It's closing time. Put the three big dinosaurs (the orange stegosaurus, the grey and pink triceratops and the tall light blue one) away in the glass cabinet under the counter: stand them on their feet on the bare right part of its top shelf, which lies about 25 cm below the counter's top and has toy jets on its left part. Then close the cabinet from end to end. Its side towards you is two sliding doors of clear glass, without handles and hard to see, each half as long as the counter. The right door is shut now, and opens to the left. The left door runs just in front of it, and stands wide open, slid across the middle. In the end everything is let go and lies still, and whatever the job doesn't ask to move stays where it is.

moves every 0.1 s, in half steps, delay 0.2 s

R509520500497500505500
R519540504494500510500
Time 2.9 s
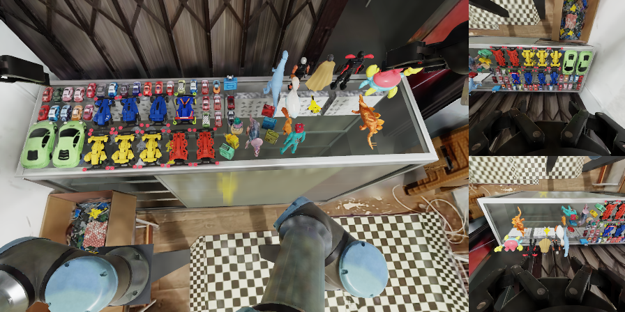C569 R589590334497587549400499497087 L406593324498589546400499497088

R536582502488500521494
R546608501484500528494
R558644491485502542487
R562658484487504552493
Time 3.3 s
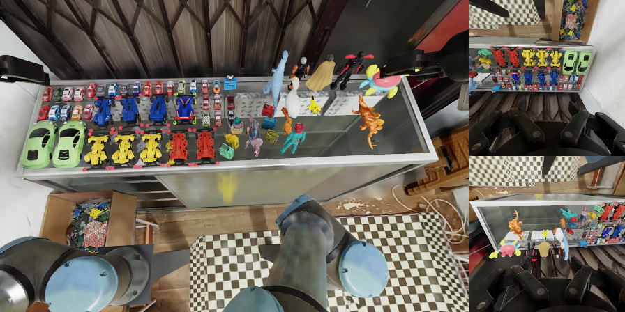C569 R594602334488589543401488497081 L406593324498589546400499497088

R561668473497510567484
R554666469503514573490
R548646468520526578480
R545628470530532577489
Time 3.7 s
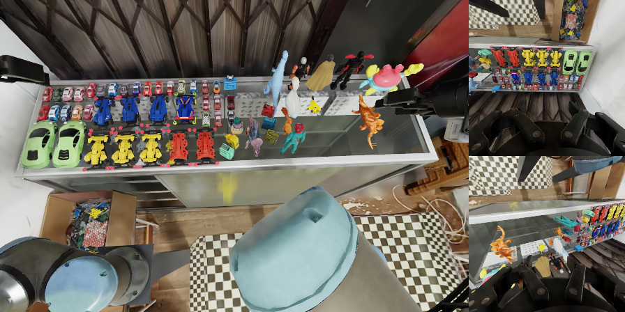C569 R604632330457580541412452503065 L406593324498589546400499497088

R548592477545544571480
R551570483549548564490
R566538489554558551480
R578526492553564544489
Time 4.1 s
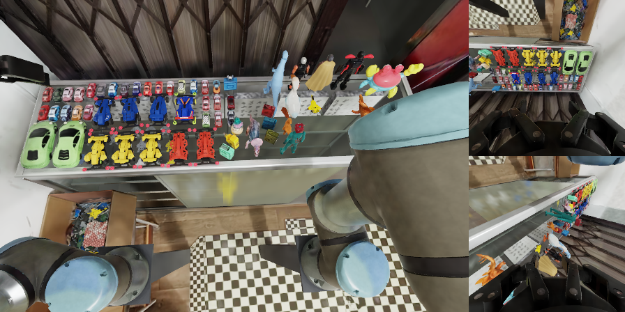C569 R612651326441543569444417504045 L406593324498589546400499497088

R599512487551574531479
R613510483547578527488
R633514468538584514476
R646524457531588511486
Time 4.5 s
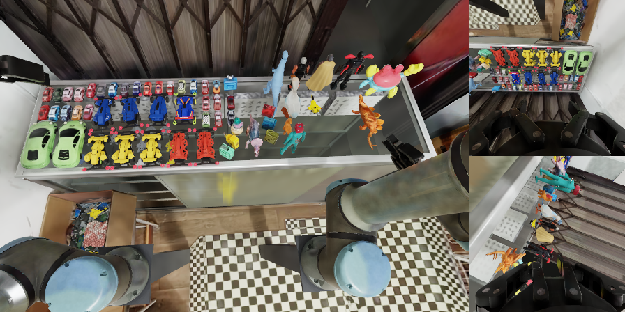C569 R629654324473505596464407494024 L406593324498589546400499497088

R655546438512588502477
R651562432500584500489
R599550451493552501490
R589570452477542496500
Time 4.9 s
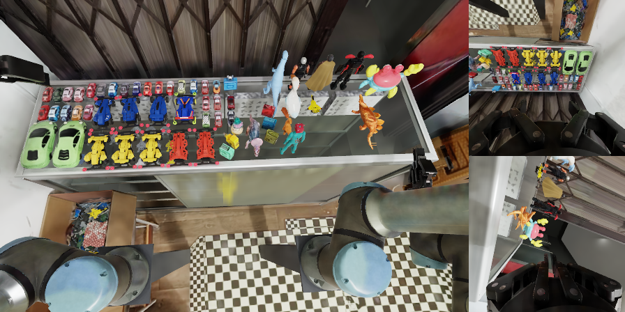C569 R655661314526493596466406502000 L406593324498589546400499497088

R581578454471536495500
R573578456468530496500
R559592465456514493500
R559618469442504488500
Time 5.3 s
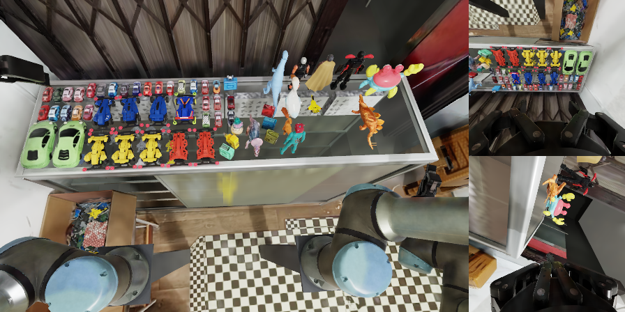C569 R670673306549505587466409524000 L406593324498589546400499497088

R557646477427488479500
R545644489423474477500
R528632507425456474500
R519618515430448474500
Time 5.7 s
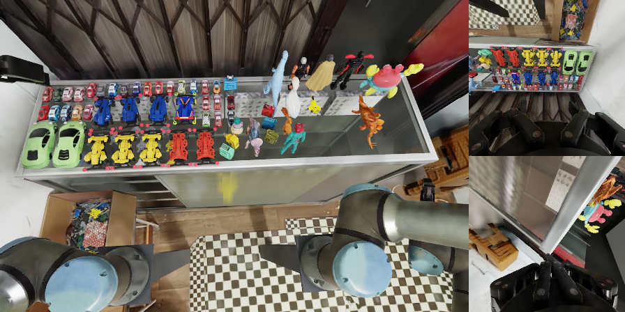C569 R680696302547534581456430555000 L406593324498589546400499497088

R510592524442446476500
R505572524453448478500
R500550525465450480500
R499542527470446481500
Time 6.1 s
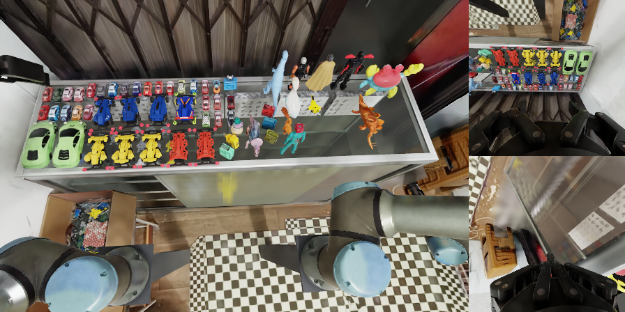C569 R682714305529559575428462558000 L406593324498589546400499497088

R495536529471446482500
R497538530470446481500
R495538529471448482500
R497538530471448482500
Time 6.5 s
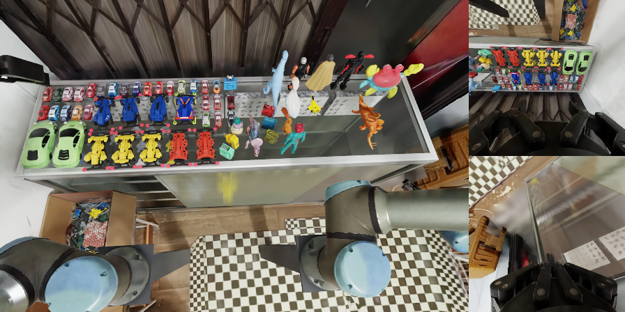C569 R682721310513571570409481536000 L406593324498589546400499497088

R496536528473448482500
R496534528473450482500
R496526532479462488500
R496518539486474492500
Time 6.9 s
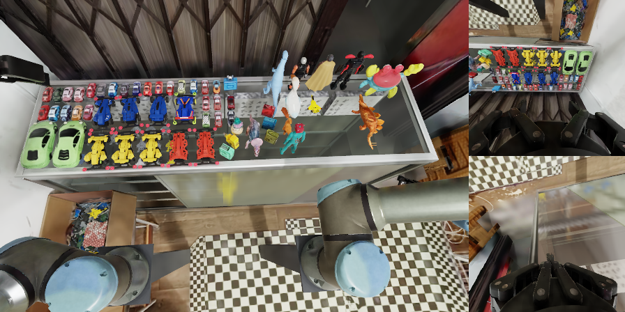C569 R682727315501581558400496507000 L406593324498589546400499497088

R498508540493490496500
R498504536
R500502521
R501500510
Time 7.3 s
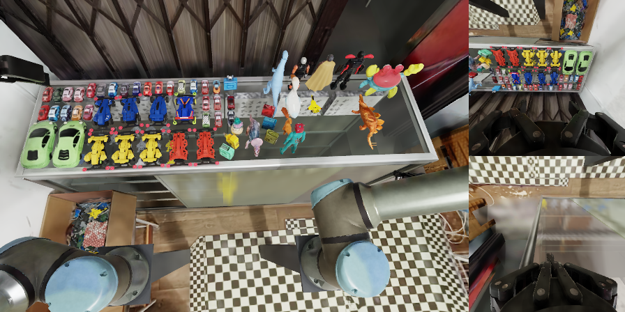C569 R681730322498585553400500496000 L406593324498589546400499497088

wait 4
R501500503
hold
hold
hold
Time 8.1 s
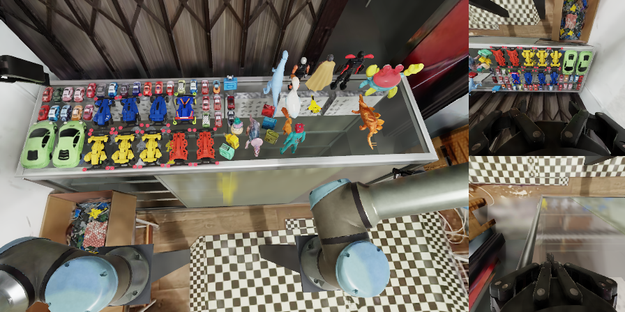C569 R681730323498585553400500496000 L406593324498589546400499497088

hold
hold
R499500502
hold
hold
hold
hold
R502500501
R501500503
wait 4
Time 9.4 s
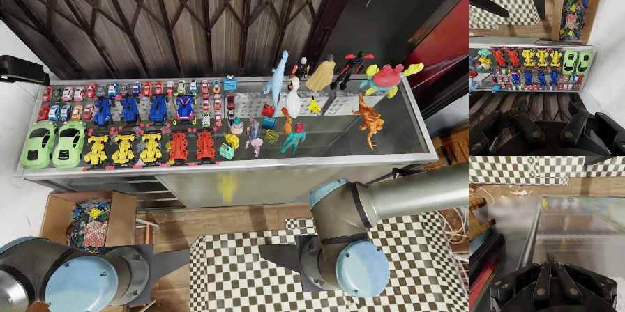C569 R681730324498585552400500496000 L406593324498589546400499497088

hold
R498500503
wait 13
R496500502
R494500503
R489500503
R487498502
R482496504
R479496504
R476496505
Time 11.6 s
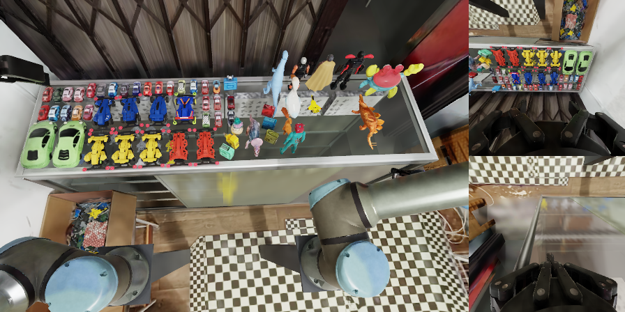C569 R679730323498585552400500496000 L406593324498589546400499497088

R475496504
R475496504
R475496504
R475496504
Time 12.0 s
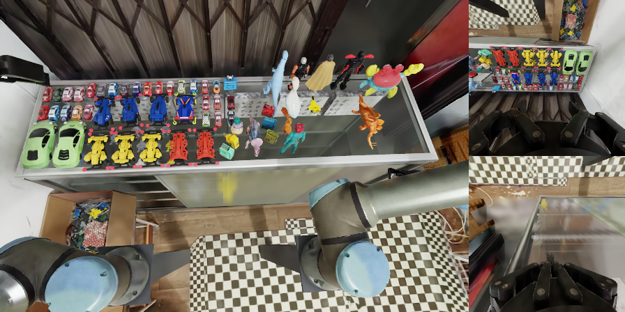C569 R675730323498585552400500496000 L406593324498589546400499497088

R475496504
R475496504
R475496504
R475496504
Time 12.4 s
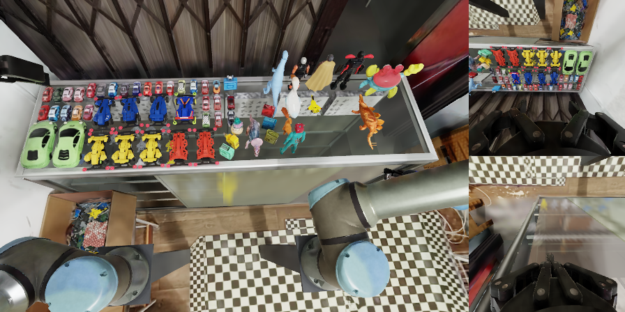C569 R671730323498585552400500496000 L406593324498589546400499497088

R475496504
R478496502
R478496499
R483496493
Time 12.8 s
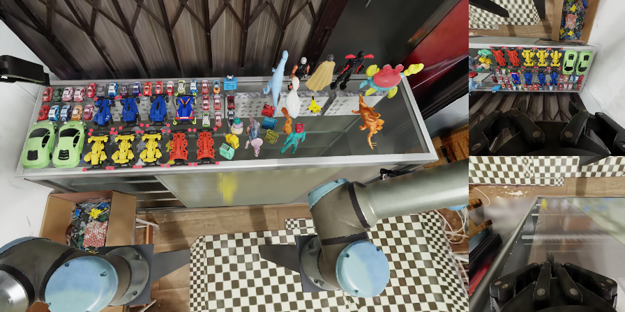C569 R667730323498585552400500496000 L406593324498589546400499497088

R494496487
R517498482507500499500
R535498483513500501500
R555498485522500501500
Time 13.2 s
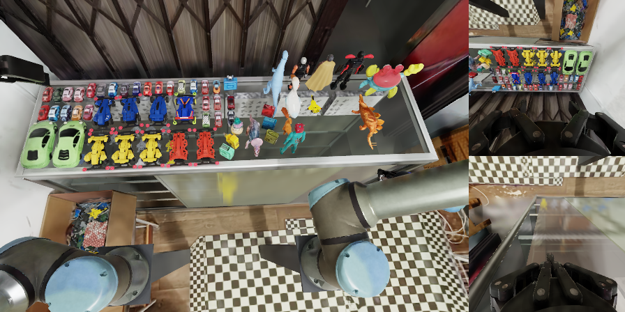C569 R665730321498585553400500496000 L406593324498589546400499497088

R562498487526500503500
R568498493531500502500
R569498500533500503500
R558500503530500501500
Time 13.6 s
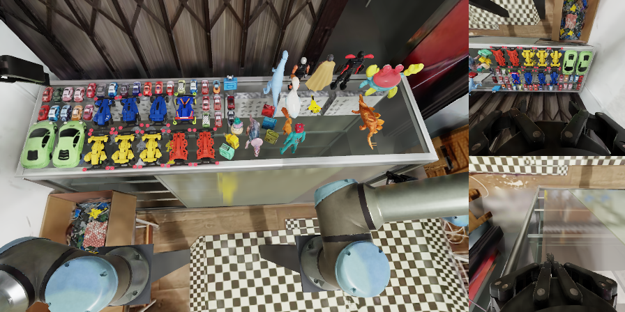C569 R676729319497575566400500496000 L406593324498589546400499497088

R546500501522500501500
R523500499511500501500
R510500499
hold
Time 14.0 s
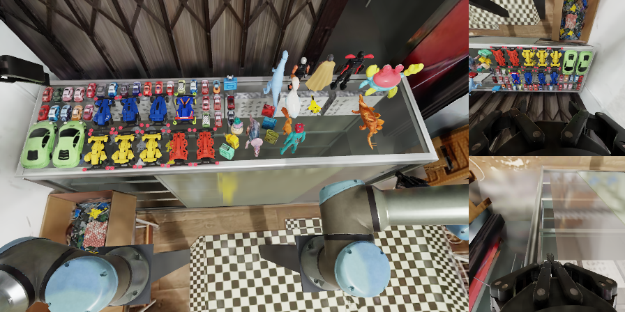C569 R685729320496565576400500495000 L406593324498589546400499497088

hold
hold
R497500514503500499500
R497500530506500501500
R493500540507500499500
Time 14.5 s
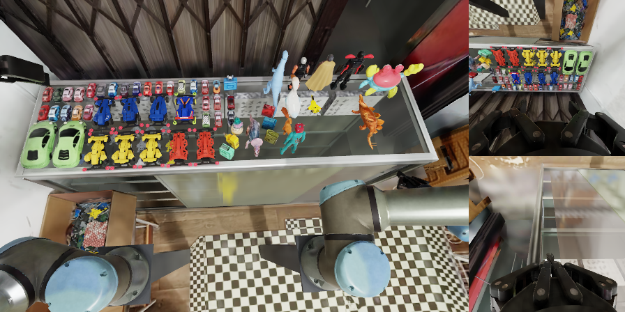C569 R685729320496564576400500495000 L406593324498589546400499497088

R491500536
R484500521
R483496509
R482496499
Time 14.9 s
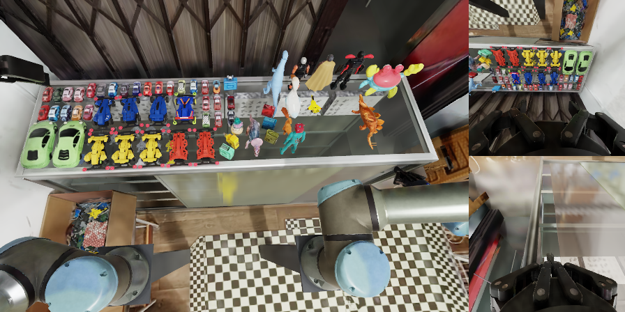C569 R683730326496562578400500495000 L406593324498589546400499497088

R482496499
R475496500
R466496499
R446500497
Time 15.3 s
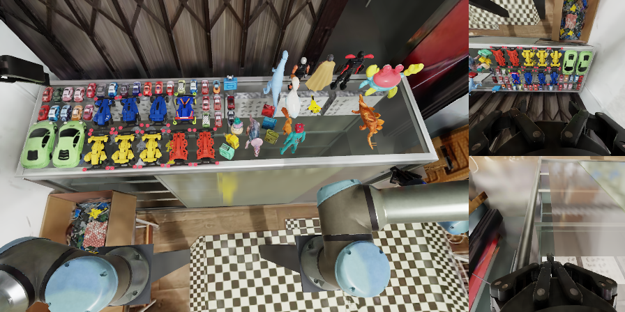C569 R679729326496562578400500495000 L406593324498589546400499497088

R433504497
R411508495497500501500
R402510495496500500500
R393512494493500501500
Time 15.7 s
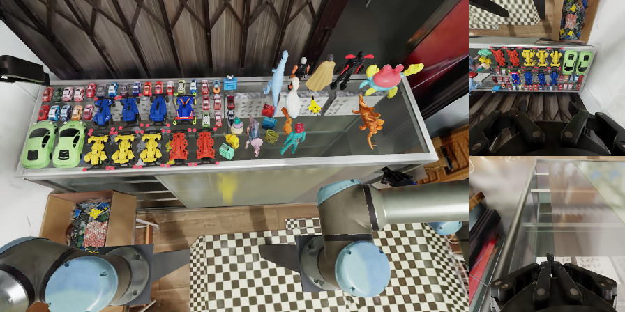C569 R667730326496562578400500495000 L406593324498589546400499497088

R393512494494500499500
R395512495494500499500
R393512494494500499500
R394514497494500499500
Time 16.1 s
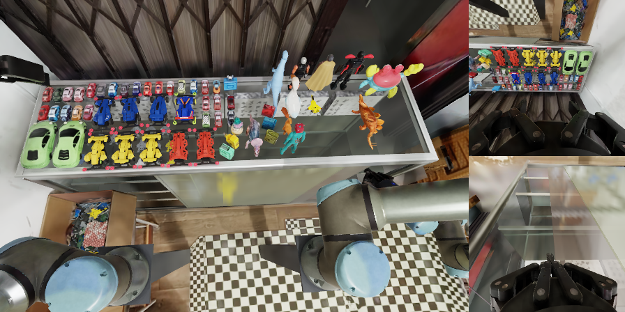C569 R648733325496565576400500496000 L406593324498589546400499497088

R395514495494500499500
R412508496494500499500
R427504495
R451500497496500500500
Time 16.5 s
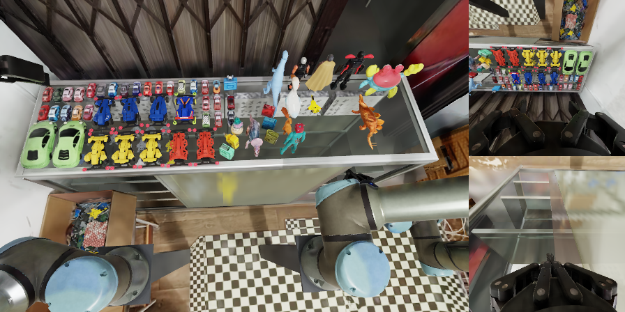C569 R629735324497568573400500496000 L406593324498589546400499497088

R464500498
R475500500496500500500
R478498499496500500500
R476498498
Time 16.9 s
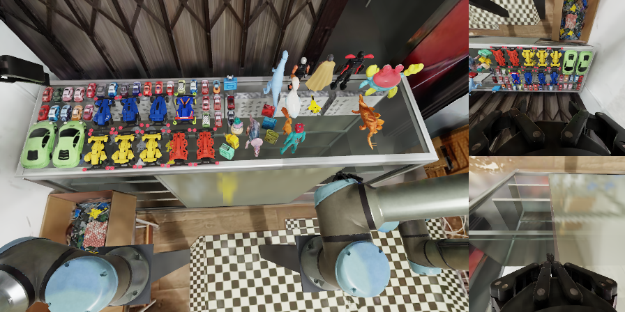C569 R621736323497570571400500496000 L406593324498589546400499497088

R474498497496500500500
R458500497493500501500
R445500496491500500500
R434498495490500501500
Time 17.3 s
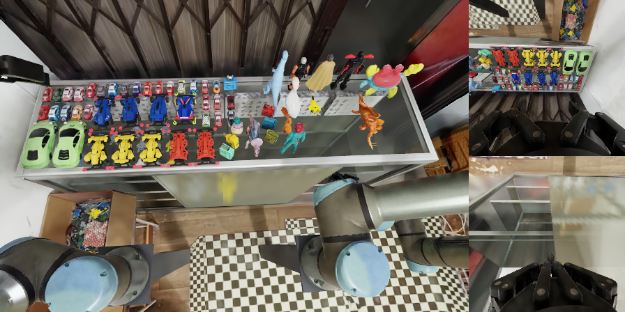C569 R617736323497572569400500496000 L406593324498589546400499497088

R431498496490500501500
R434498495488500500500
R434500495489500499500
R437498490487500499500
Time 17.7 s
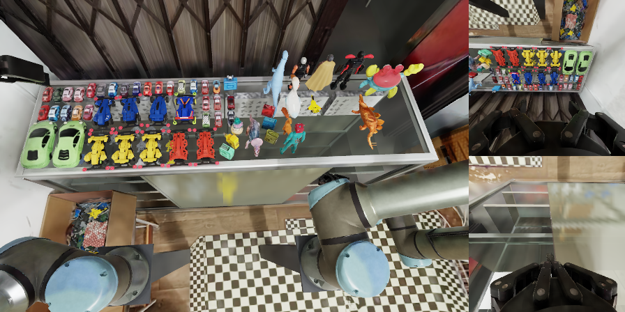C569 R605736322497577564400500496000 L406593324498589546400499497088

R442500485484500500500
R434498483485500498500
R421500485488500498500
R400498489493500501500
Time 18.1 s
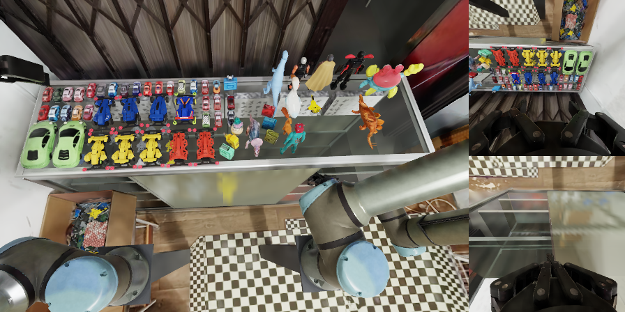C569 R594736320498582557400500496000 L406593324498589546400499497088

R394498493
R392498496
R387498496
R390498495
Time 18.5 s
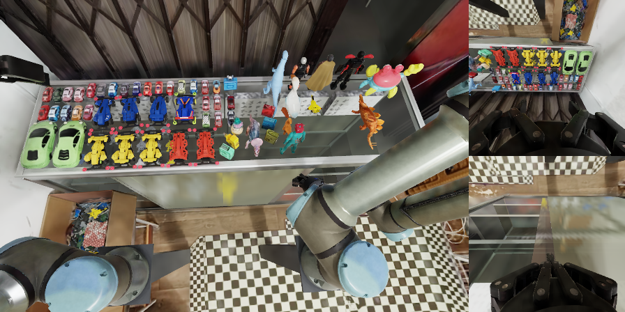C569 R576736318498584554400500496000 L406593324498589546400499497088

R392498496
R391496498
R393496499
R391488498503498499500
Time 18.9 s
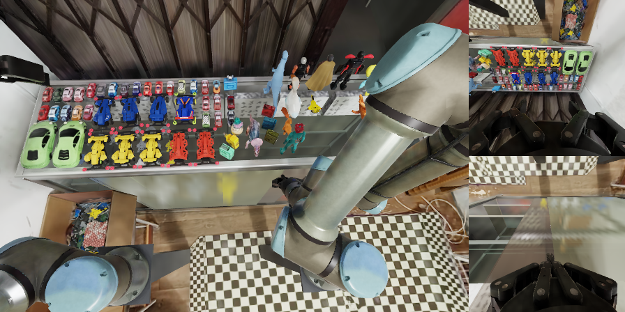C569 R556736317498584553400500496000 L406593324498589546400499497088

R393484499504498500500
R395480498
R403482500
R419486500
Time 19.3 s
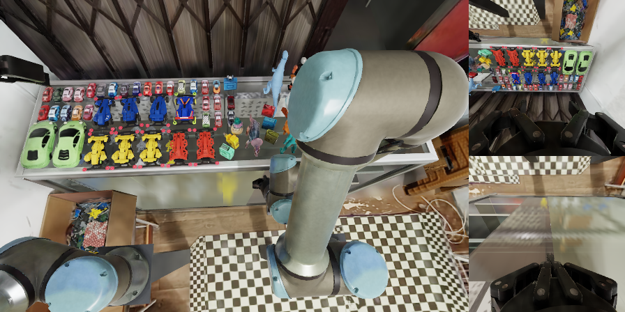C569 R537734316497584555400500496000 L406593324498589546400499497088

R433490501
R448494503
R454498499
R463500500
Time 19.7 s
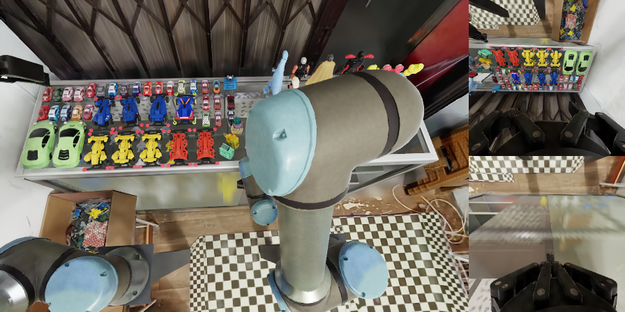C569 R524732316497583555400500495000 L406593324498589546400499497088

R466500499
R481498501
R490498501
hold
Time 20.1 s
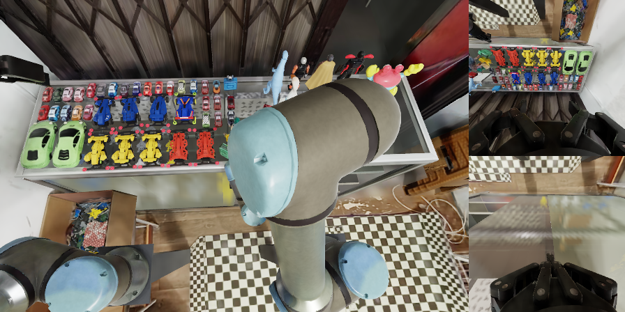C569 R518732315497584555400500496000 L406593324498589546400499497088

hold
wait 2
R501486487504500500500
R504472472
R507444456
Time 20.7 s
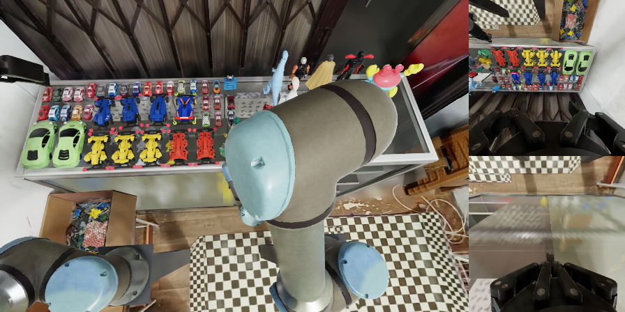C569 R518732315497583555400500496000 L406593324498589546400499497088

R510430450503500499500
R508392458
R507370472
R504340481
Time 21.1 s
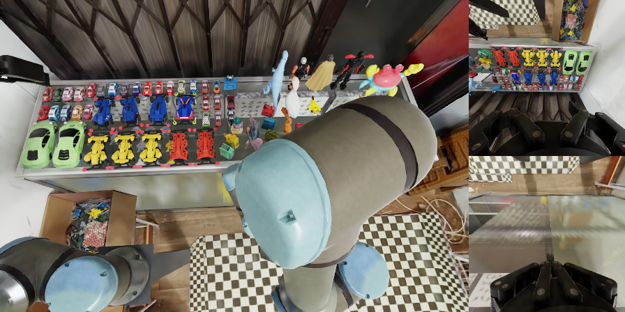C569 R519720307497582557400500495000 L406593324498589546400499497088

R504332481
R508324491506500501514
R514324499511498501510
R527344522524496502537
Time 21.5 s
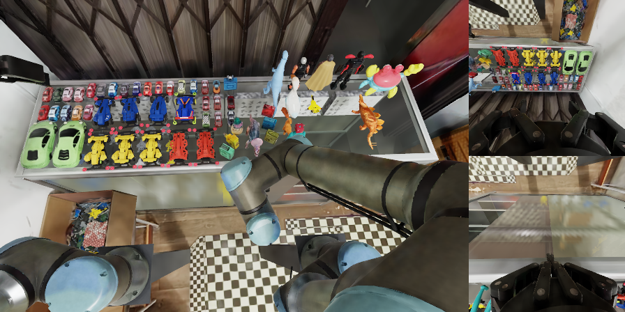C569 R520690304497582558400500495000 L406593324498589546400499497088

R536360539533494503525
R534412561536494502540
R529448571531494502527
R516506585522496501516
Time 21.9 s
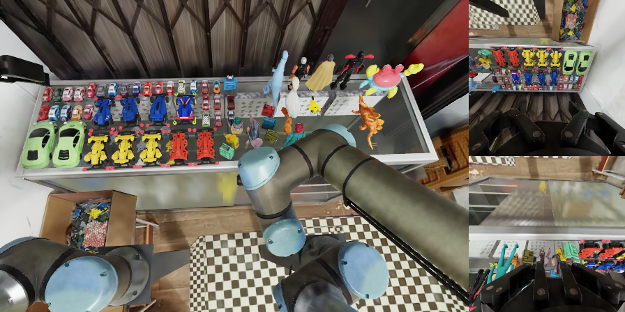C569 R525664310494570571400499492037 L406593324498589546400499497088

R511530591518496501500
R504544574512498500500
R504534553507498499500
R502518522
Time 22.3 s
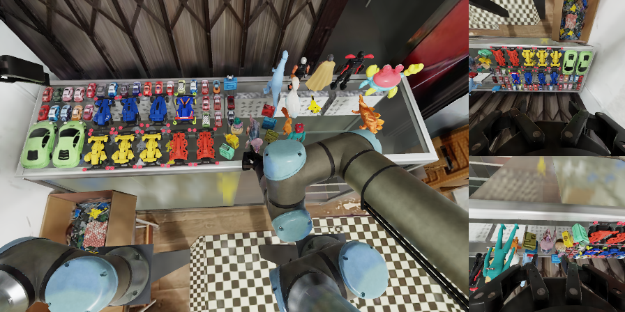C569 R527667326491560580401500489053 L406593324498589546400499497088

R501510510
hold
hold
hold
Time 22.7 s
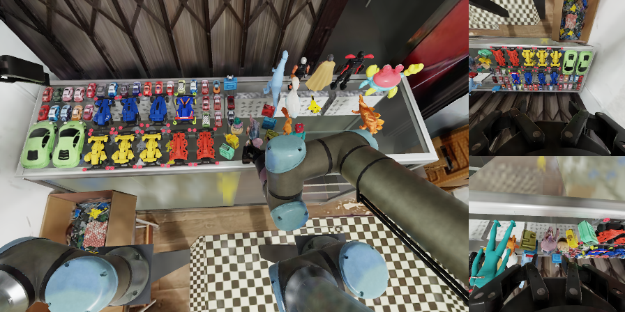C569 R527669329491559580401500489053 L406593324498589546400499497088

hold
R499516511
R496530523
R495542536
R495542541
R496536539
R496530535
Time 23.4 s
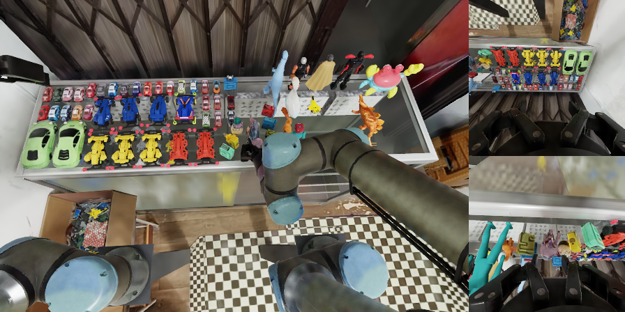C569 R526675334491559580401500489053 L406593324498589546400499497088

R497524533
R496524532
R498522529500500500495
R498520524500500500495
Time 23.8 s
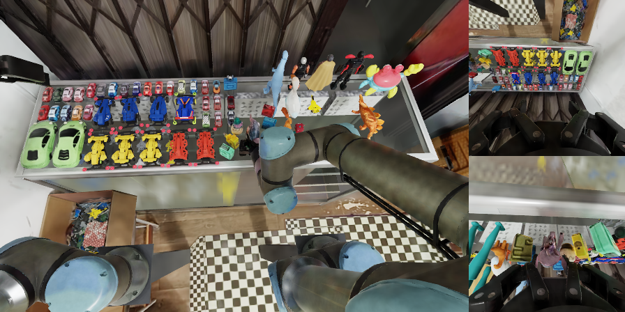C569 R525680340491559580401500489053 L406593324498589546400499497088

R501512514500500500460
R501506507500500500460
R502502501500500500460
R500502500500500500461
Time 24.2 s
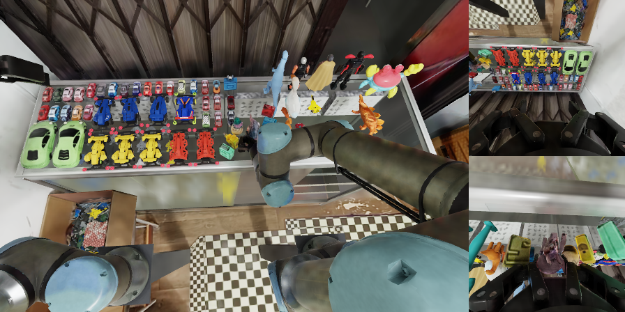C569 R525682343491559580401500489039 L406593324498589546400499497088

R500502500500500500461
R501500498500500500461
hold
hold
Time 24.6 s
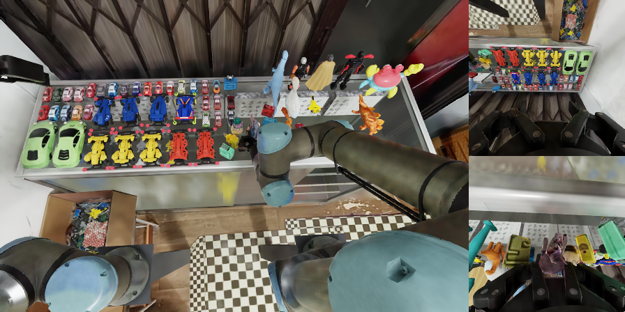C569 R525682343491559580401500489039 L406593324498589546400499497088

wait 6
R500478500
R501456498
R500410500
R500382500500502500490
R502344504500506500490
R505328503500508500490
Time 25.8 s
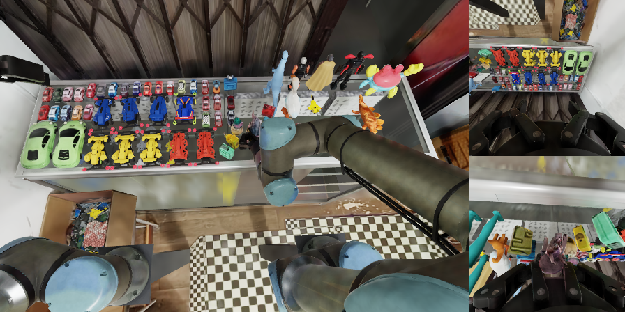C569 R525670343491559580401500489039 L406593324498589546400499497088

R515324506502508501490
R523334508502508501490
R554372522502506501490
R579404531
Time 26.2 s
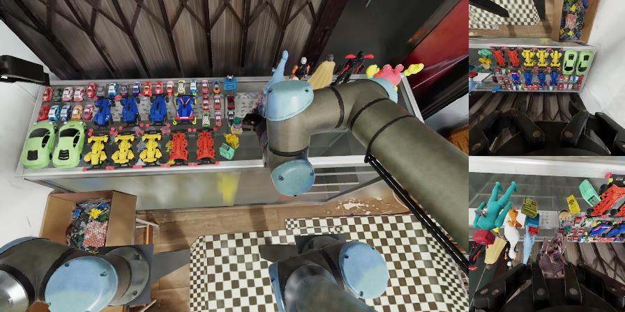C569 R528640343495559580400500494039 L406593324498589546400499497088

R625450548
R649472557
R679496558
R685502550
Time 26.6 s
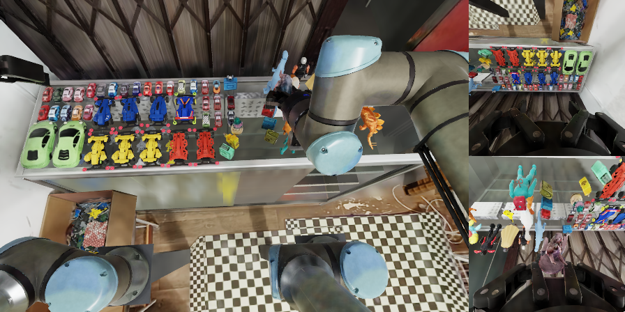C569 R547627351496559581400500495039 L406593324498589546400499497088

R691512521
R690518497
R681528453
R671532429
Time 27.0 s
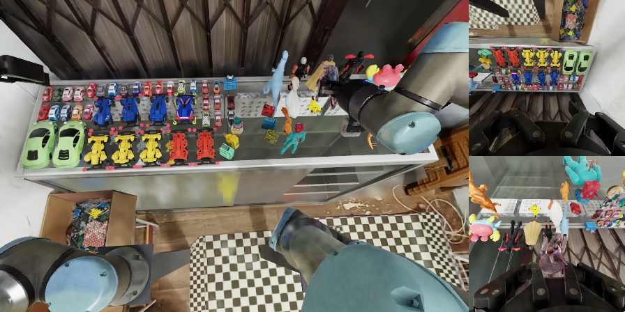C569 R580629356496559581400500495039 L406593324498589546400499497088

R644534409
R626532408
R608532407
R608532407
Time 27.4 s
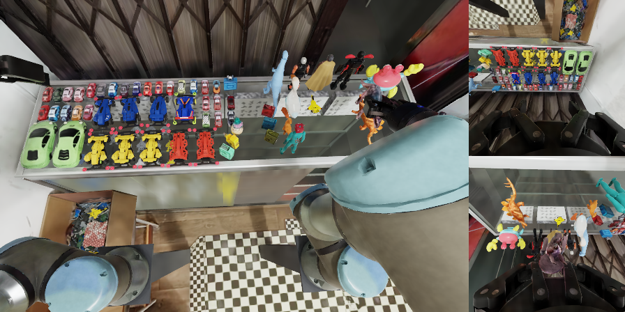C569 R608635341496559581400499495039 L406593324498589546400499497088

R614536399
R624540391
R632556384
R632568384
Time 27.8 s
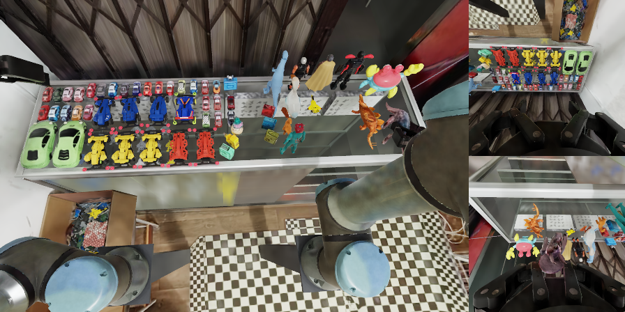C569 R628641323496559581400500495039 L406593324498589546400499497088

R628590388
R619604395
R601630410
R589646424
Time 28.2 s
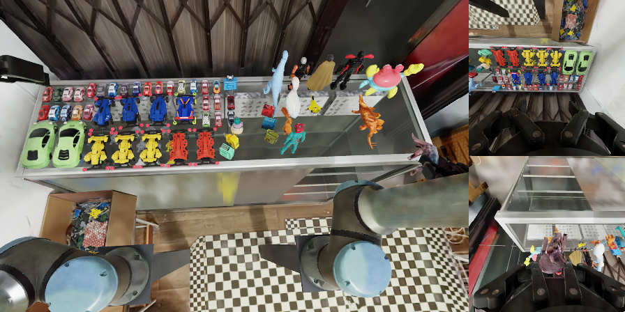C569 R651655303496559581400499495039 L406593324498589546400499497088

R564666449
R546676464
R525684480
R520684486
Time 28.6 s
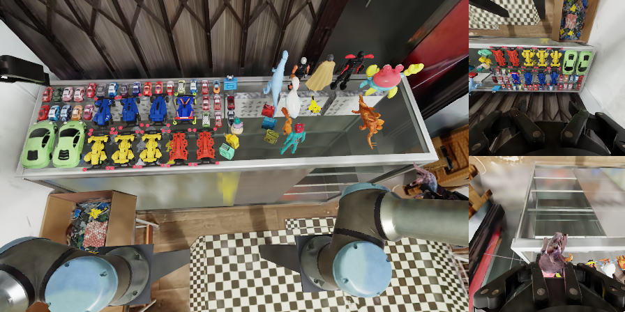C569 R664683293496559581400499495039 L406593324498589546400499497088

R516682493
R515680494
R509650517
R503622539
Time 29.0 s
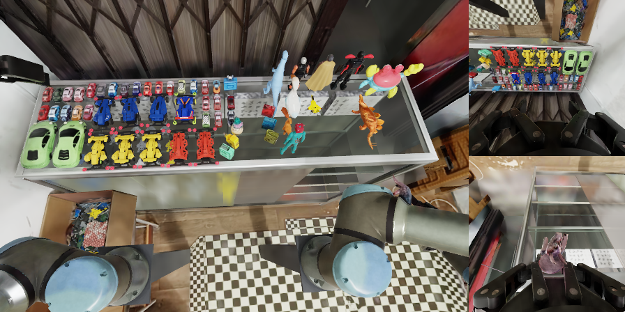C569 R668716290496559581400500495039 L406593324498589546400499497088

R501576551
R499554546
R499522527
R498512512
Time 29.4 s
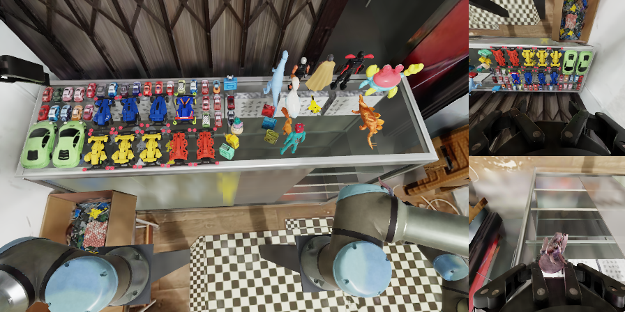C569 R668733297496559581400499495039 L406593324498589546400499497088

hold
hold
R498506520
R497510542
R496516580
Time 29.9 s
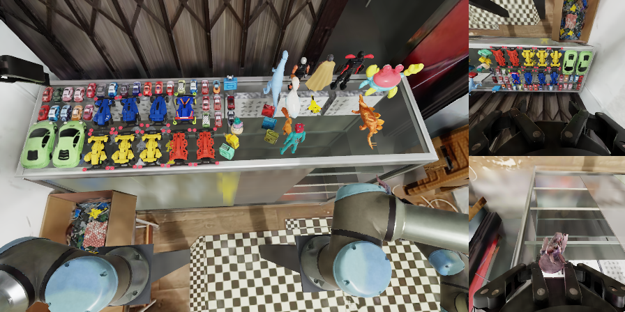C569 R668734299496559581400499495039 L406593324498589546400499497088

R496520604
R496522624
R497522627
R497520623
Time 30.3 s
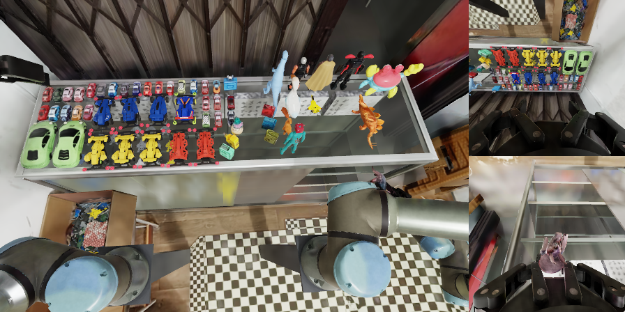C569 R667738316496559581400499495039 L406593324498589546400499497088

R496520617
R497516606
R497516602
R499514591
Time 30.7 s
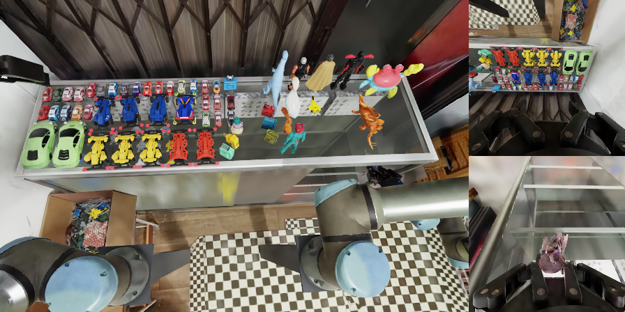C569 R666742337495559581400499495039 L406593324498589546400499497088

R497514586
R500514557
R499516534
R500512512500502500521
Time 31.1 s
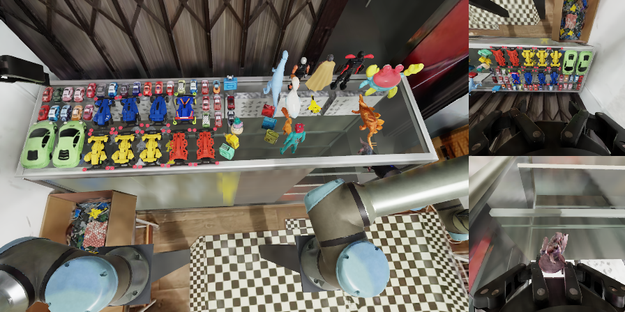C569 R666744352496559581400499495039 L406593324498589546400499497088

R497508505500502500521
R499502502500500500521
R499500502501500498515
hold
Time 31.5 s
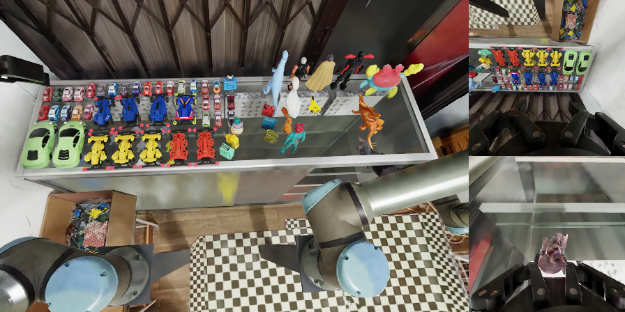C569 R666746353496559581400499496057 L406593324498589546400499497088

hold
hold
hold
hold
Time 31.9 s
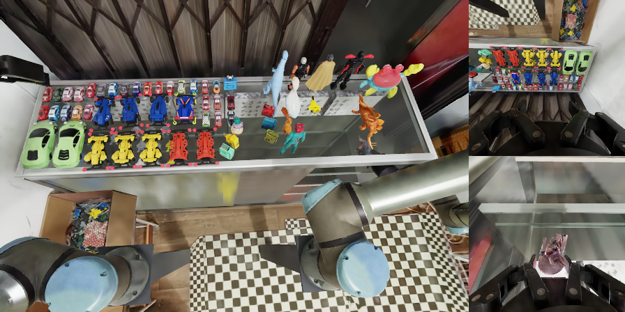C569 R666746353497558581400500496059 L406593324498589546400499497088

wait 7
R501488482
R502474464
R503456437
R503448426
R500440394
R497436372502500501500
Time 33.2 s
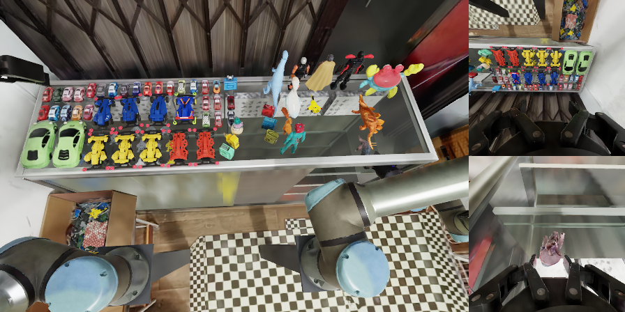C569 R666739345497558581400500496059 L406593324498589546400499497088

R496432348504500500500
R495430343507500499500
R489414365507500499500
R485398393
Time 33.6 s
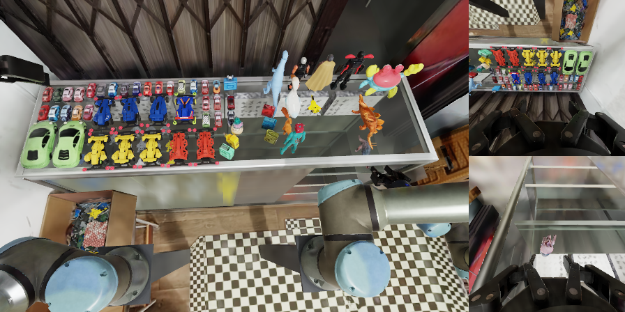C569 R665727320496557582400500496059 L406593324498589546400499497088

R476364441
R472340468
R463314500
R461304508502500501500
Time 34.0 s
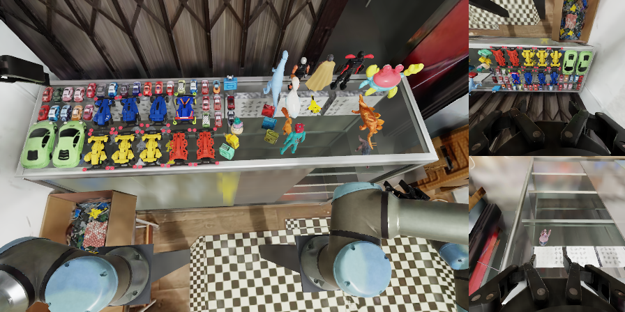C569 R662705306496555583400500496059 L406593324498589546400499497088

R452320537
R445340561504500500500
R436386601506500501500
R433414623508500502500
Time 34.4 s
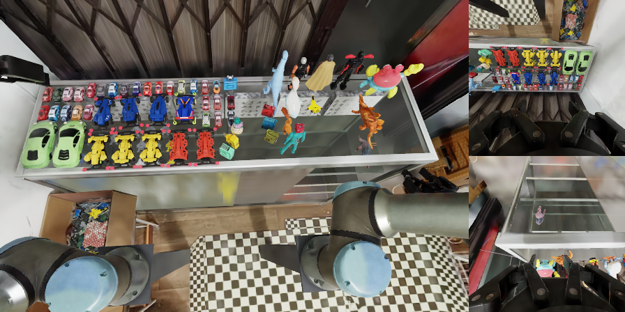C569 R654672311496554584400500496059 L406593324498589546400499497088

R433458639508500502500
R438476637507500499500
R446492628507500499500
R448492620506500501500
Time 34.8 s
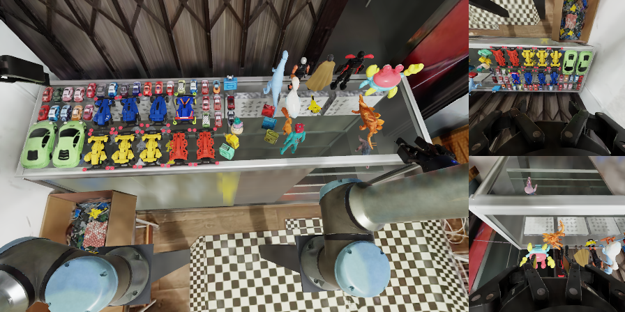C569 R642661334496550587400500496059 L406593324498589546400499497088

R461496588
R471496564
R489500528
R496500511
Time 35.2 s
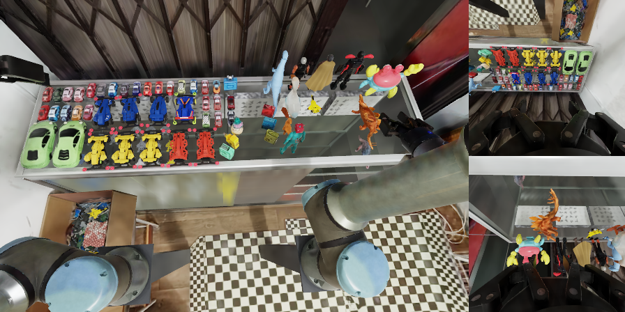C569 R634660352496547588400500496059 L406593324498589546400499497088

hold
hold
R502504501496506507500
R502506501490512513500
R502510504479524525500
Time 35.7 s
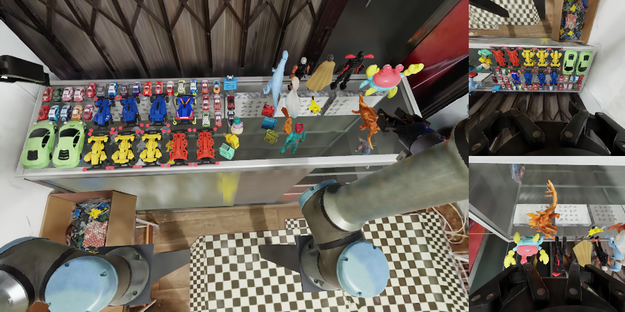C569 R634660353496548588400499496059 L406593324498589546400499497088

R502510504471532532500
R503514506460544542500
R503516506455548548500
R502518508452552553500
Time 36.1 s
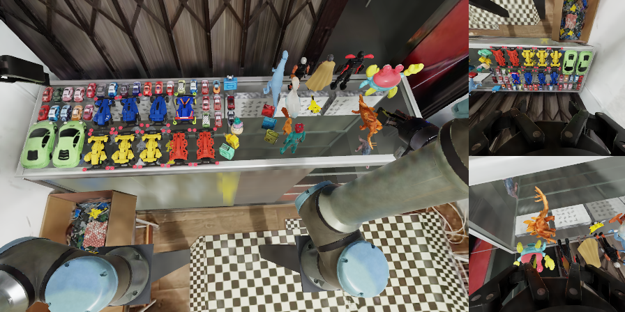C569 R635662354502561579403482517059 L406593324498589546400499497088

R502518508452552553500
R501520507452552553500
R501520507452552553500
R502520505452552553495
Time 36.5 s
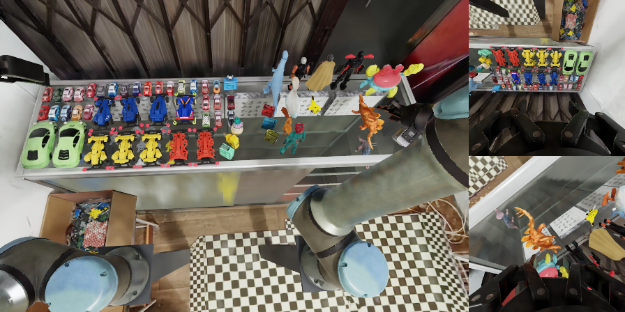C569 R635664356500583556424464554059 L406593324498589546400499497088

R501518507452554553495
R501518507450552552493
R499518506452552553500
R499518506452552553500
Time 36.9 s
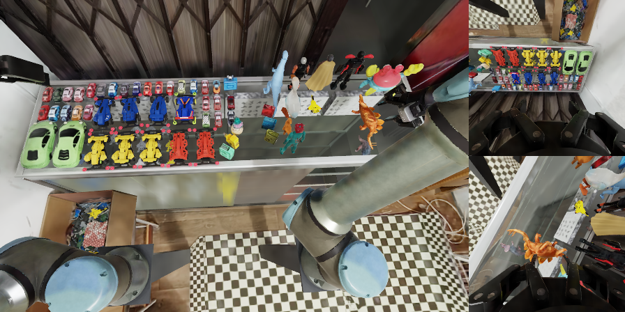C569 R635667357485594531461465585054 L406593324498589546400499497088

R499518506453552551500
R501516507458546545500
R499514506464538539500
R500510504475528527500
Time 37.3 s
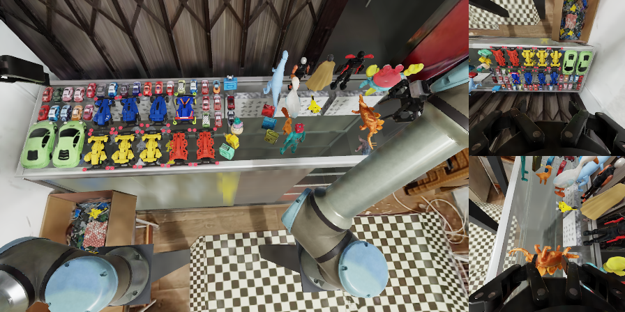C569 R635669358462592512498486599052 L406593324498589546400499497088

R501508503482520520500
R500506500491510508500
R501504498494504506500
hold
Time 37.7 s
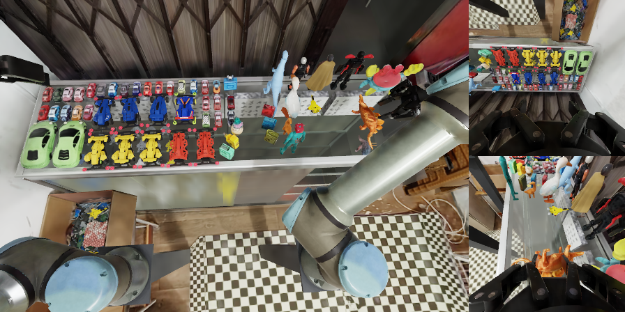C569 R635671359451587507514500599052 L406593324498589546400499497088

hold
hold
hold
hold
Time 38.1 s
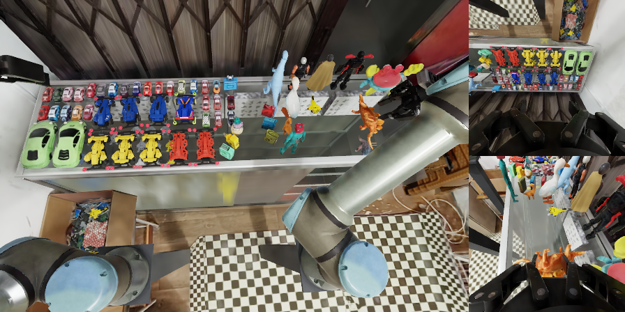C569 R635671359450586506514501599052 L406593324498589546400499497088

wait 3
R488518498500492496491
R477536496500484491491
R470548497500484488489
R473542499499488493500
R479532500
R484526500
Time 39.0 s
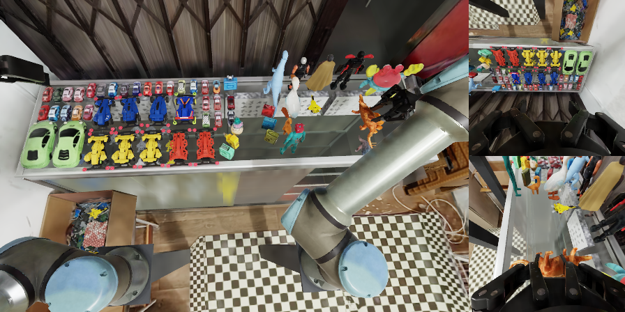C569 R631678358454589502506500600041 L406593324498589546400499497088

R491518500500500500460
R496508500500500500460
R497502501500500500460
R499500502500500500476
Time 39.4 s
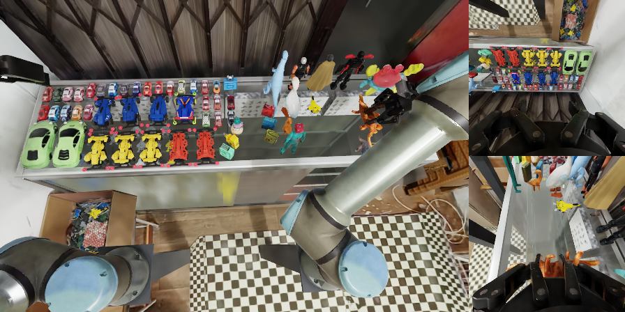C569 R630681358454589502504500600024 L406593324498589546400499497088

R499502502501500498482
R499500502501500498482
R499502502501500498483
hold
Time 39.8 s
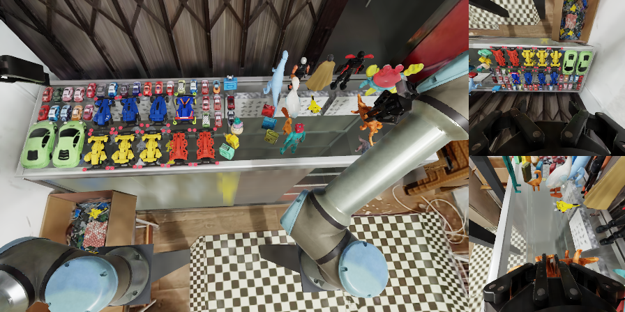C569 R629681358454589502505500600017 L406593324498589546400499497088

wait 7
R502484501501500494490
R502470501501500489490
R510470499503500474490
R517482498503500463490
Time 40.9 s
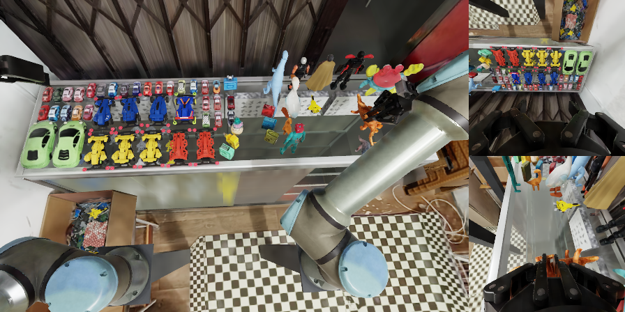C569 R630679358457590502505500600016 L406593324498589546400499497088

R528492495506502446490
R532492495506502437490
R537490496507504431490
R537490496505502430490
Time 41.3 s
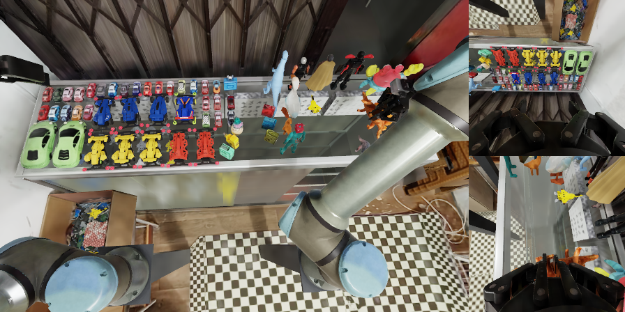C569 R634678357484599505505496600016 L406593324498589546400499497088

R538492494506504432490
R536496493506502432490
R539502492507504431490
R539508492505502430490
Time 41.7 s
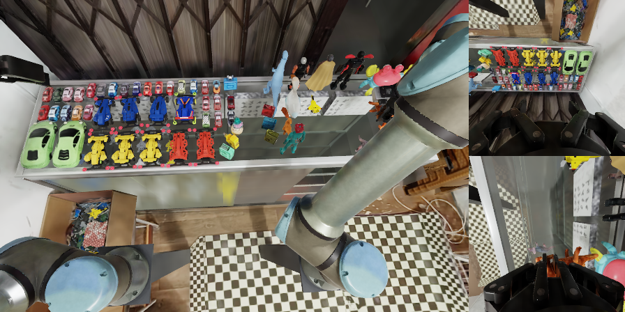C569 R641677356527596508504490599016 L406593324498589546400499497088

R539510492505502430490
R537512491506502432490
R535510490505502434490
R535510490506502437490
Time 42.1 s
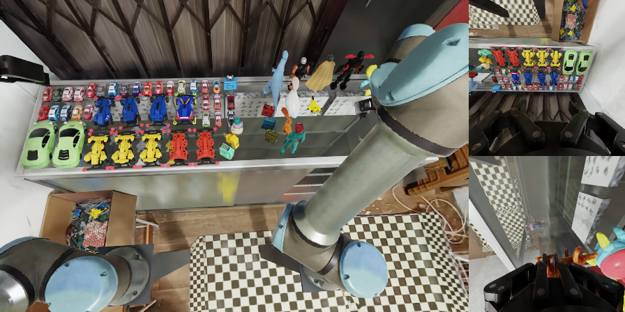C569 R648679355566575510500486599015 L406593324498589546400499497088

R526510494504502449490
R517508494505502464490
R505504498503500483490
R501502498501500494490
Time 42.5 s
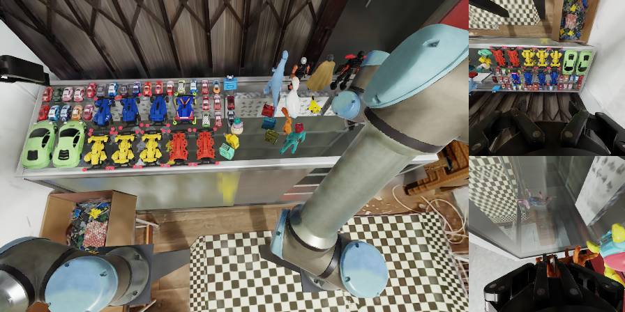C569 R654681353587549511497484599015 L406593324498589546400499497088

hold
hold
hold
hold
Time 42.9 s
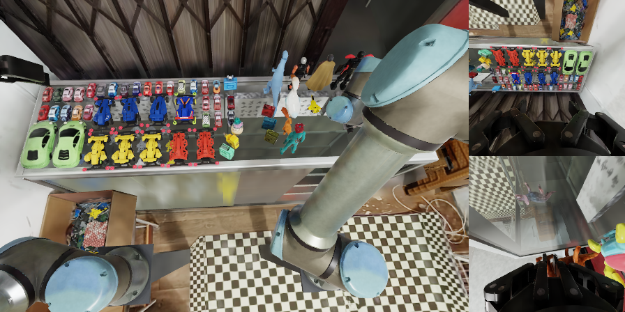C569 R654681353588546511496483599015 L406593324498589546400499497088

R499512502504500500490
R499526502512500500490
R500534500509500500490
R501528498
R501514498500500500521
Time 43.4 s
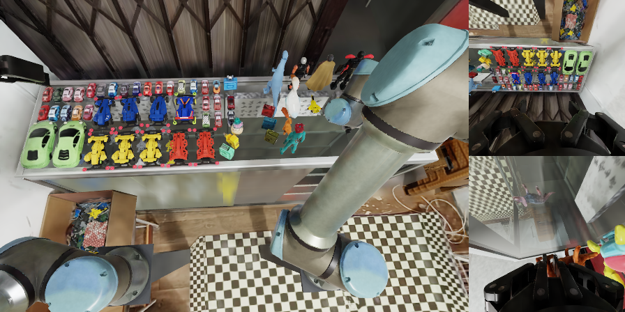C569 R654685353588546514496479598015 L406593324498589546400499497088

R502504501502500501521
R501500498502500501521
R503498499500500500513
hold
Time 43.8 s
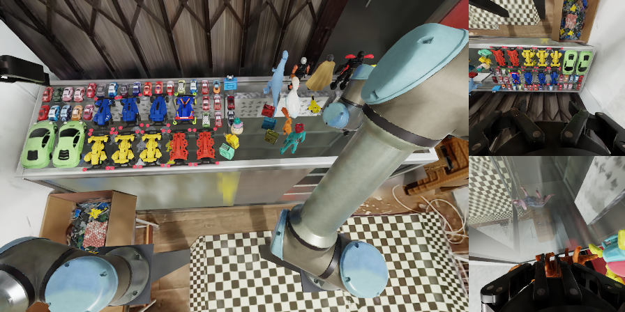C569 R654687353588546514496479598036 L406593324498589546400499497088

hold
hold
hold
hold
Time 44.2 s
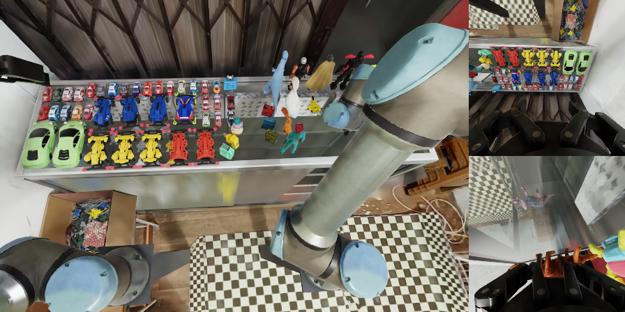C569 R654687353588546514496479598036 L406593324498589546400499497088

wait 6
R491496500
R483492497
R468478496
R459468495
R462452494494488499500
R471444495488476498500
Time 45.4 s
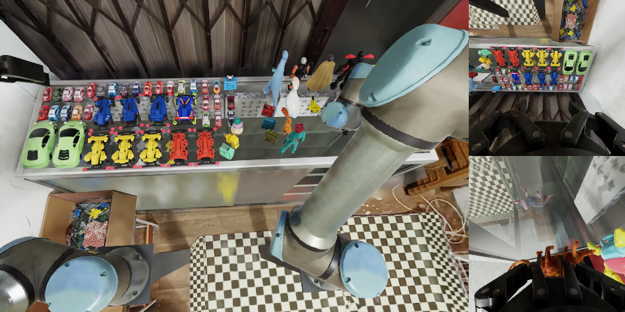C569 R650683352588546513496479598036 L406593324498589546400499497088

R482428495479454497511
R489418496472444496511
R498424495473430494516
R505434496479428493506
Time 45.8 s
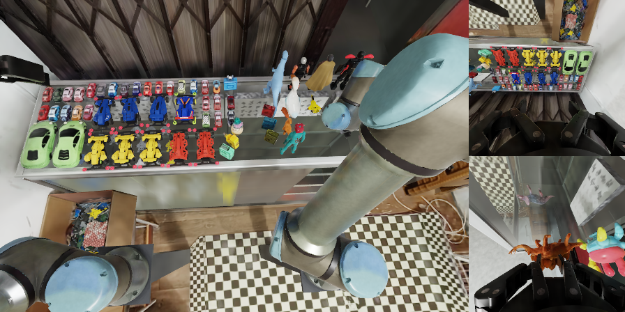C569 R646671351584547528473490596046 L406593324498589546400499497088

R515460494489430496508
R518476496495436497500
R523492497500440500500
R523492497503440499500
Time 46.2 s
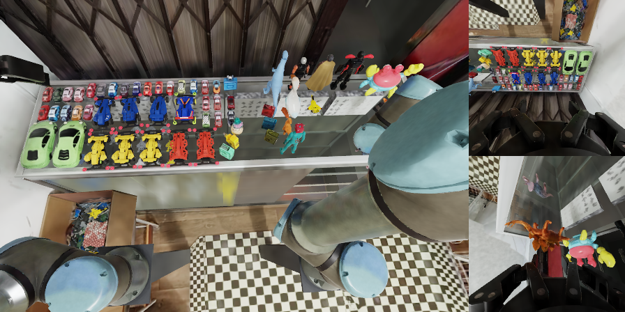C569 R648663350567549557435500576055 L406593324498589546400499497088

R523494497502440501500
R524494495500436500500
R524496495500436500505
R526496494501434498505
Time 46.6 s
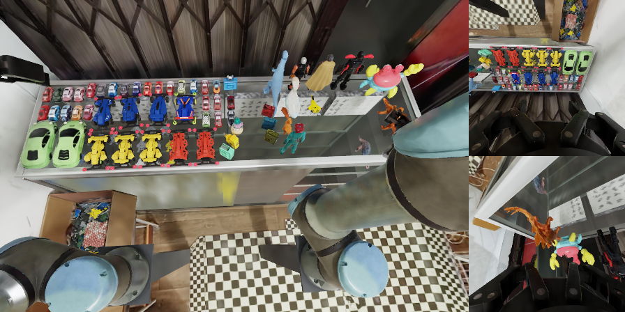C569 R652661350540548578411499546055 L406593324498589546400499497088

R522496494502440501506
R522494494502446501500
R516496495502460501500
R513498498501468498500
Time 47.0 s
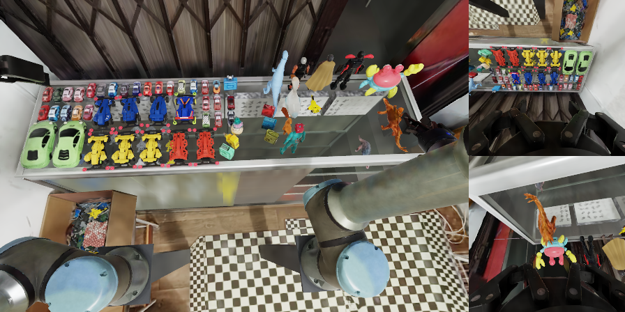C569 R656660349508547588400499509061 L406593324498589546400499497088

R505500498500484500500
R503502499500494500500
hold
hold
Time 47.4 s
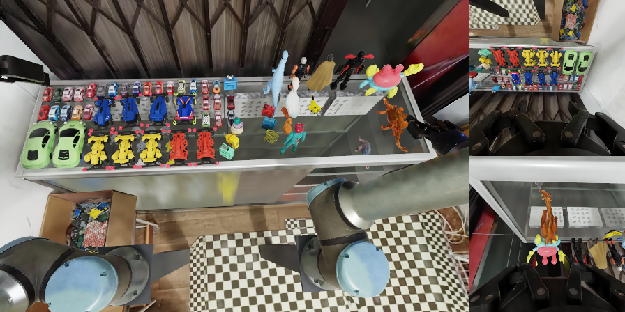C569 R657660348496547588400500496061 L406593324498589546400499497088

hold
hold
R500524504499502502500
R500548509500506500500
R499582518499508502500
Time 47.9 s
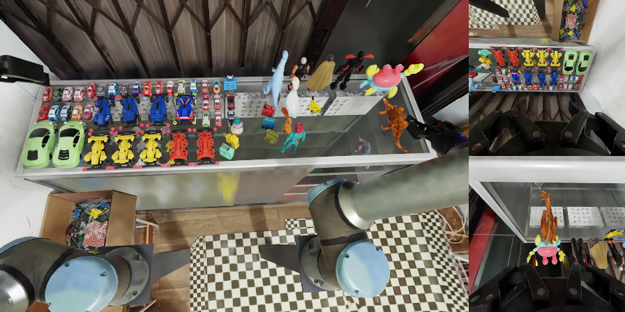C569 R658660348497547588400500496061 L406593324498589546400499497088

R498594524500510500500
R499588527499506502500
R497570526
R499550522
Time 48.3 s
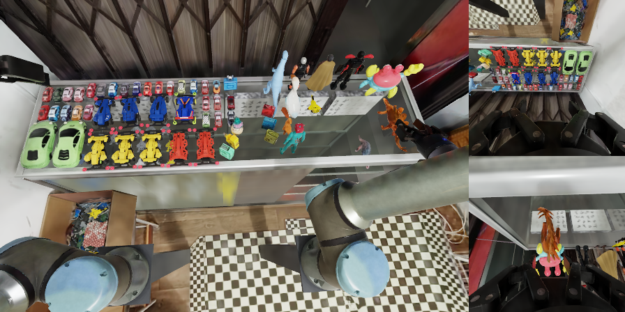C569 R658675352502547588400500502061 L406593324498589546400499497088

R500542521
R499524513500502500460
R499512506500502500460
R499502502500500500460
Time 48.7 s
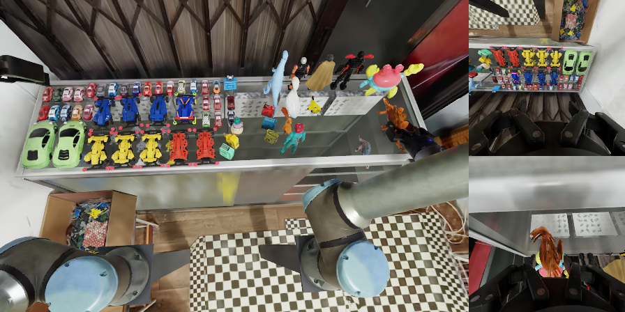C569 R658683355502547588400500502061 L406593324498589546400499497088

R499500502500498500460
R499500502500500500460
R498502499500500500460
R500502500500500500460
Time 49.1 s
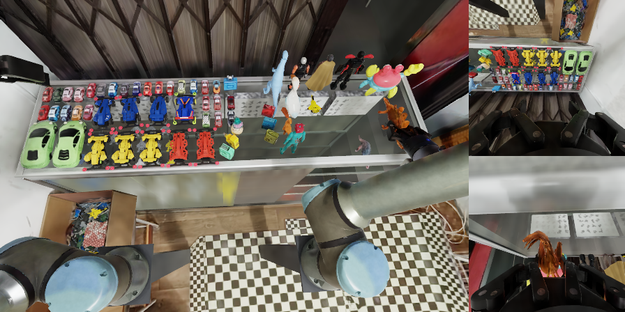C569 R658683356502547588400500502044 L406593324498589546400499497088

hold
hold
hold
hold
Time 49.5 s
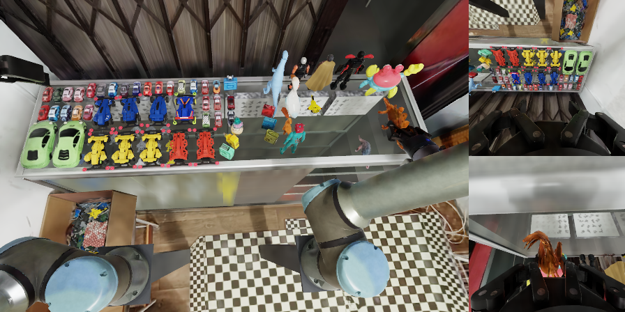C569 R658683356502547588400500502044 L406593324498589546400499497088

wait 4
R499480497
R498460495
R500446475
R503452458
R504468420500498500490
R503482394
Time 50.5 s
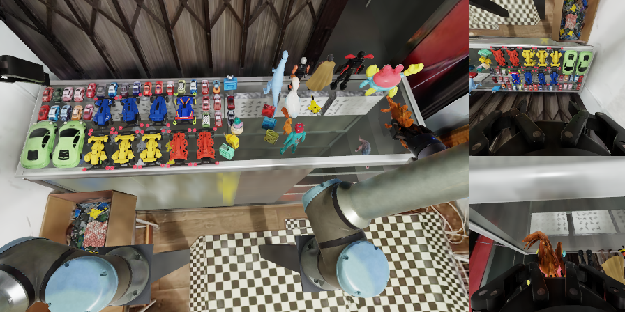C569 R658676352502547588400500502044 L406593324498589546400499497088

R503490373500496500490
R501492372
R502492370501496498490
R501492368
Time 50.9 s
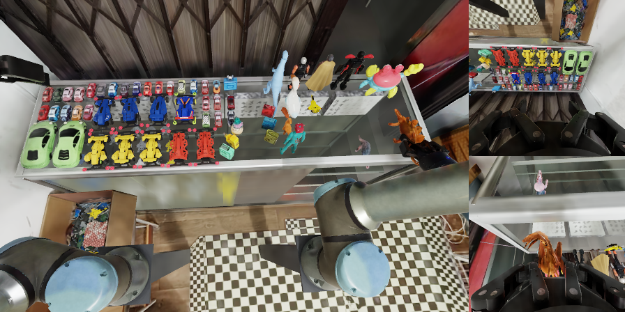C569 R658673332500547588400499500044 L406593324498589546400499497088

R502492354500496500490
R501492344500494500490
R499506352
R495520371
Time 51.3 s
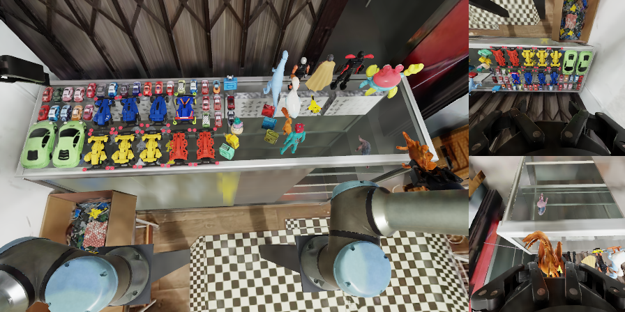C569 R658672306498547588400499498044 L406593324498589546400499497088

R491556410500498500490
R486584435
R478628474
R475652488
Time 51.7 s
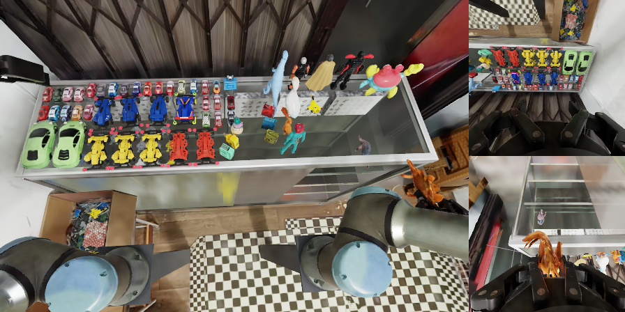C569 R657680287496547588400500496043 L406593324498589546400499497088

R471670502
R472672500
R469668506
R469664510
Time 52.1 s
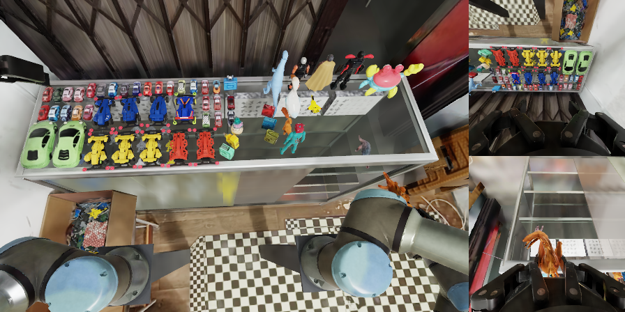C569 R652708286496547588400500496043 L406593324498589546400499497088

R464628530
R463598548
R468556553
R475538544
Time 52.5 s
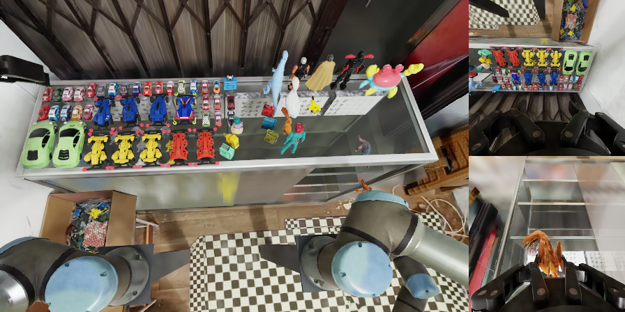C569 R646733290496547588400500496043 L406593324498589546400499497088

R487516523
R493506512
hold
hold
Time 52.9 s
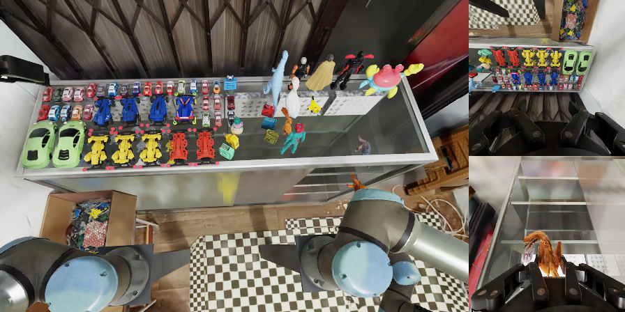C569 R643738296496547588400500496043 L406593324498589546400499497088

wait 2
R499502522
R499502543
R497506583
R496508604
R495510626
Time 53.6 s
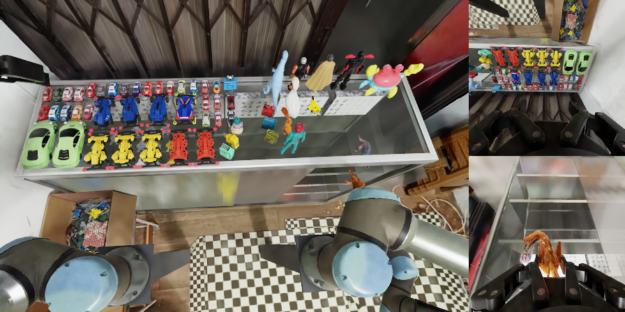C569 R643738303496547588400500496043 L406593324498589546400499497088

R497508627
R498508625
R496508620
R498508614
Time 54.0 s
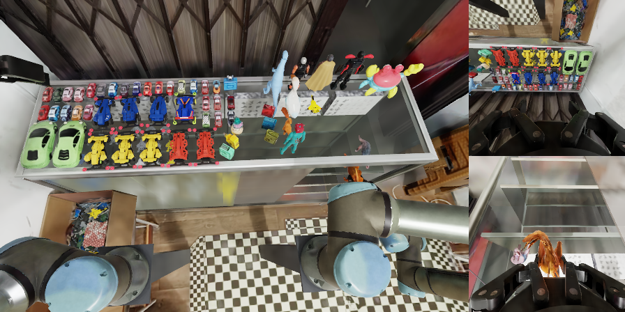C569 R642740326496547588400500496043 L406593324498589546400499497088

R497508611
R498508605
R499510598
R500512585
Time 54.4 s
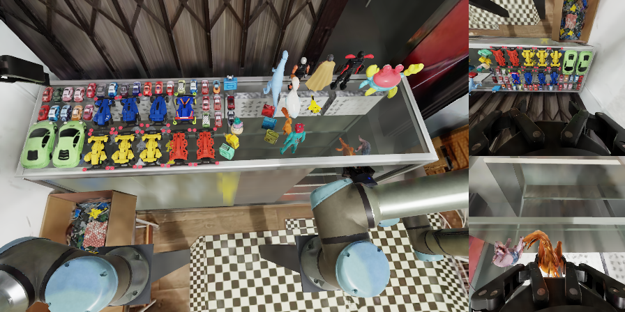C569 R641742346496547588400500496043 L406593324498589546400499497088

R500514573
R500516544
R503516523
R502510504500500500517
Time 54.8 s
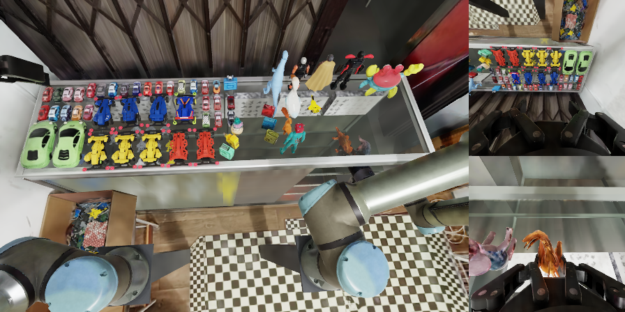C569 R640745359496547588400500496043 L406593324498589546400499497088

R502506501500500500517
R501502498500500500517
R501502498500500500513
hold
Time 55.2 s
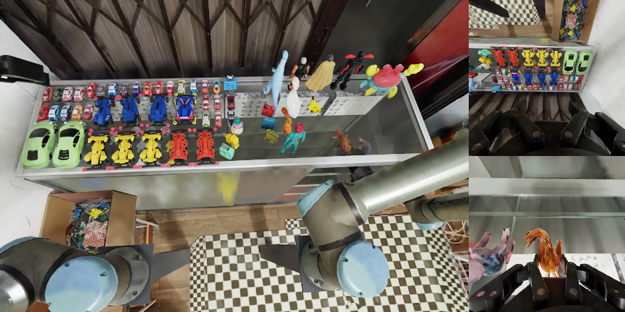C569 R640746360496547588400500496060 L406593324498589546400499497088

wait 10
R501492482
R501482462
R503468430
R506458416
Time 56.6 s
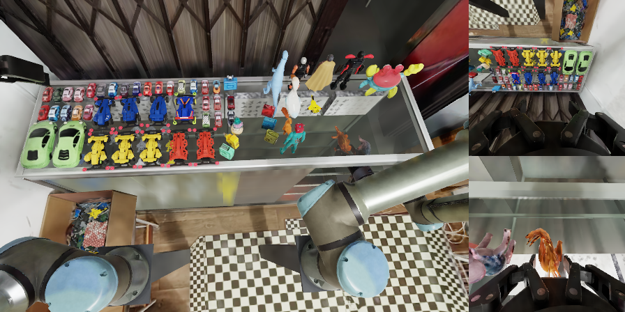C569 R641745357496547588400499496060 L406593324498589546400499497088

R507450398
R507448394
R507446387
R505448386
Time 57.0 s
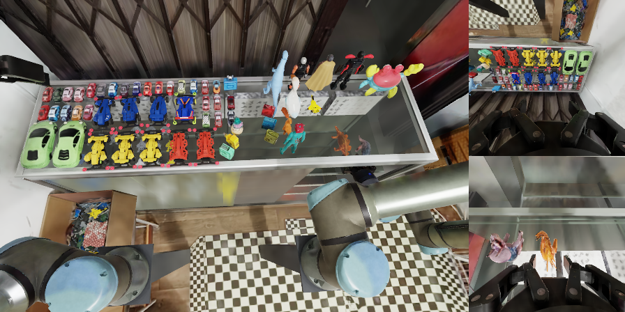C569 R642737340496547588400500496060 L406593324498589546400499497088

R505442378
R505438374
R503416389
R500398406
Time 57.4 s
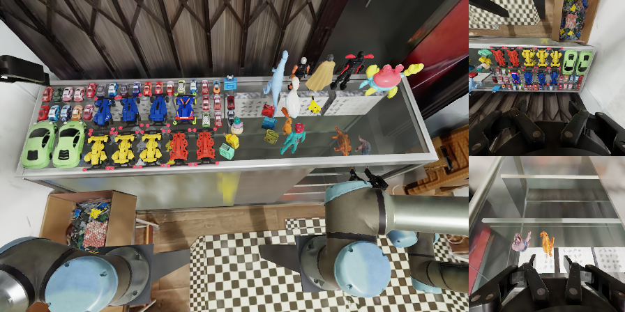C569 R643727318496547588400500496060 L406593324498589546400499497088

R497362445
R495340472
R487314506
R480306519
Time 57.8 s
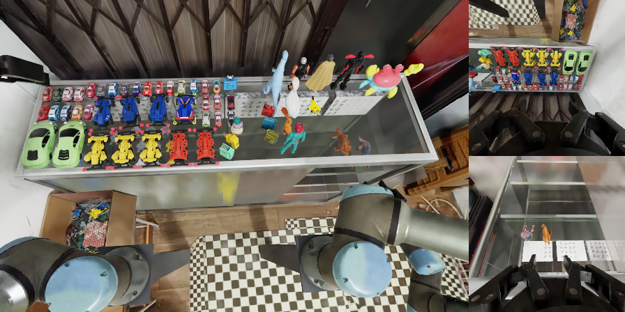C569 R642704306496547588400499496060 L406593324498589546400499497088

R454312550498504499500
R433326570
R412360590500508500500
R410386594501508498500
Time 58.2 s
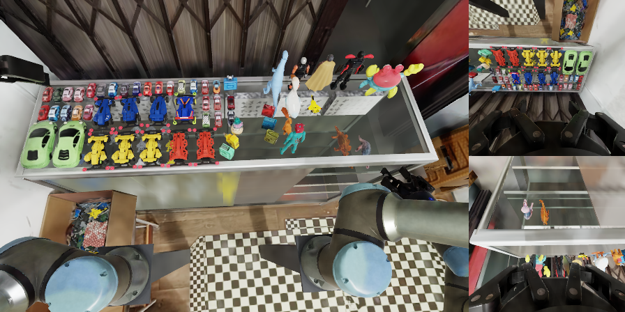C569 R635671313498547588400499498060 L406593324498589546400499497088

R416422588500508500500
R428440579499506497500
R440458565
R442462561501504498500
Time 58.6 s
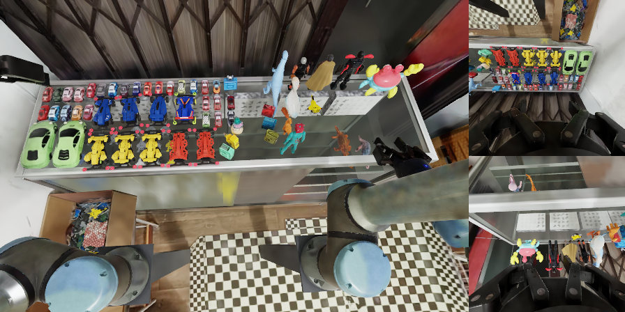C569 R621654328502547588400499502060 L406593324498589546400499497088

R444466558500504500500
R443466560500506500500
R437462566
R432456572500506500500
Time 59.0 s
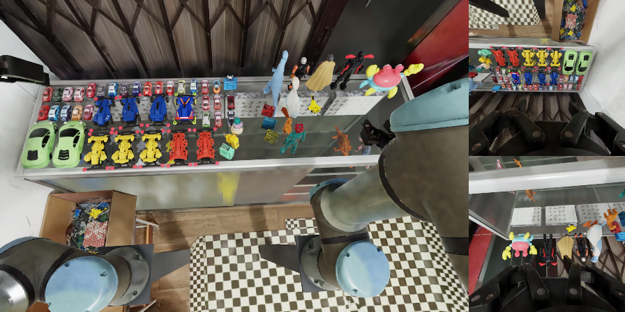C569 R610648339505547588400500505060 L406593324498589546400499497088

R414450582501508498500
R401448589502512497500
R390454585501516494500
R389458575502518492500
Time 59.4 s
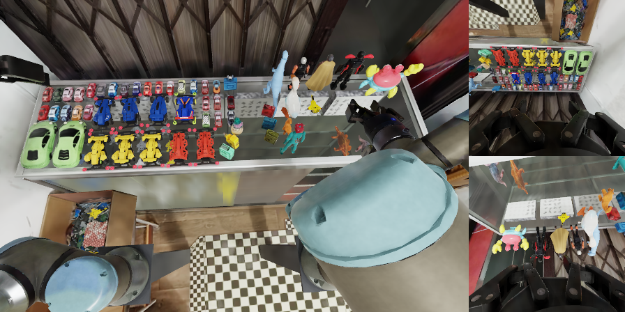C569 R596640353509547588401501510060 L406593324498589546400499497088

R389470559501520489500
R388476552502522488500
R385486536502526485500
R383490528503528483500
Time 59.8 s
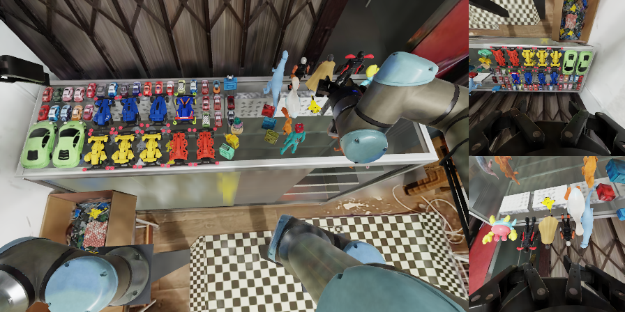C569 R577634365523546586403507523060 L406593324498589546400499497088

R374500520503530479500
R367504519501532478500
R375526521501530478500
R388544526501526482500
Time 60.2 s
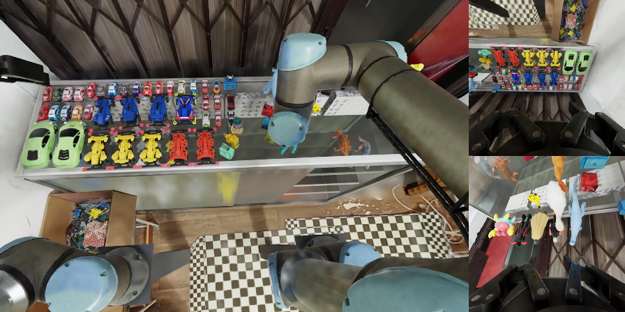C569 R555634370544541580410518541060 L406593324498589546400499497088

R425572531501516489500
R448586535500508496500
R478578527
R483558522
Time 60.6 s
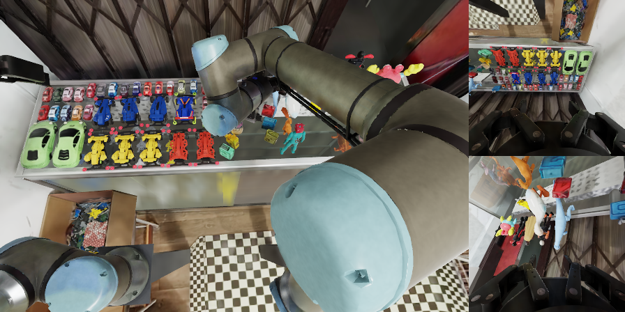C569 R539644375557536574418525551060 L406593324498589546400499497088

R492526509
R495510504
hold
hold
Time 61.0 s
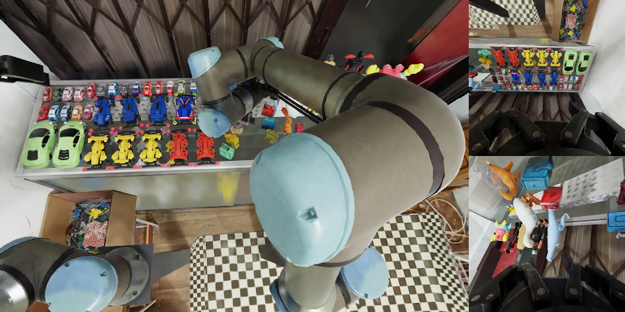C569 R538652378557536574418525551060 L406593324498589546400499497088

R506514510502498501500
R515528522502496501500
R529552542500494500500
R538566551498492499500
R540572555498492499500
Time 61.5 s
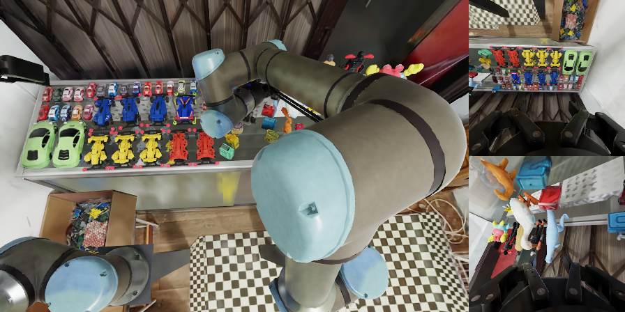C569 R539656381555536575417524550060 L406593324498589546400499497088

R539568552500494500500
R532552546
R528542539
R522528531
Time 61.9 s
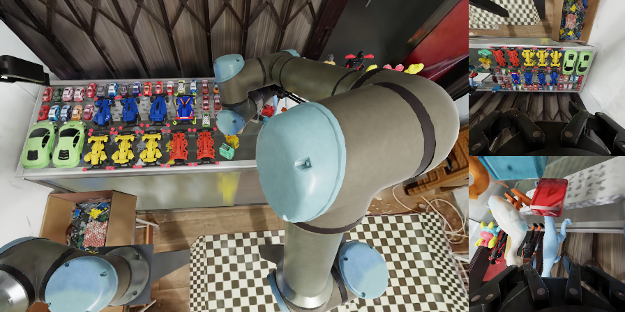C569 R546667391552536577415524547060 L406593324498589546400499497088

R521522528
R512512516498500499460
R505506507498500499460
R500502500500500500460
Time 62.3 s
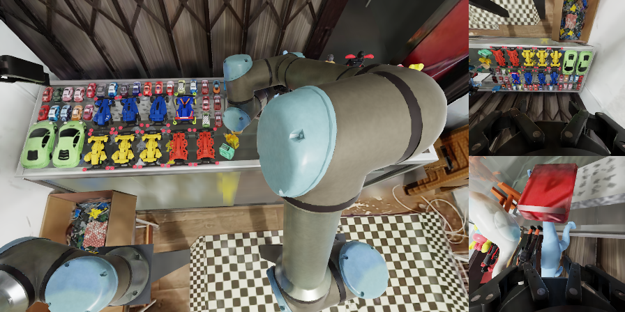C569 R550671396553536577415525546059 L406593324498589546400499497088

R500502500500500500460
R500502500500500500460
R500502500500498500460
R500502500500498500460
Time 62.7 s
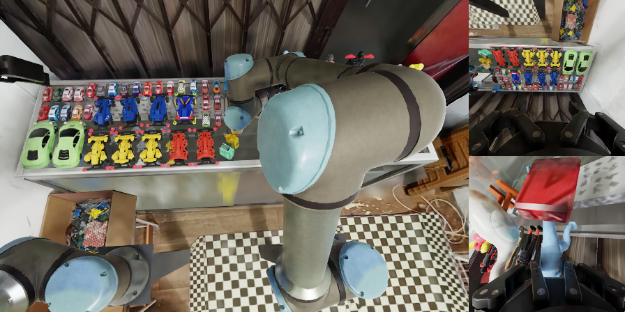C569 R550671396553536577415525547040 L406593324498589546400499497088

hold
hold
hold
hold
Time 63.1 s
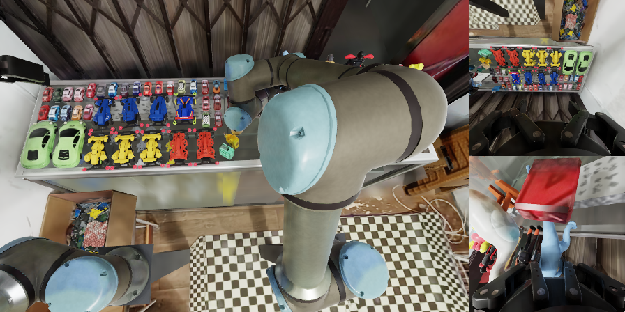C569 R549671396552536578415525546040 L406593324498589546400499497088

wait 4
R497482501
R492462502
R484422505
R475398504
R473370499
R473360494
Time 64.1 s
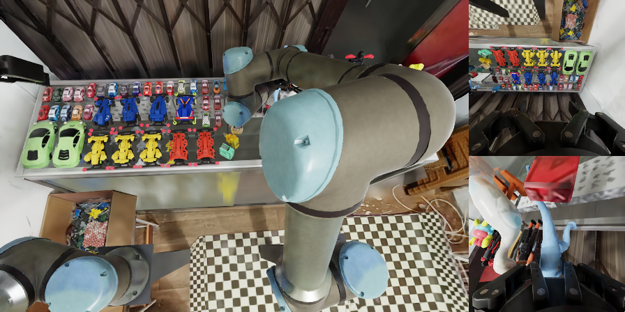C569 R547661396552536577415525546040 L406593324498589546400499497088

R486346485
R494342478
R526366466500492500490
R548396460500484500490
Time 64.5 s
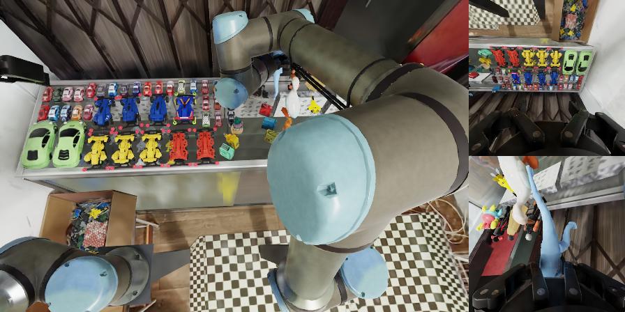C569 R544635394552536577415525546040 L406593324498589546400499497088

R595440446500470500490
R619462436502464501490
R639482429502460501490
R632490430500462500490
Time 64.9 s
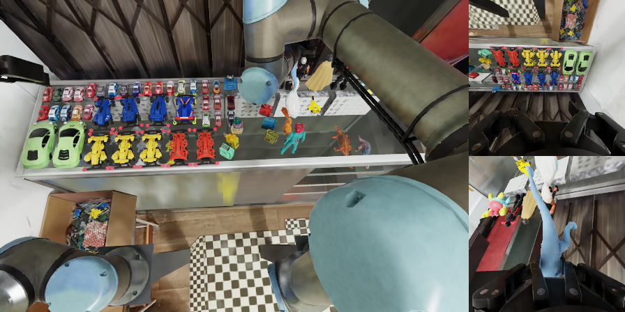C569 R558621385539536584409525532040 L406593324498589546400499497088

R625500430501466498490
R618506426501470498490
R611518422502474501490
R608526419500476500490
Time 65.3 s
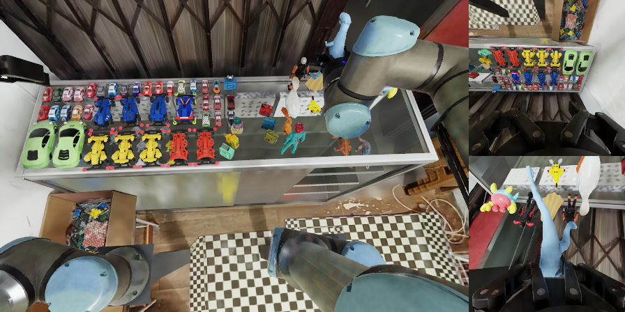C569 R580621372519536591404525511040 L406593324498589546400499497088

R604538410500480500490
R605546403501482498490
R593550405500486500490
R581550415500490500490
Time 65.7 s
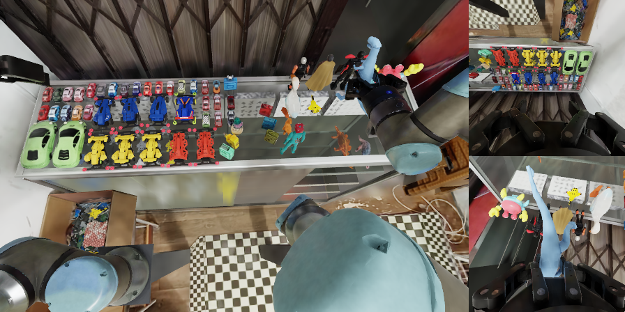C569 R599627357507536593403525497040 L406593324498589546400499497088

R560544431500492500490
R552538440
R543532448500496500490
R542532450500496500490
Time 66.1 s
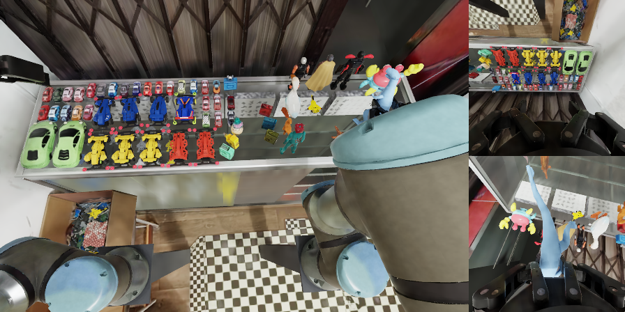C569 R612635343501536593404525491040 L406593324498589546400499497088

R541532452
R542532450502496501490
R546540443500494500490
R553548436500492500490
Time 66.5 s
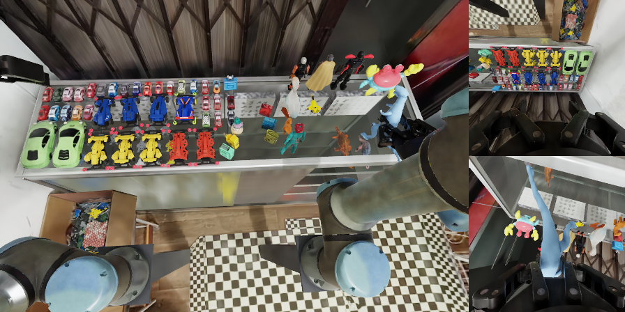C569 R619641334499536593404525489040 L406593324498589546400499497088

R565572417500492500490
R573590403500490500490
R572616398500490500490
R564630403500488500490
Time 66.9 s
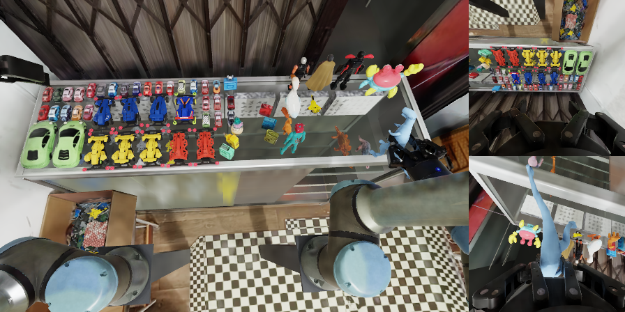C569 R630652320494536593404525484040 L406593324498589546400499497088

R545648420500488500490
R531658433500488500490
R506664457500490500490
R492666473502490501490
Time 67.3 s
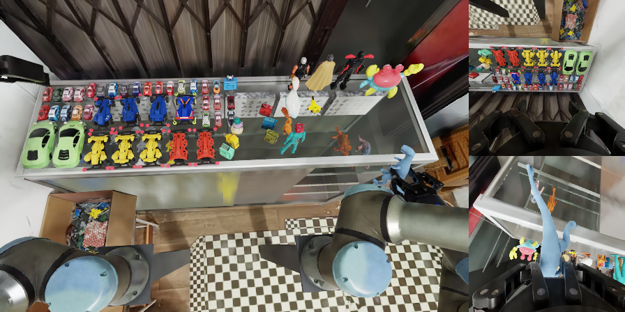C569 R639678305487536592406525477039 L406593324498589546400499497088

R476664489502490501490
R472664493500492500490
R469656498500494500490
R469648501500494500490
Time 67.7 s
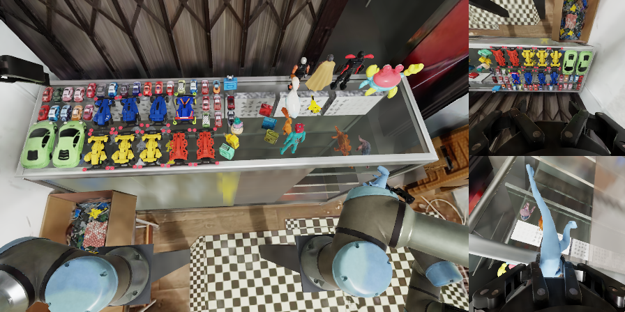C569 R637707301481536592407525472039 L406593324498589546400499497088

R470610517500494500490
R468576528
R470532541
R475514541
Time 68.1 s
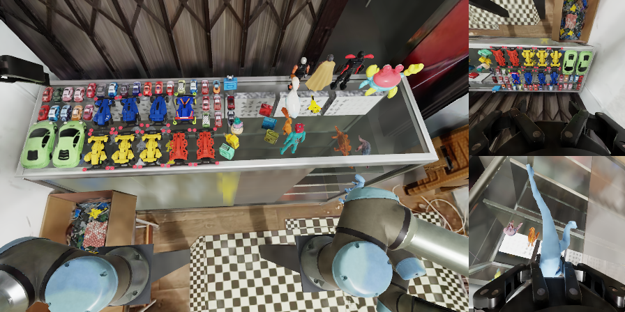C569 R631729304479536591409525468039 L406593324498589546400499497088

R484500528
R493502512
hold
hold
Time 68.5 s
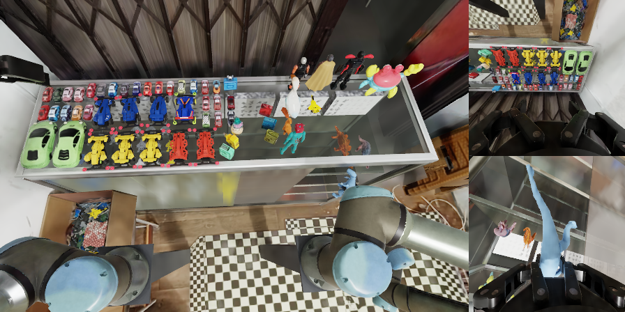C569 R628730309479536591408525468039 L406593324498589546400499497088

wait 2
R487500518
R478500536
R456500565
R447502581
R440500594
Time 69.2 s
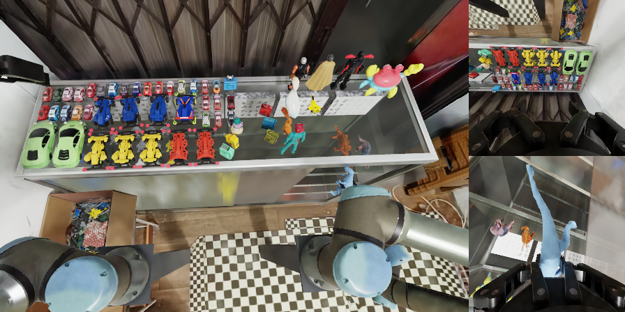C569 R625731314479536591408525469039 L406593324498589546400499497088

R443500596
R455500592
R463500589
R477500581
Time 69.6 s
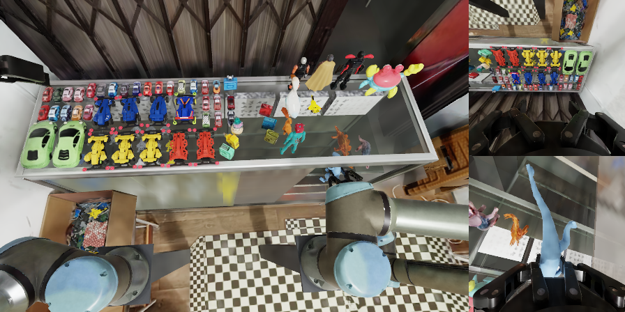C569 R615731331479536591408525469039 L406593324498589546400499497088

R482500577
R485500572
R484500573
R486504561
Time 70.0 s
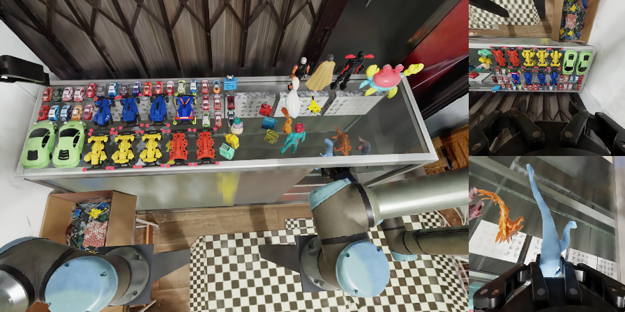C569 R611732345479536591408525469039 L406593324498589546400499497088

R489510549
R495514525
R498516512
R502510501500500500523
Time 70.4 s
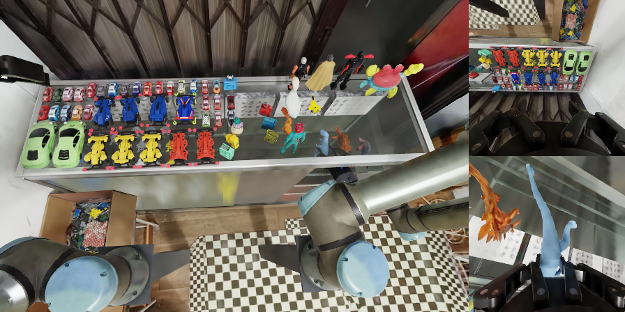C569 R608734354478536591408525468039 L406593324498589546400499497088

R500506500500500500523
R501504498500500500523
R500502500500500500518
hold
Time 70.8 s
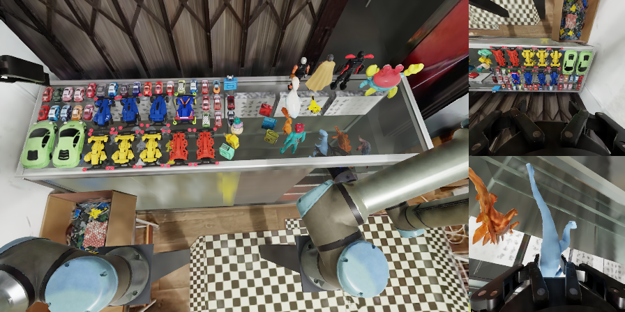C569 R608735355479536591408525468058 L406593324498589546400499497088

hold
hold
hold
hold
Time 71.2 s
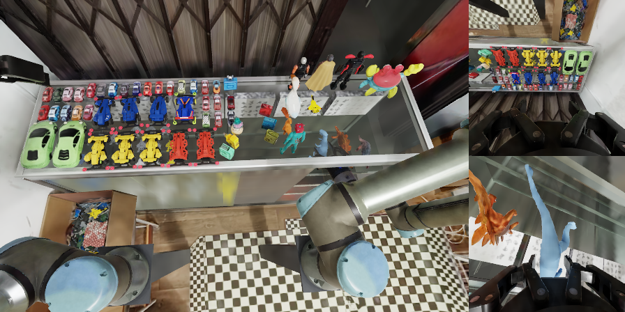C569 R608735355479536591408525469062 L406593324498589546400499497088

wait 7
R505492480 L520508497501506498495
R509484459 L541516496503510499495
R517474434 L585534493505520498484
R516472427 L610544489508526498489
R525468411496504507500 L647558484509536496474
R529468404495508513500 L666564484512540495485
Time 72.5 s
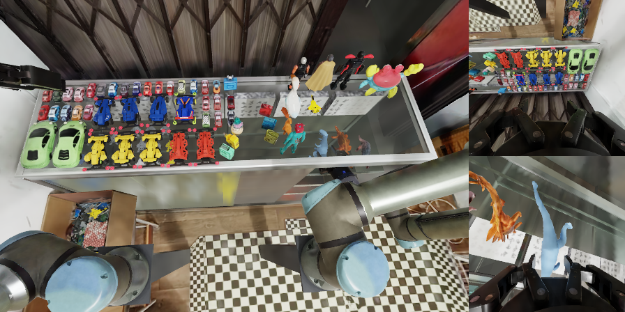C569 R611731345478536591409525468062 L418598323504587548400500507071

R541466387489516524500 L680570482512544495469
R547466380486520529500 L681572481513544494484
R570468381485520531500 L679574480511544493470
R588474389488516525500 L679576480511542493485
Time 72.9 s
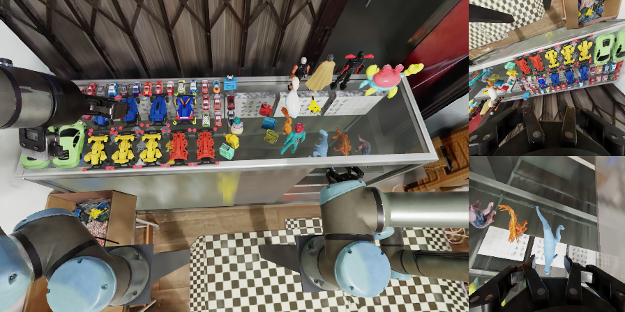C569 R618725326481539590404512475062 L449610320519584551406502533040

R620484414492510514500 L671588478508532486474
R637492428496506507500 L667598477505524480487
R640496448 L647612475498512471481
R632496453 L636616476494504467492
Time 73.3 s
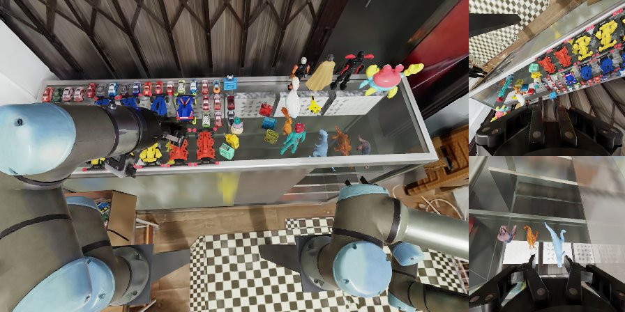C569 R637722309483543589402500481062 L480626316538578550415507553013

R599498467 L608616476488494464489
R571500476 L591608478487488463500
R531500490 L568598481486484464495
R515500494 L559594481485482466500
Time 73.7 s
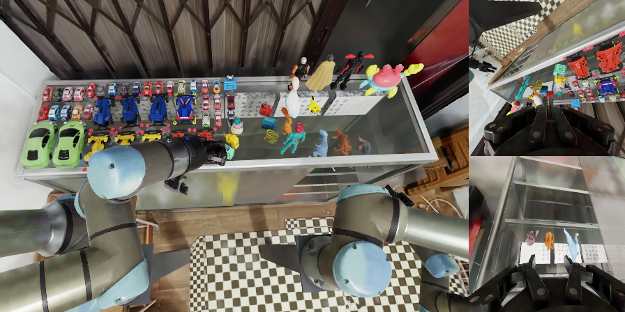C569 R656721302483542589402499482062 L502646312554570547419528551002

L546586484485482469500
L541584484485480469500
L537580487485480469500
L537580484484480468500
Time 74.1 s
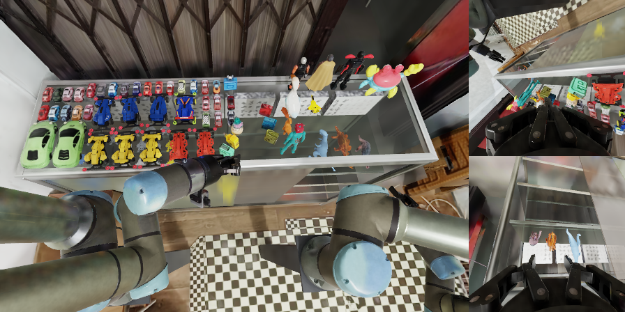C569 R658721302483542589402500482062 L511661309562562547422549538001

L538584485484478468500
L539588483483478465500
L546608484481474461500
L548624484479472456500
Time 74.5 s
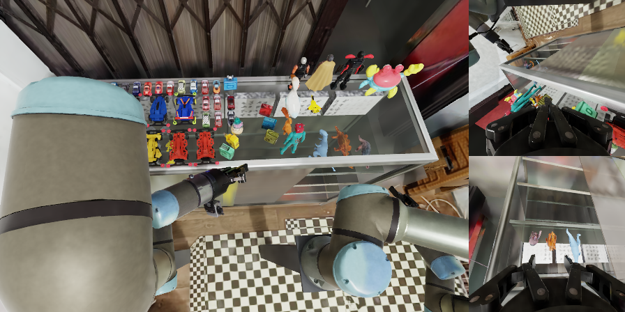C569 R658721302483542589402499482062 L518676307568553551430568522001

L545646489479474460500
L541656493483478465500
L525656505488486477500
L518650508493490484500
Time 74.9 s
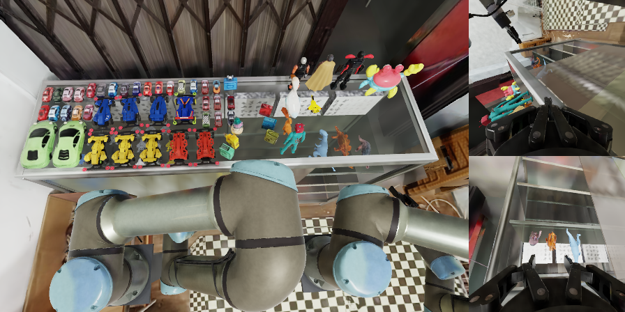C569 R658721302483542589402499482062 L527700305571542556448585503001

L506642517498496496500
L505640516
L500628521
L500618521
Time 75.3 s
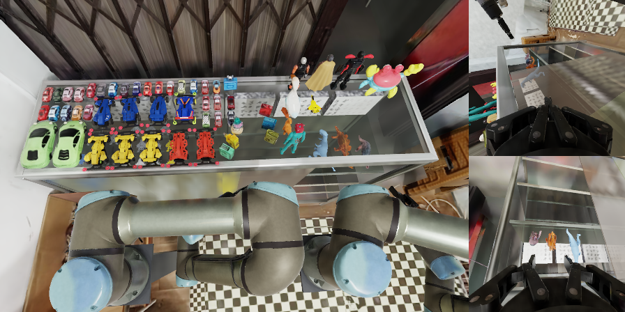C569 R658721302483542589402499482062 L529727307572539558453588498001

L500578532
L498546540
L498514540
L499506534
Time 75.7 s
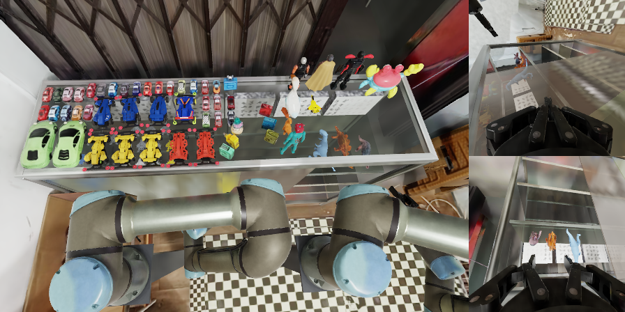C569 R658721302483542589402499482062 L529743312571540558453588498001

L501500519
L501498510
hold
hold
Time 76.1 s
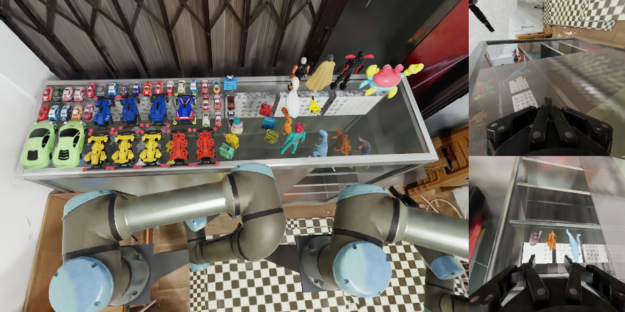C569 R658721302483542589402499482062 L529744316571540558453588498001

hold
hold
L499500502
hold
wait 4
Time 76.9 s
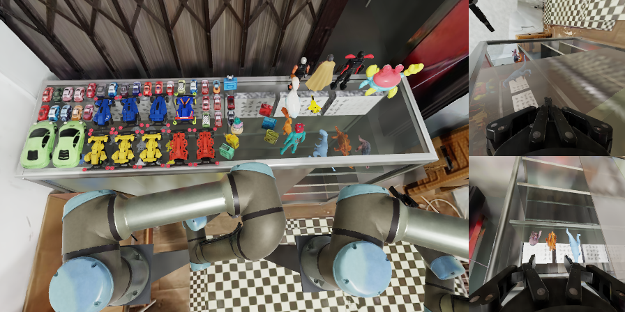C569 R658721302483542589402499482062 L529743317571540558453588498001

L501500503
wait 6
L501500503
hold
hold
hold
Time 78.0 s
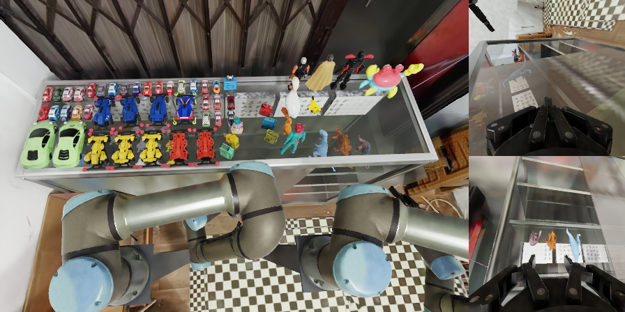C569 R658721302483542589402499482062 L529743317572540557453588498001

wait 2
L498500503
L498500503
L498500503
L498500503
L498500503
L498500503
L498500503
L498500503
L498500503
L498500503
L498500503
L498500503
L498500503
L498500503
L500500504
L502500504
L507500504
L511498504
L518498505
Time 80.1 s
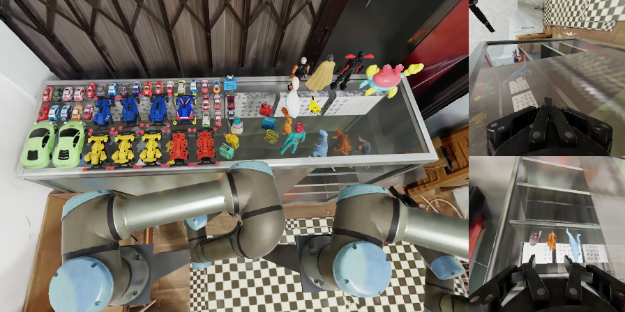C569 R658721302483542589402499482062 L530744317572540557453588498000

L522498506
L527498506
L529498505499498497500
L534498505
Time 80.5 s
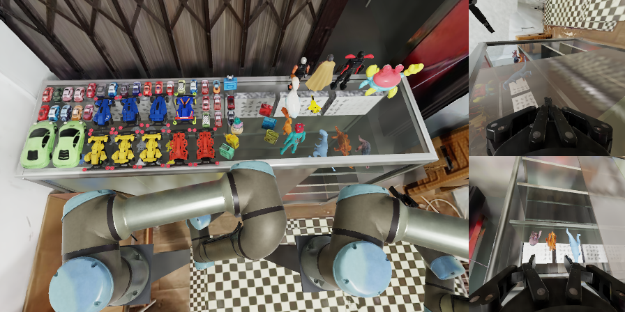C569 R658721302483542589402499482062 L534744317572540557452588498001

L535498506
L538498506
L536498505
L536498505
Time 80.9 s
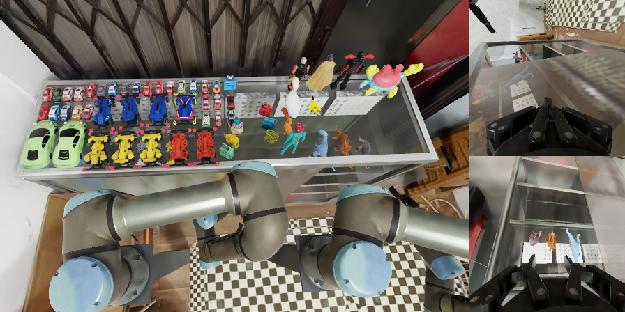C569 R658721302483542589402499482062 L541744317572540557453588498001

L536498505
L538498506
L538498506
L538498506
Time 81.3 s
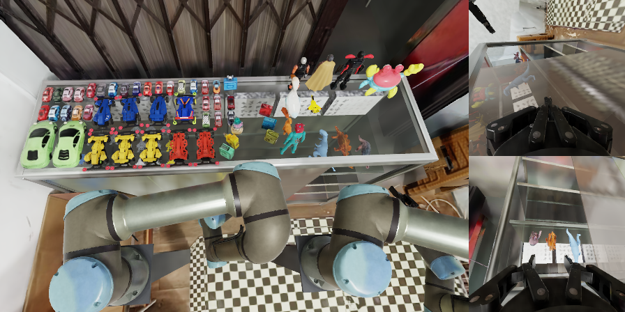C569 R658721302483542589402499482062 L547744318572540557453588498001

L536498505498496499500
L535498506
L535498506
L538498506
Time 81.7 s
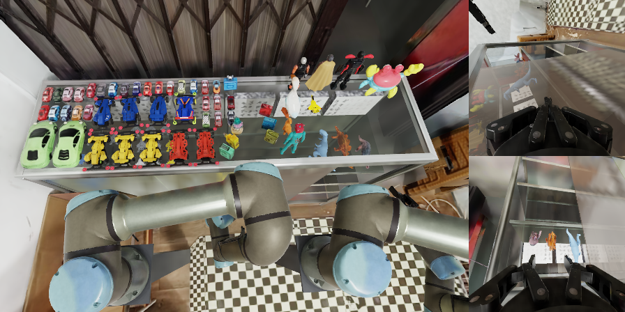C569 R658721302483542589402499482062 L554744318572540557454588496000

L538498506
L538498506
L537498507
L535498506
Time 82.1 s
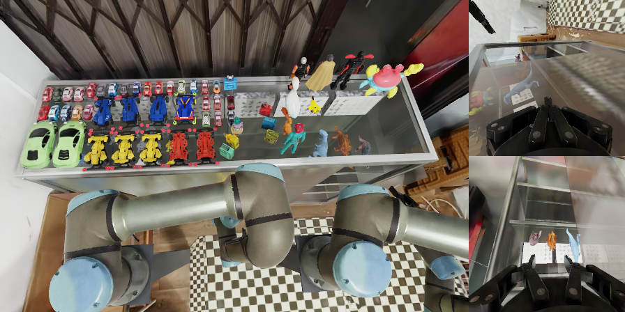C569 R658721302483542589402499482062 L562744318572540557454588496000

L535498506
L535498506
L538498506499498497500
L538498506
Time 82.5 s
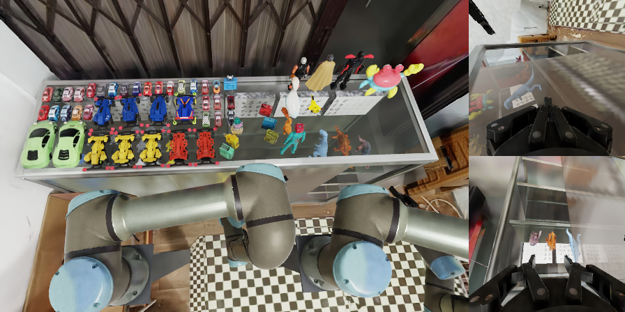C569 R658721302483542589402499482062 L569744318572540557454588496000

L537498507
L535498506
L535498506
L535498506
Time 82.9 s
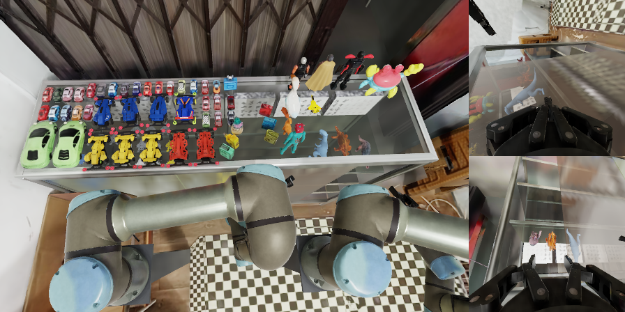C569 R658721302483542589402499482062 L576744319572540557454589496000

L537498507
L537498507
L537498507
L537498507
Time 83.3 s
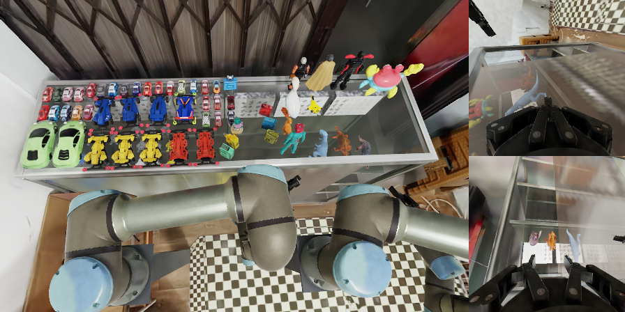C569 R658721302483542589402499482062 L583744319572540557454589496000

L537498507
L535498506498496499500
L535498506
L535498506
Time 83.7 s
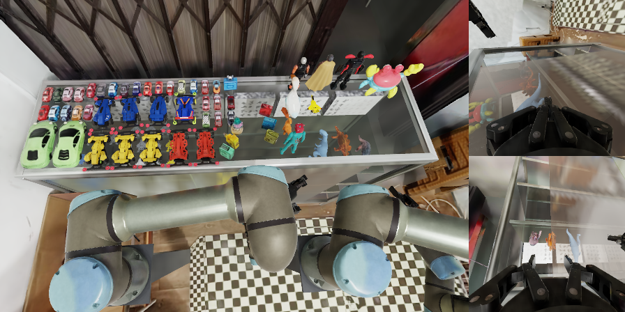C569 R658721302483542589402499482062 L590744319572540557454589496000

L537498507
L535500506
L535502506
L535502508
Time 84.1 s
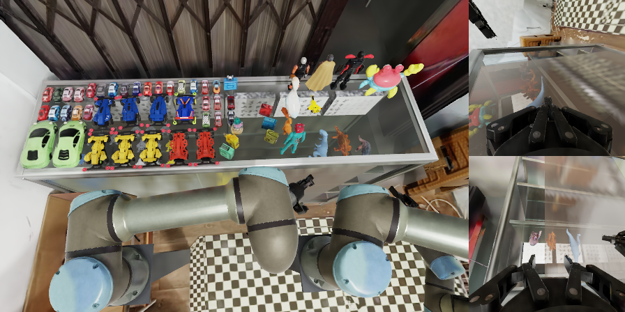C569 R658721302483542589402499482062 L597743320572540557455589495000

L535502508
L530502508
L527502506
L521502507499498497500
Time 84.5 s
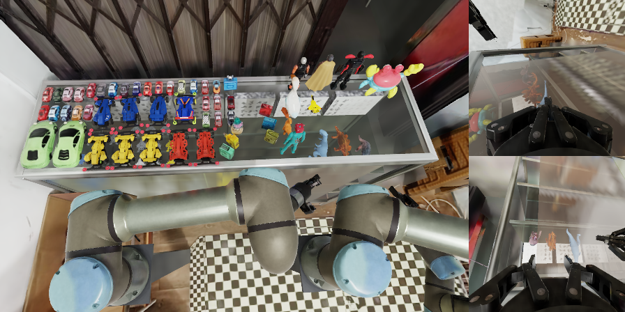C569 R658721302483542589402499482062 L604743320572540557455589495000

L519502506
L505502496
L490502485
L454502483501500503500
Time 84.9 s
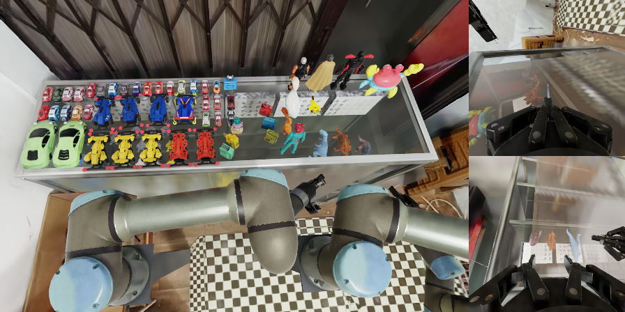C569 R658721302483542589402499482062 L608743320572539557456590494000

L435500489503502502500
L406500495505502503500
L396500496505502503500
L398502497
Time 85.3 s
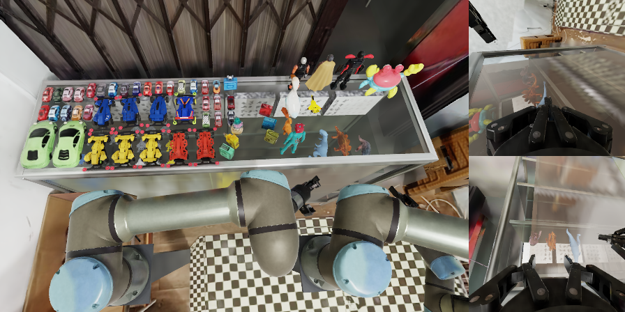C569 R658721302483542589402499482062 L598743318572539558455589496000

L415498500502502504500
L448498507
L469498515
L490498513
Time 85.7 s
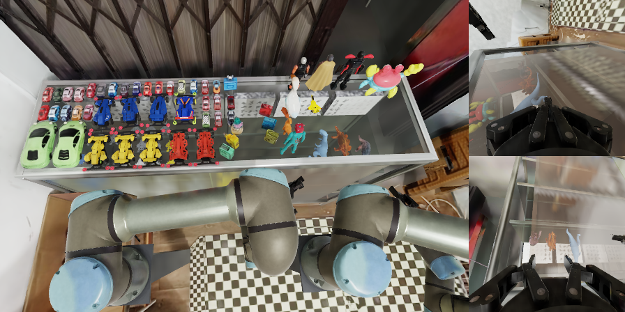C569 R658721302483542589402499482062 L582744318572540557453588498000

L494500506
L498500503
L497500505
L497500505
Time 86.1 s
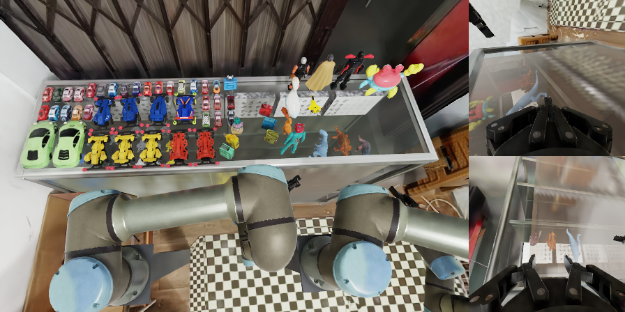C569 R658721302483542589402499482062 L581743319572540557453588498000

L497500505
L497500505
L497500505
L497500505
L497500505
L497500505
L497500505
L497500505
L497500505
L497500505
L497500505
L497500505
L500500504
L502500505
L506500506
L510500506
L515500506
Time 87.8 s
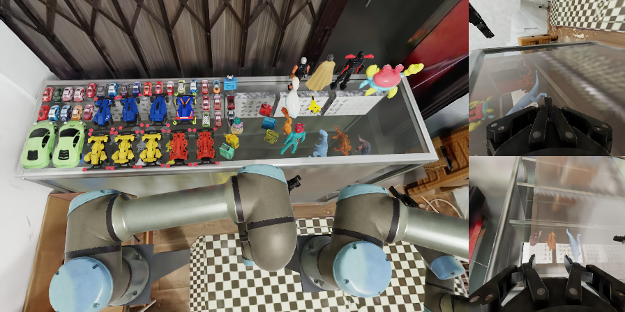C569 R658721302483542589402499482062 L582743319572540557453588498000

L518500505
L522500506
L524500507
L527500506
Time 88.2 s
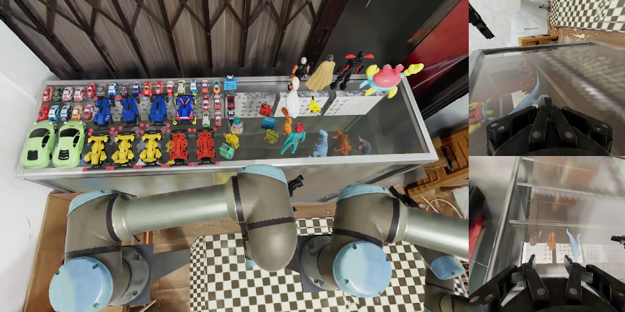C569 R658721302483542589402499482062 L585744319572540557453588498000

L527500506
L527500506499498497500
L527500506
L524500507
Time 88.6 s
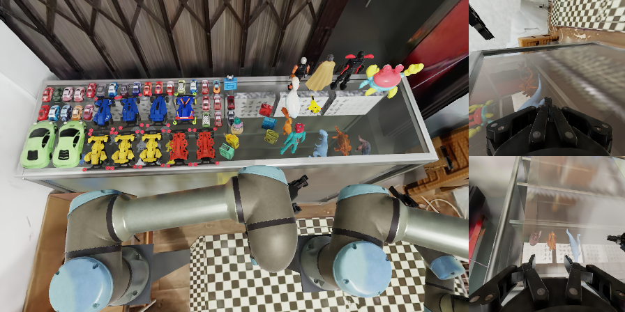C569 R658721302483542589402499482062 L590743319572540557453588498001

L527500506
L526500508
L527500506
L524502507
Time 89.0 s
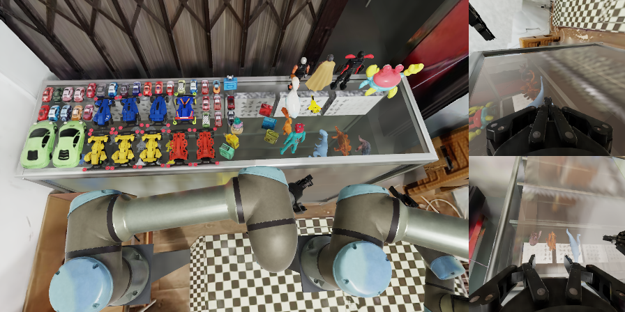C569 R658721302483542589402499482062 L596743320572539557454589498001

L524502507
L524502507
L522502506
L514502503
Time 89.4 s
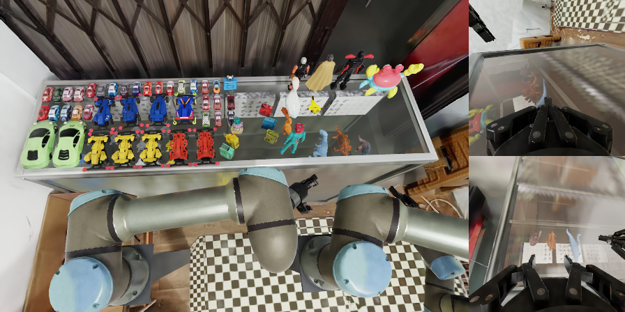C569 R658721302483542589402499482062 L601743320573539557454589498001

L509502500
L500502496
L500502491
L498502492
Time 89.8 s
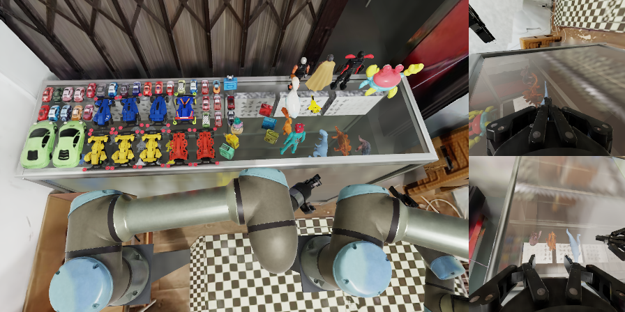C569 R658721302483542589402499482062 L603743320572539557454589498001

L498502495
hold
hold
hold
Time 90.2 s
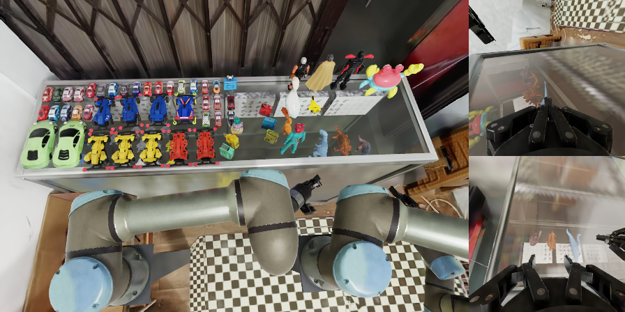C569 R658721302483542589402499482062 L603743319572539557454589498001

L487500483500498500514
L473500466500498500506
L446500449500500500537
L430498444502502501525
L434498451502502501540
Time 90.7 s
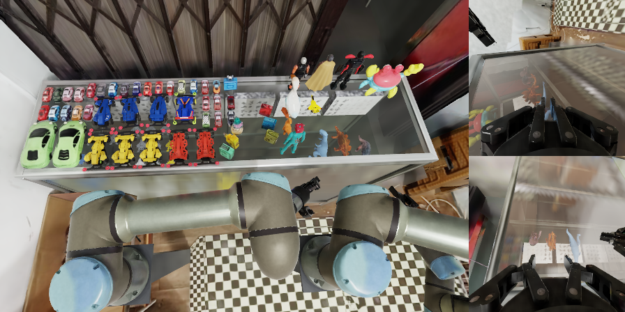C569 R658721302483542589402499482062 L598744314571539558454589497008

L450498462502500501531
L478498483500500500517
L491498492500500500505
hold
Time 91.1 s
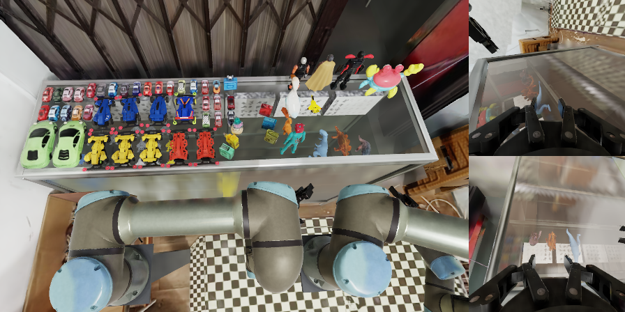C569 R658721302483542589402499482062 L588744307571539558453588498053

hold
hold
hold
hold
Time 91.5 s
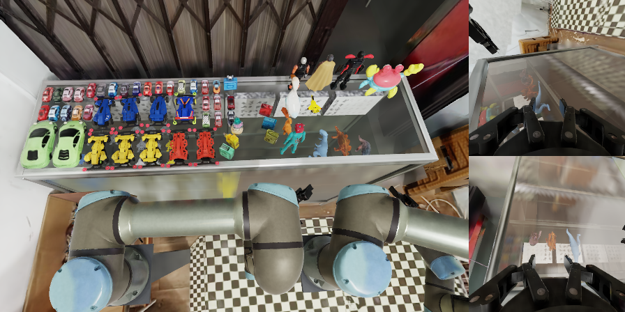C569 R658721302483542589402499482062 L588744307572539558453588498053

hold
hold
hold
hold
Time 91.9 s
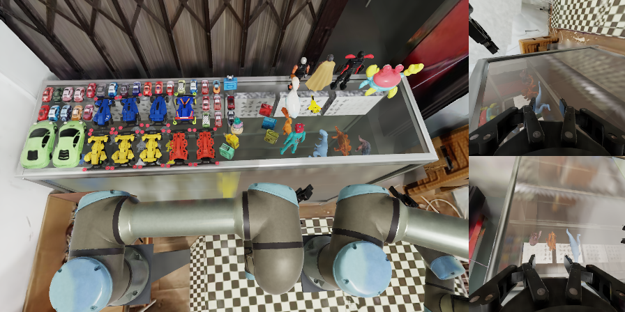C569 R658721302483542589402499482062 L588743307572539558453588498053

hold
hold
hold
hold
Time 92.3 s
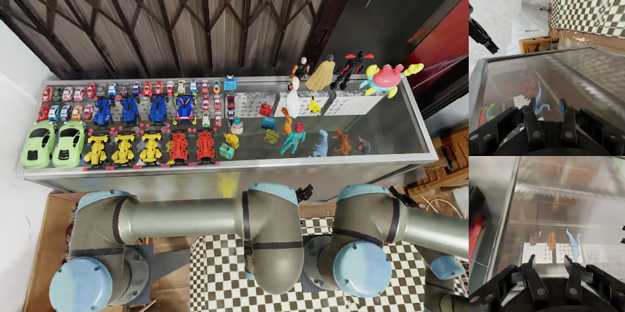C569 R658721302483542589402499482062 L588743307572539558453588498053

done
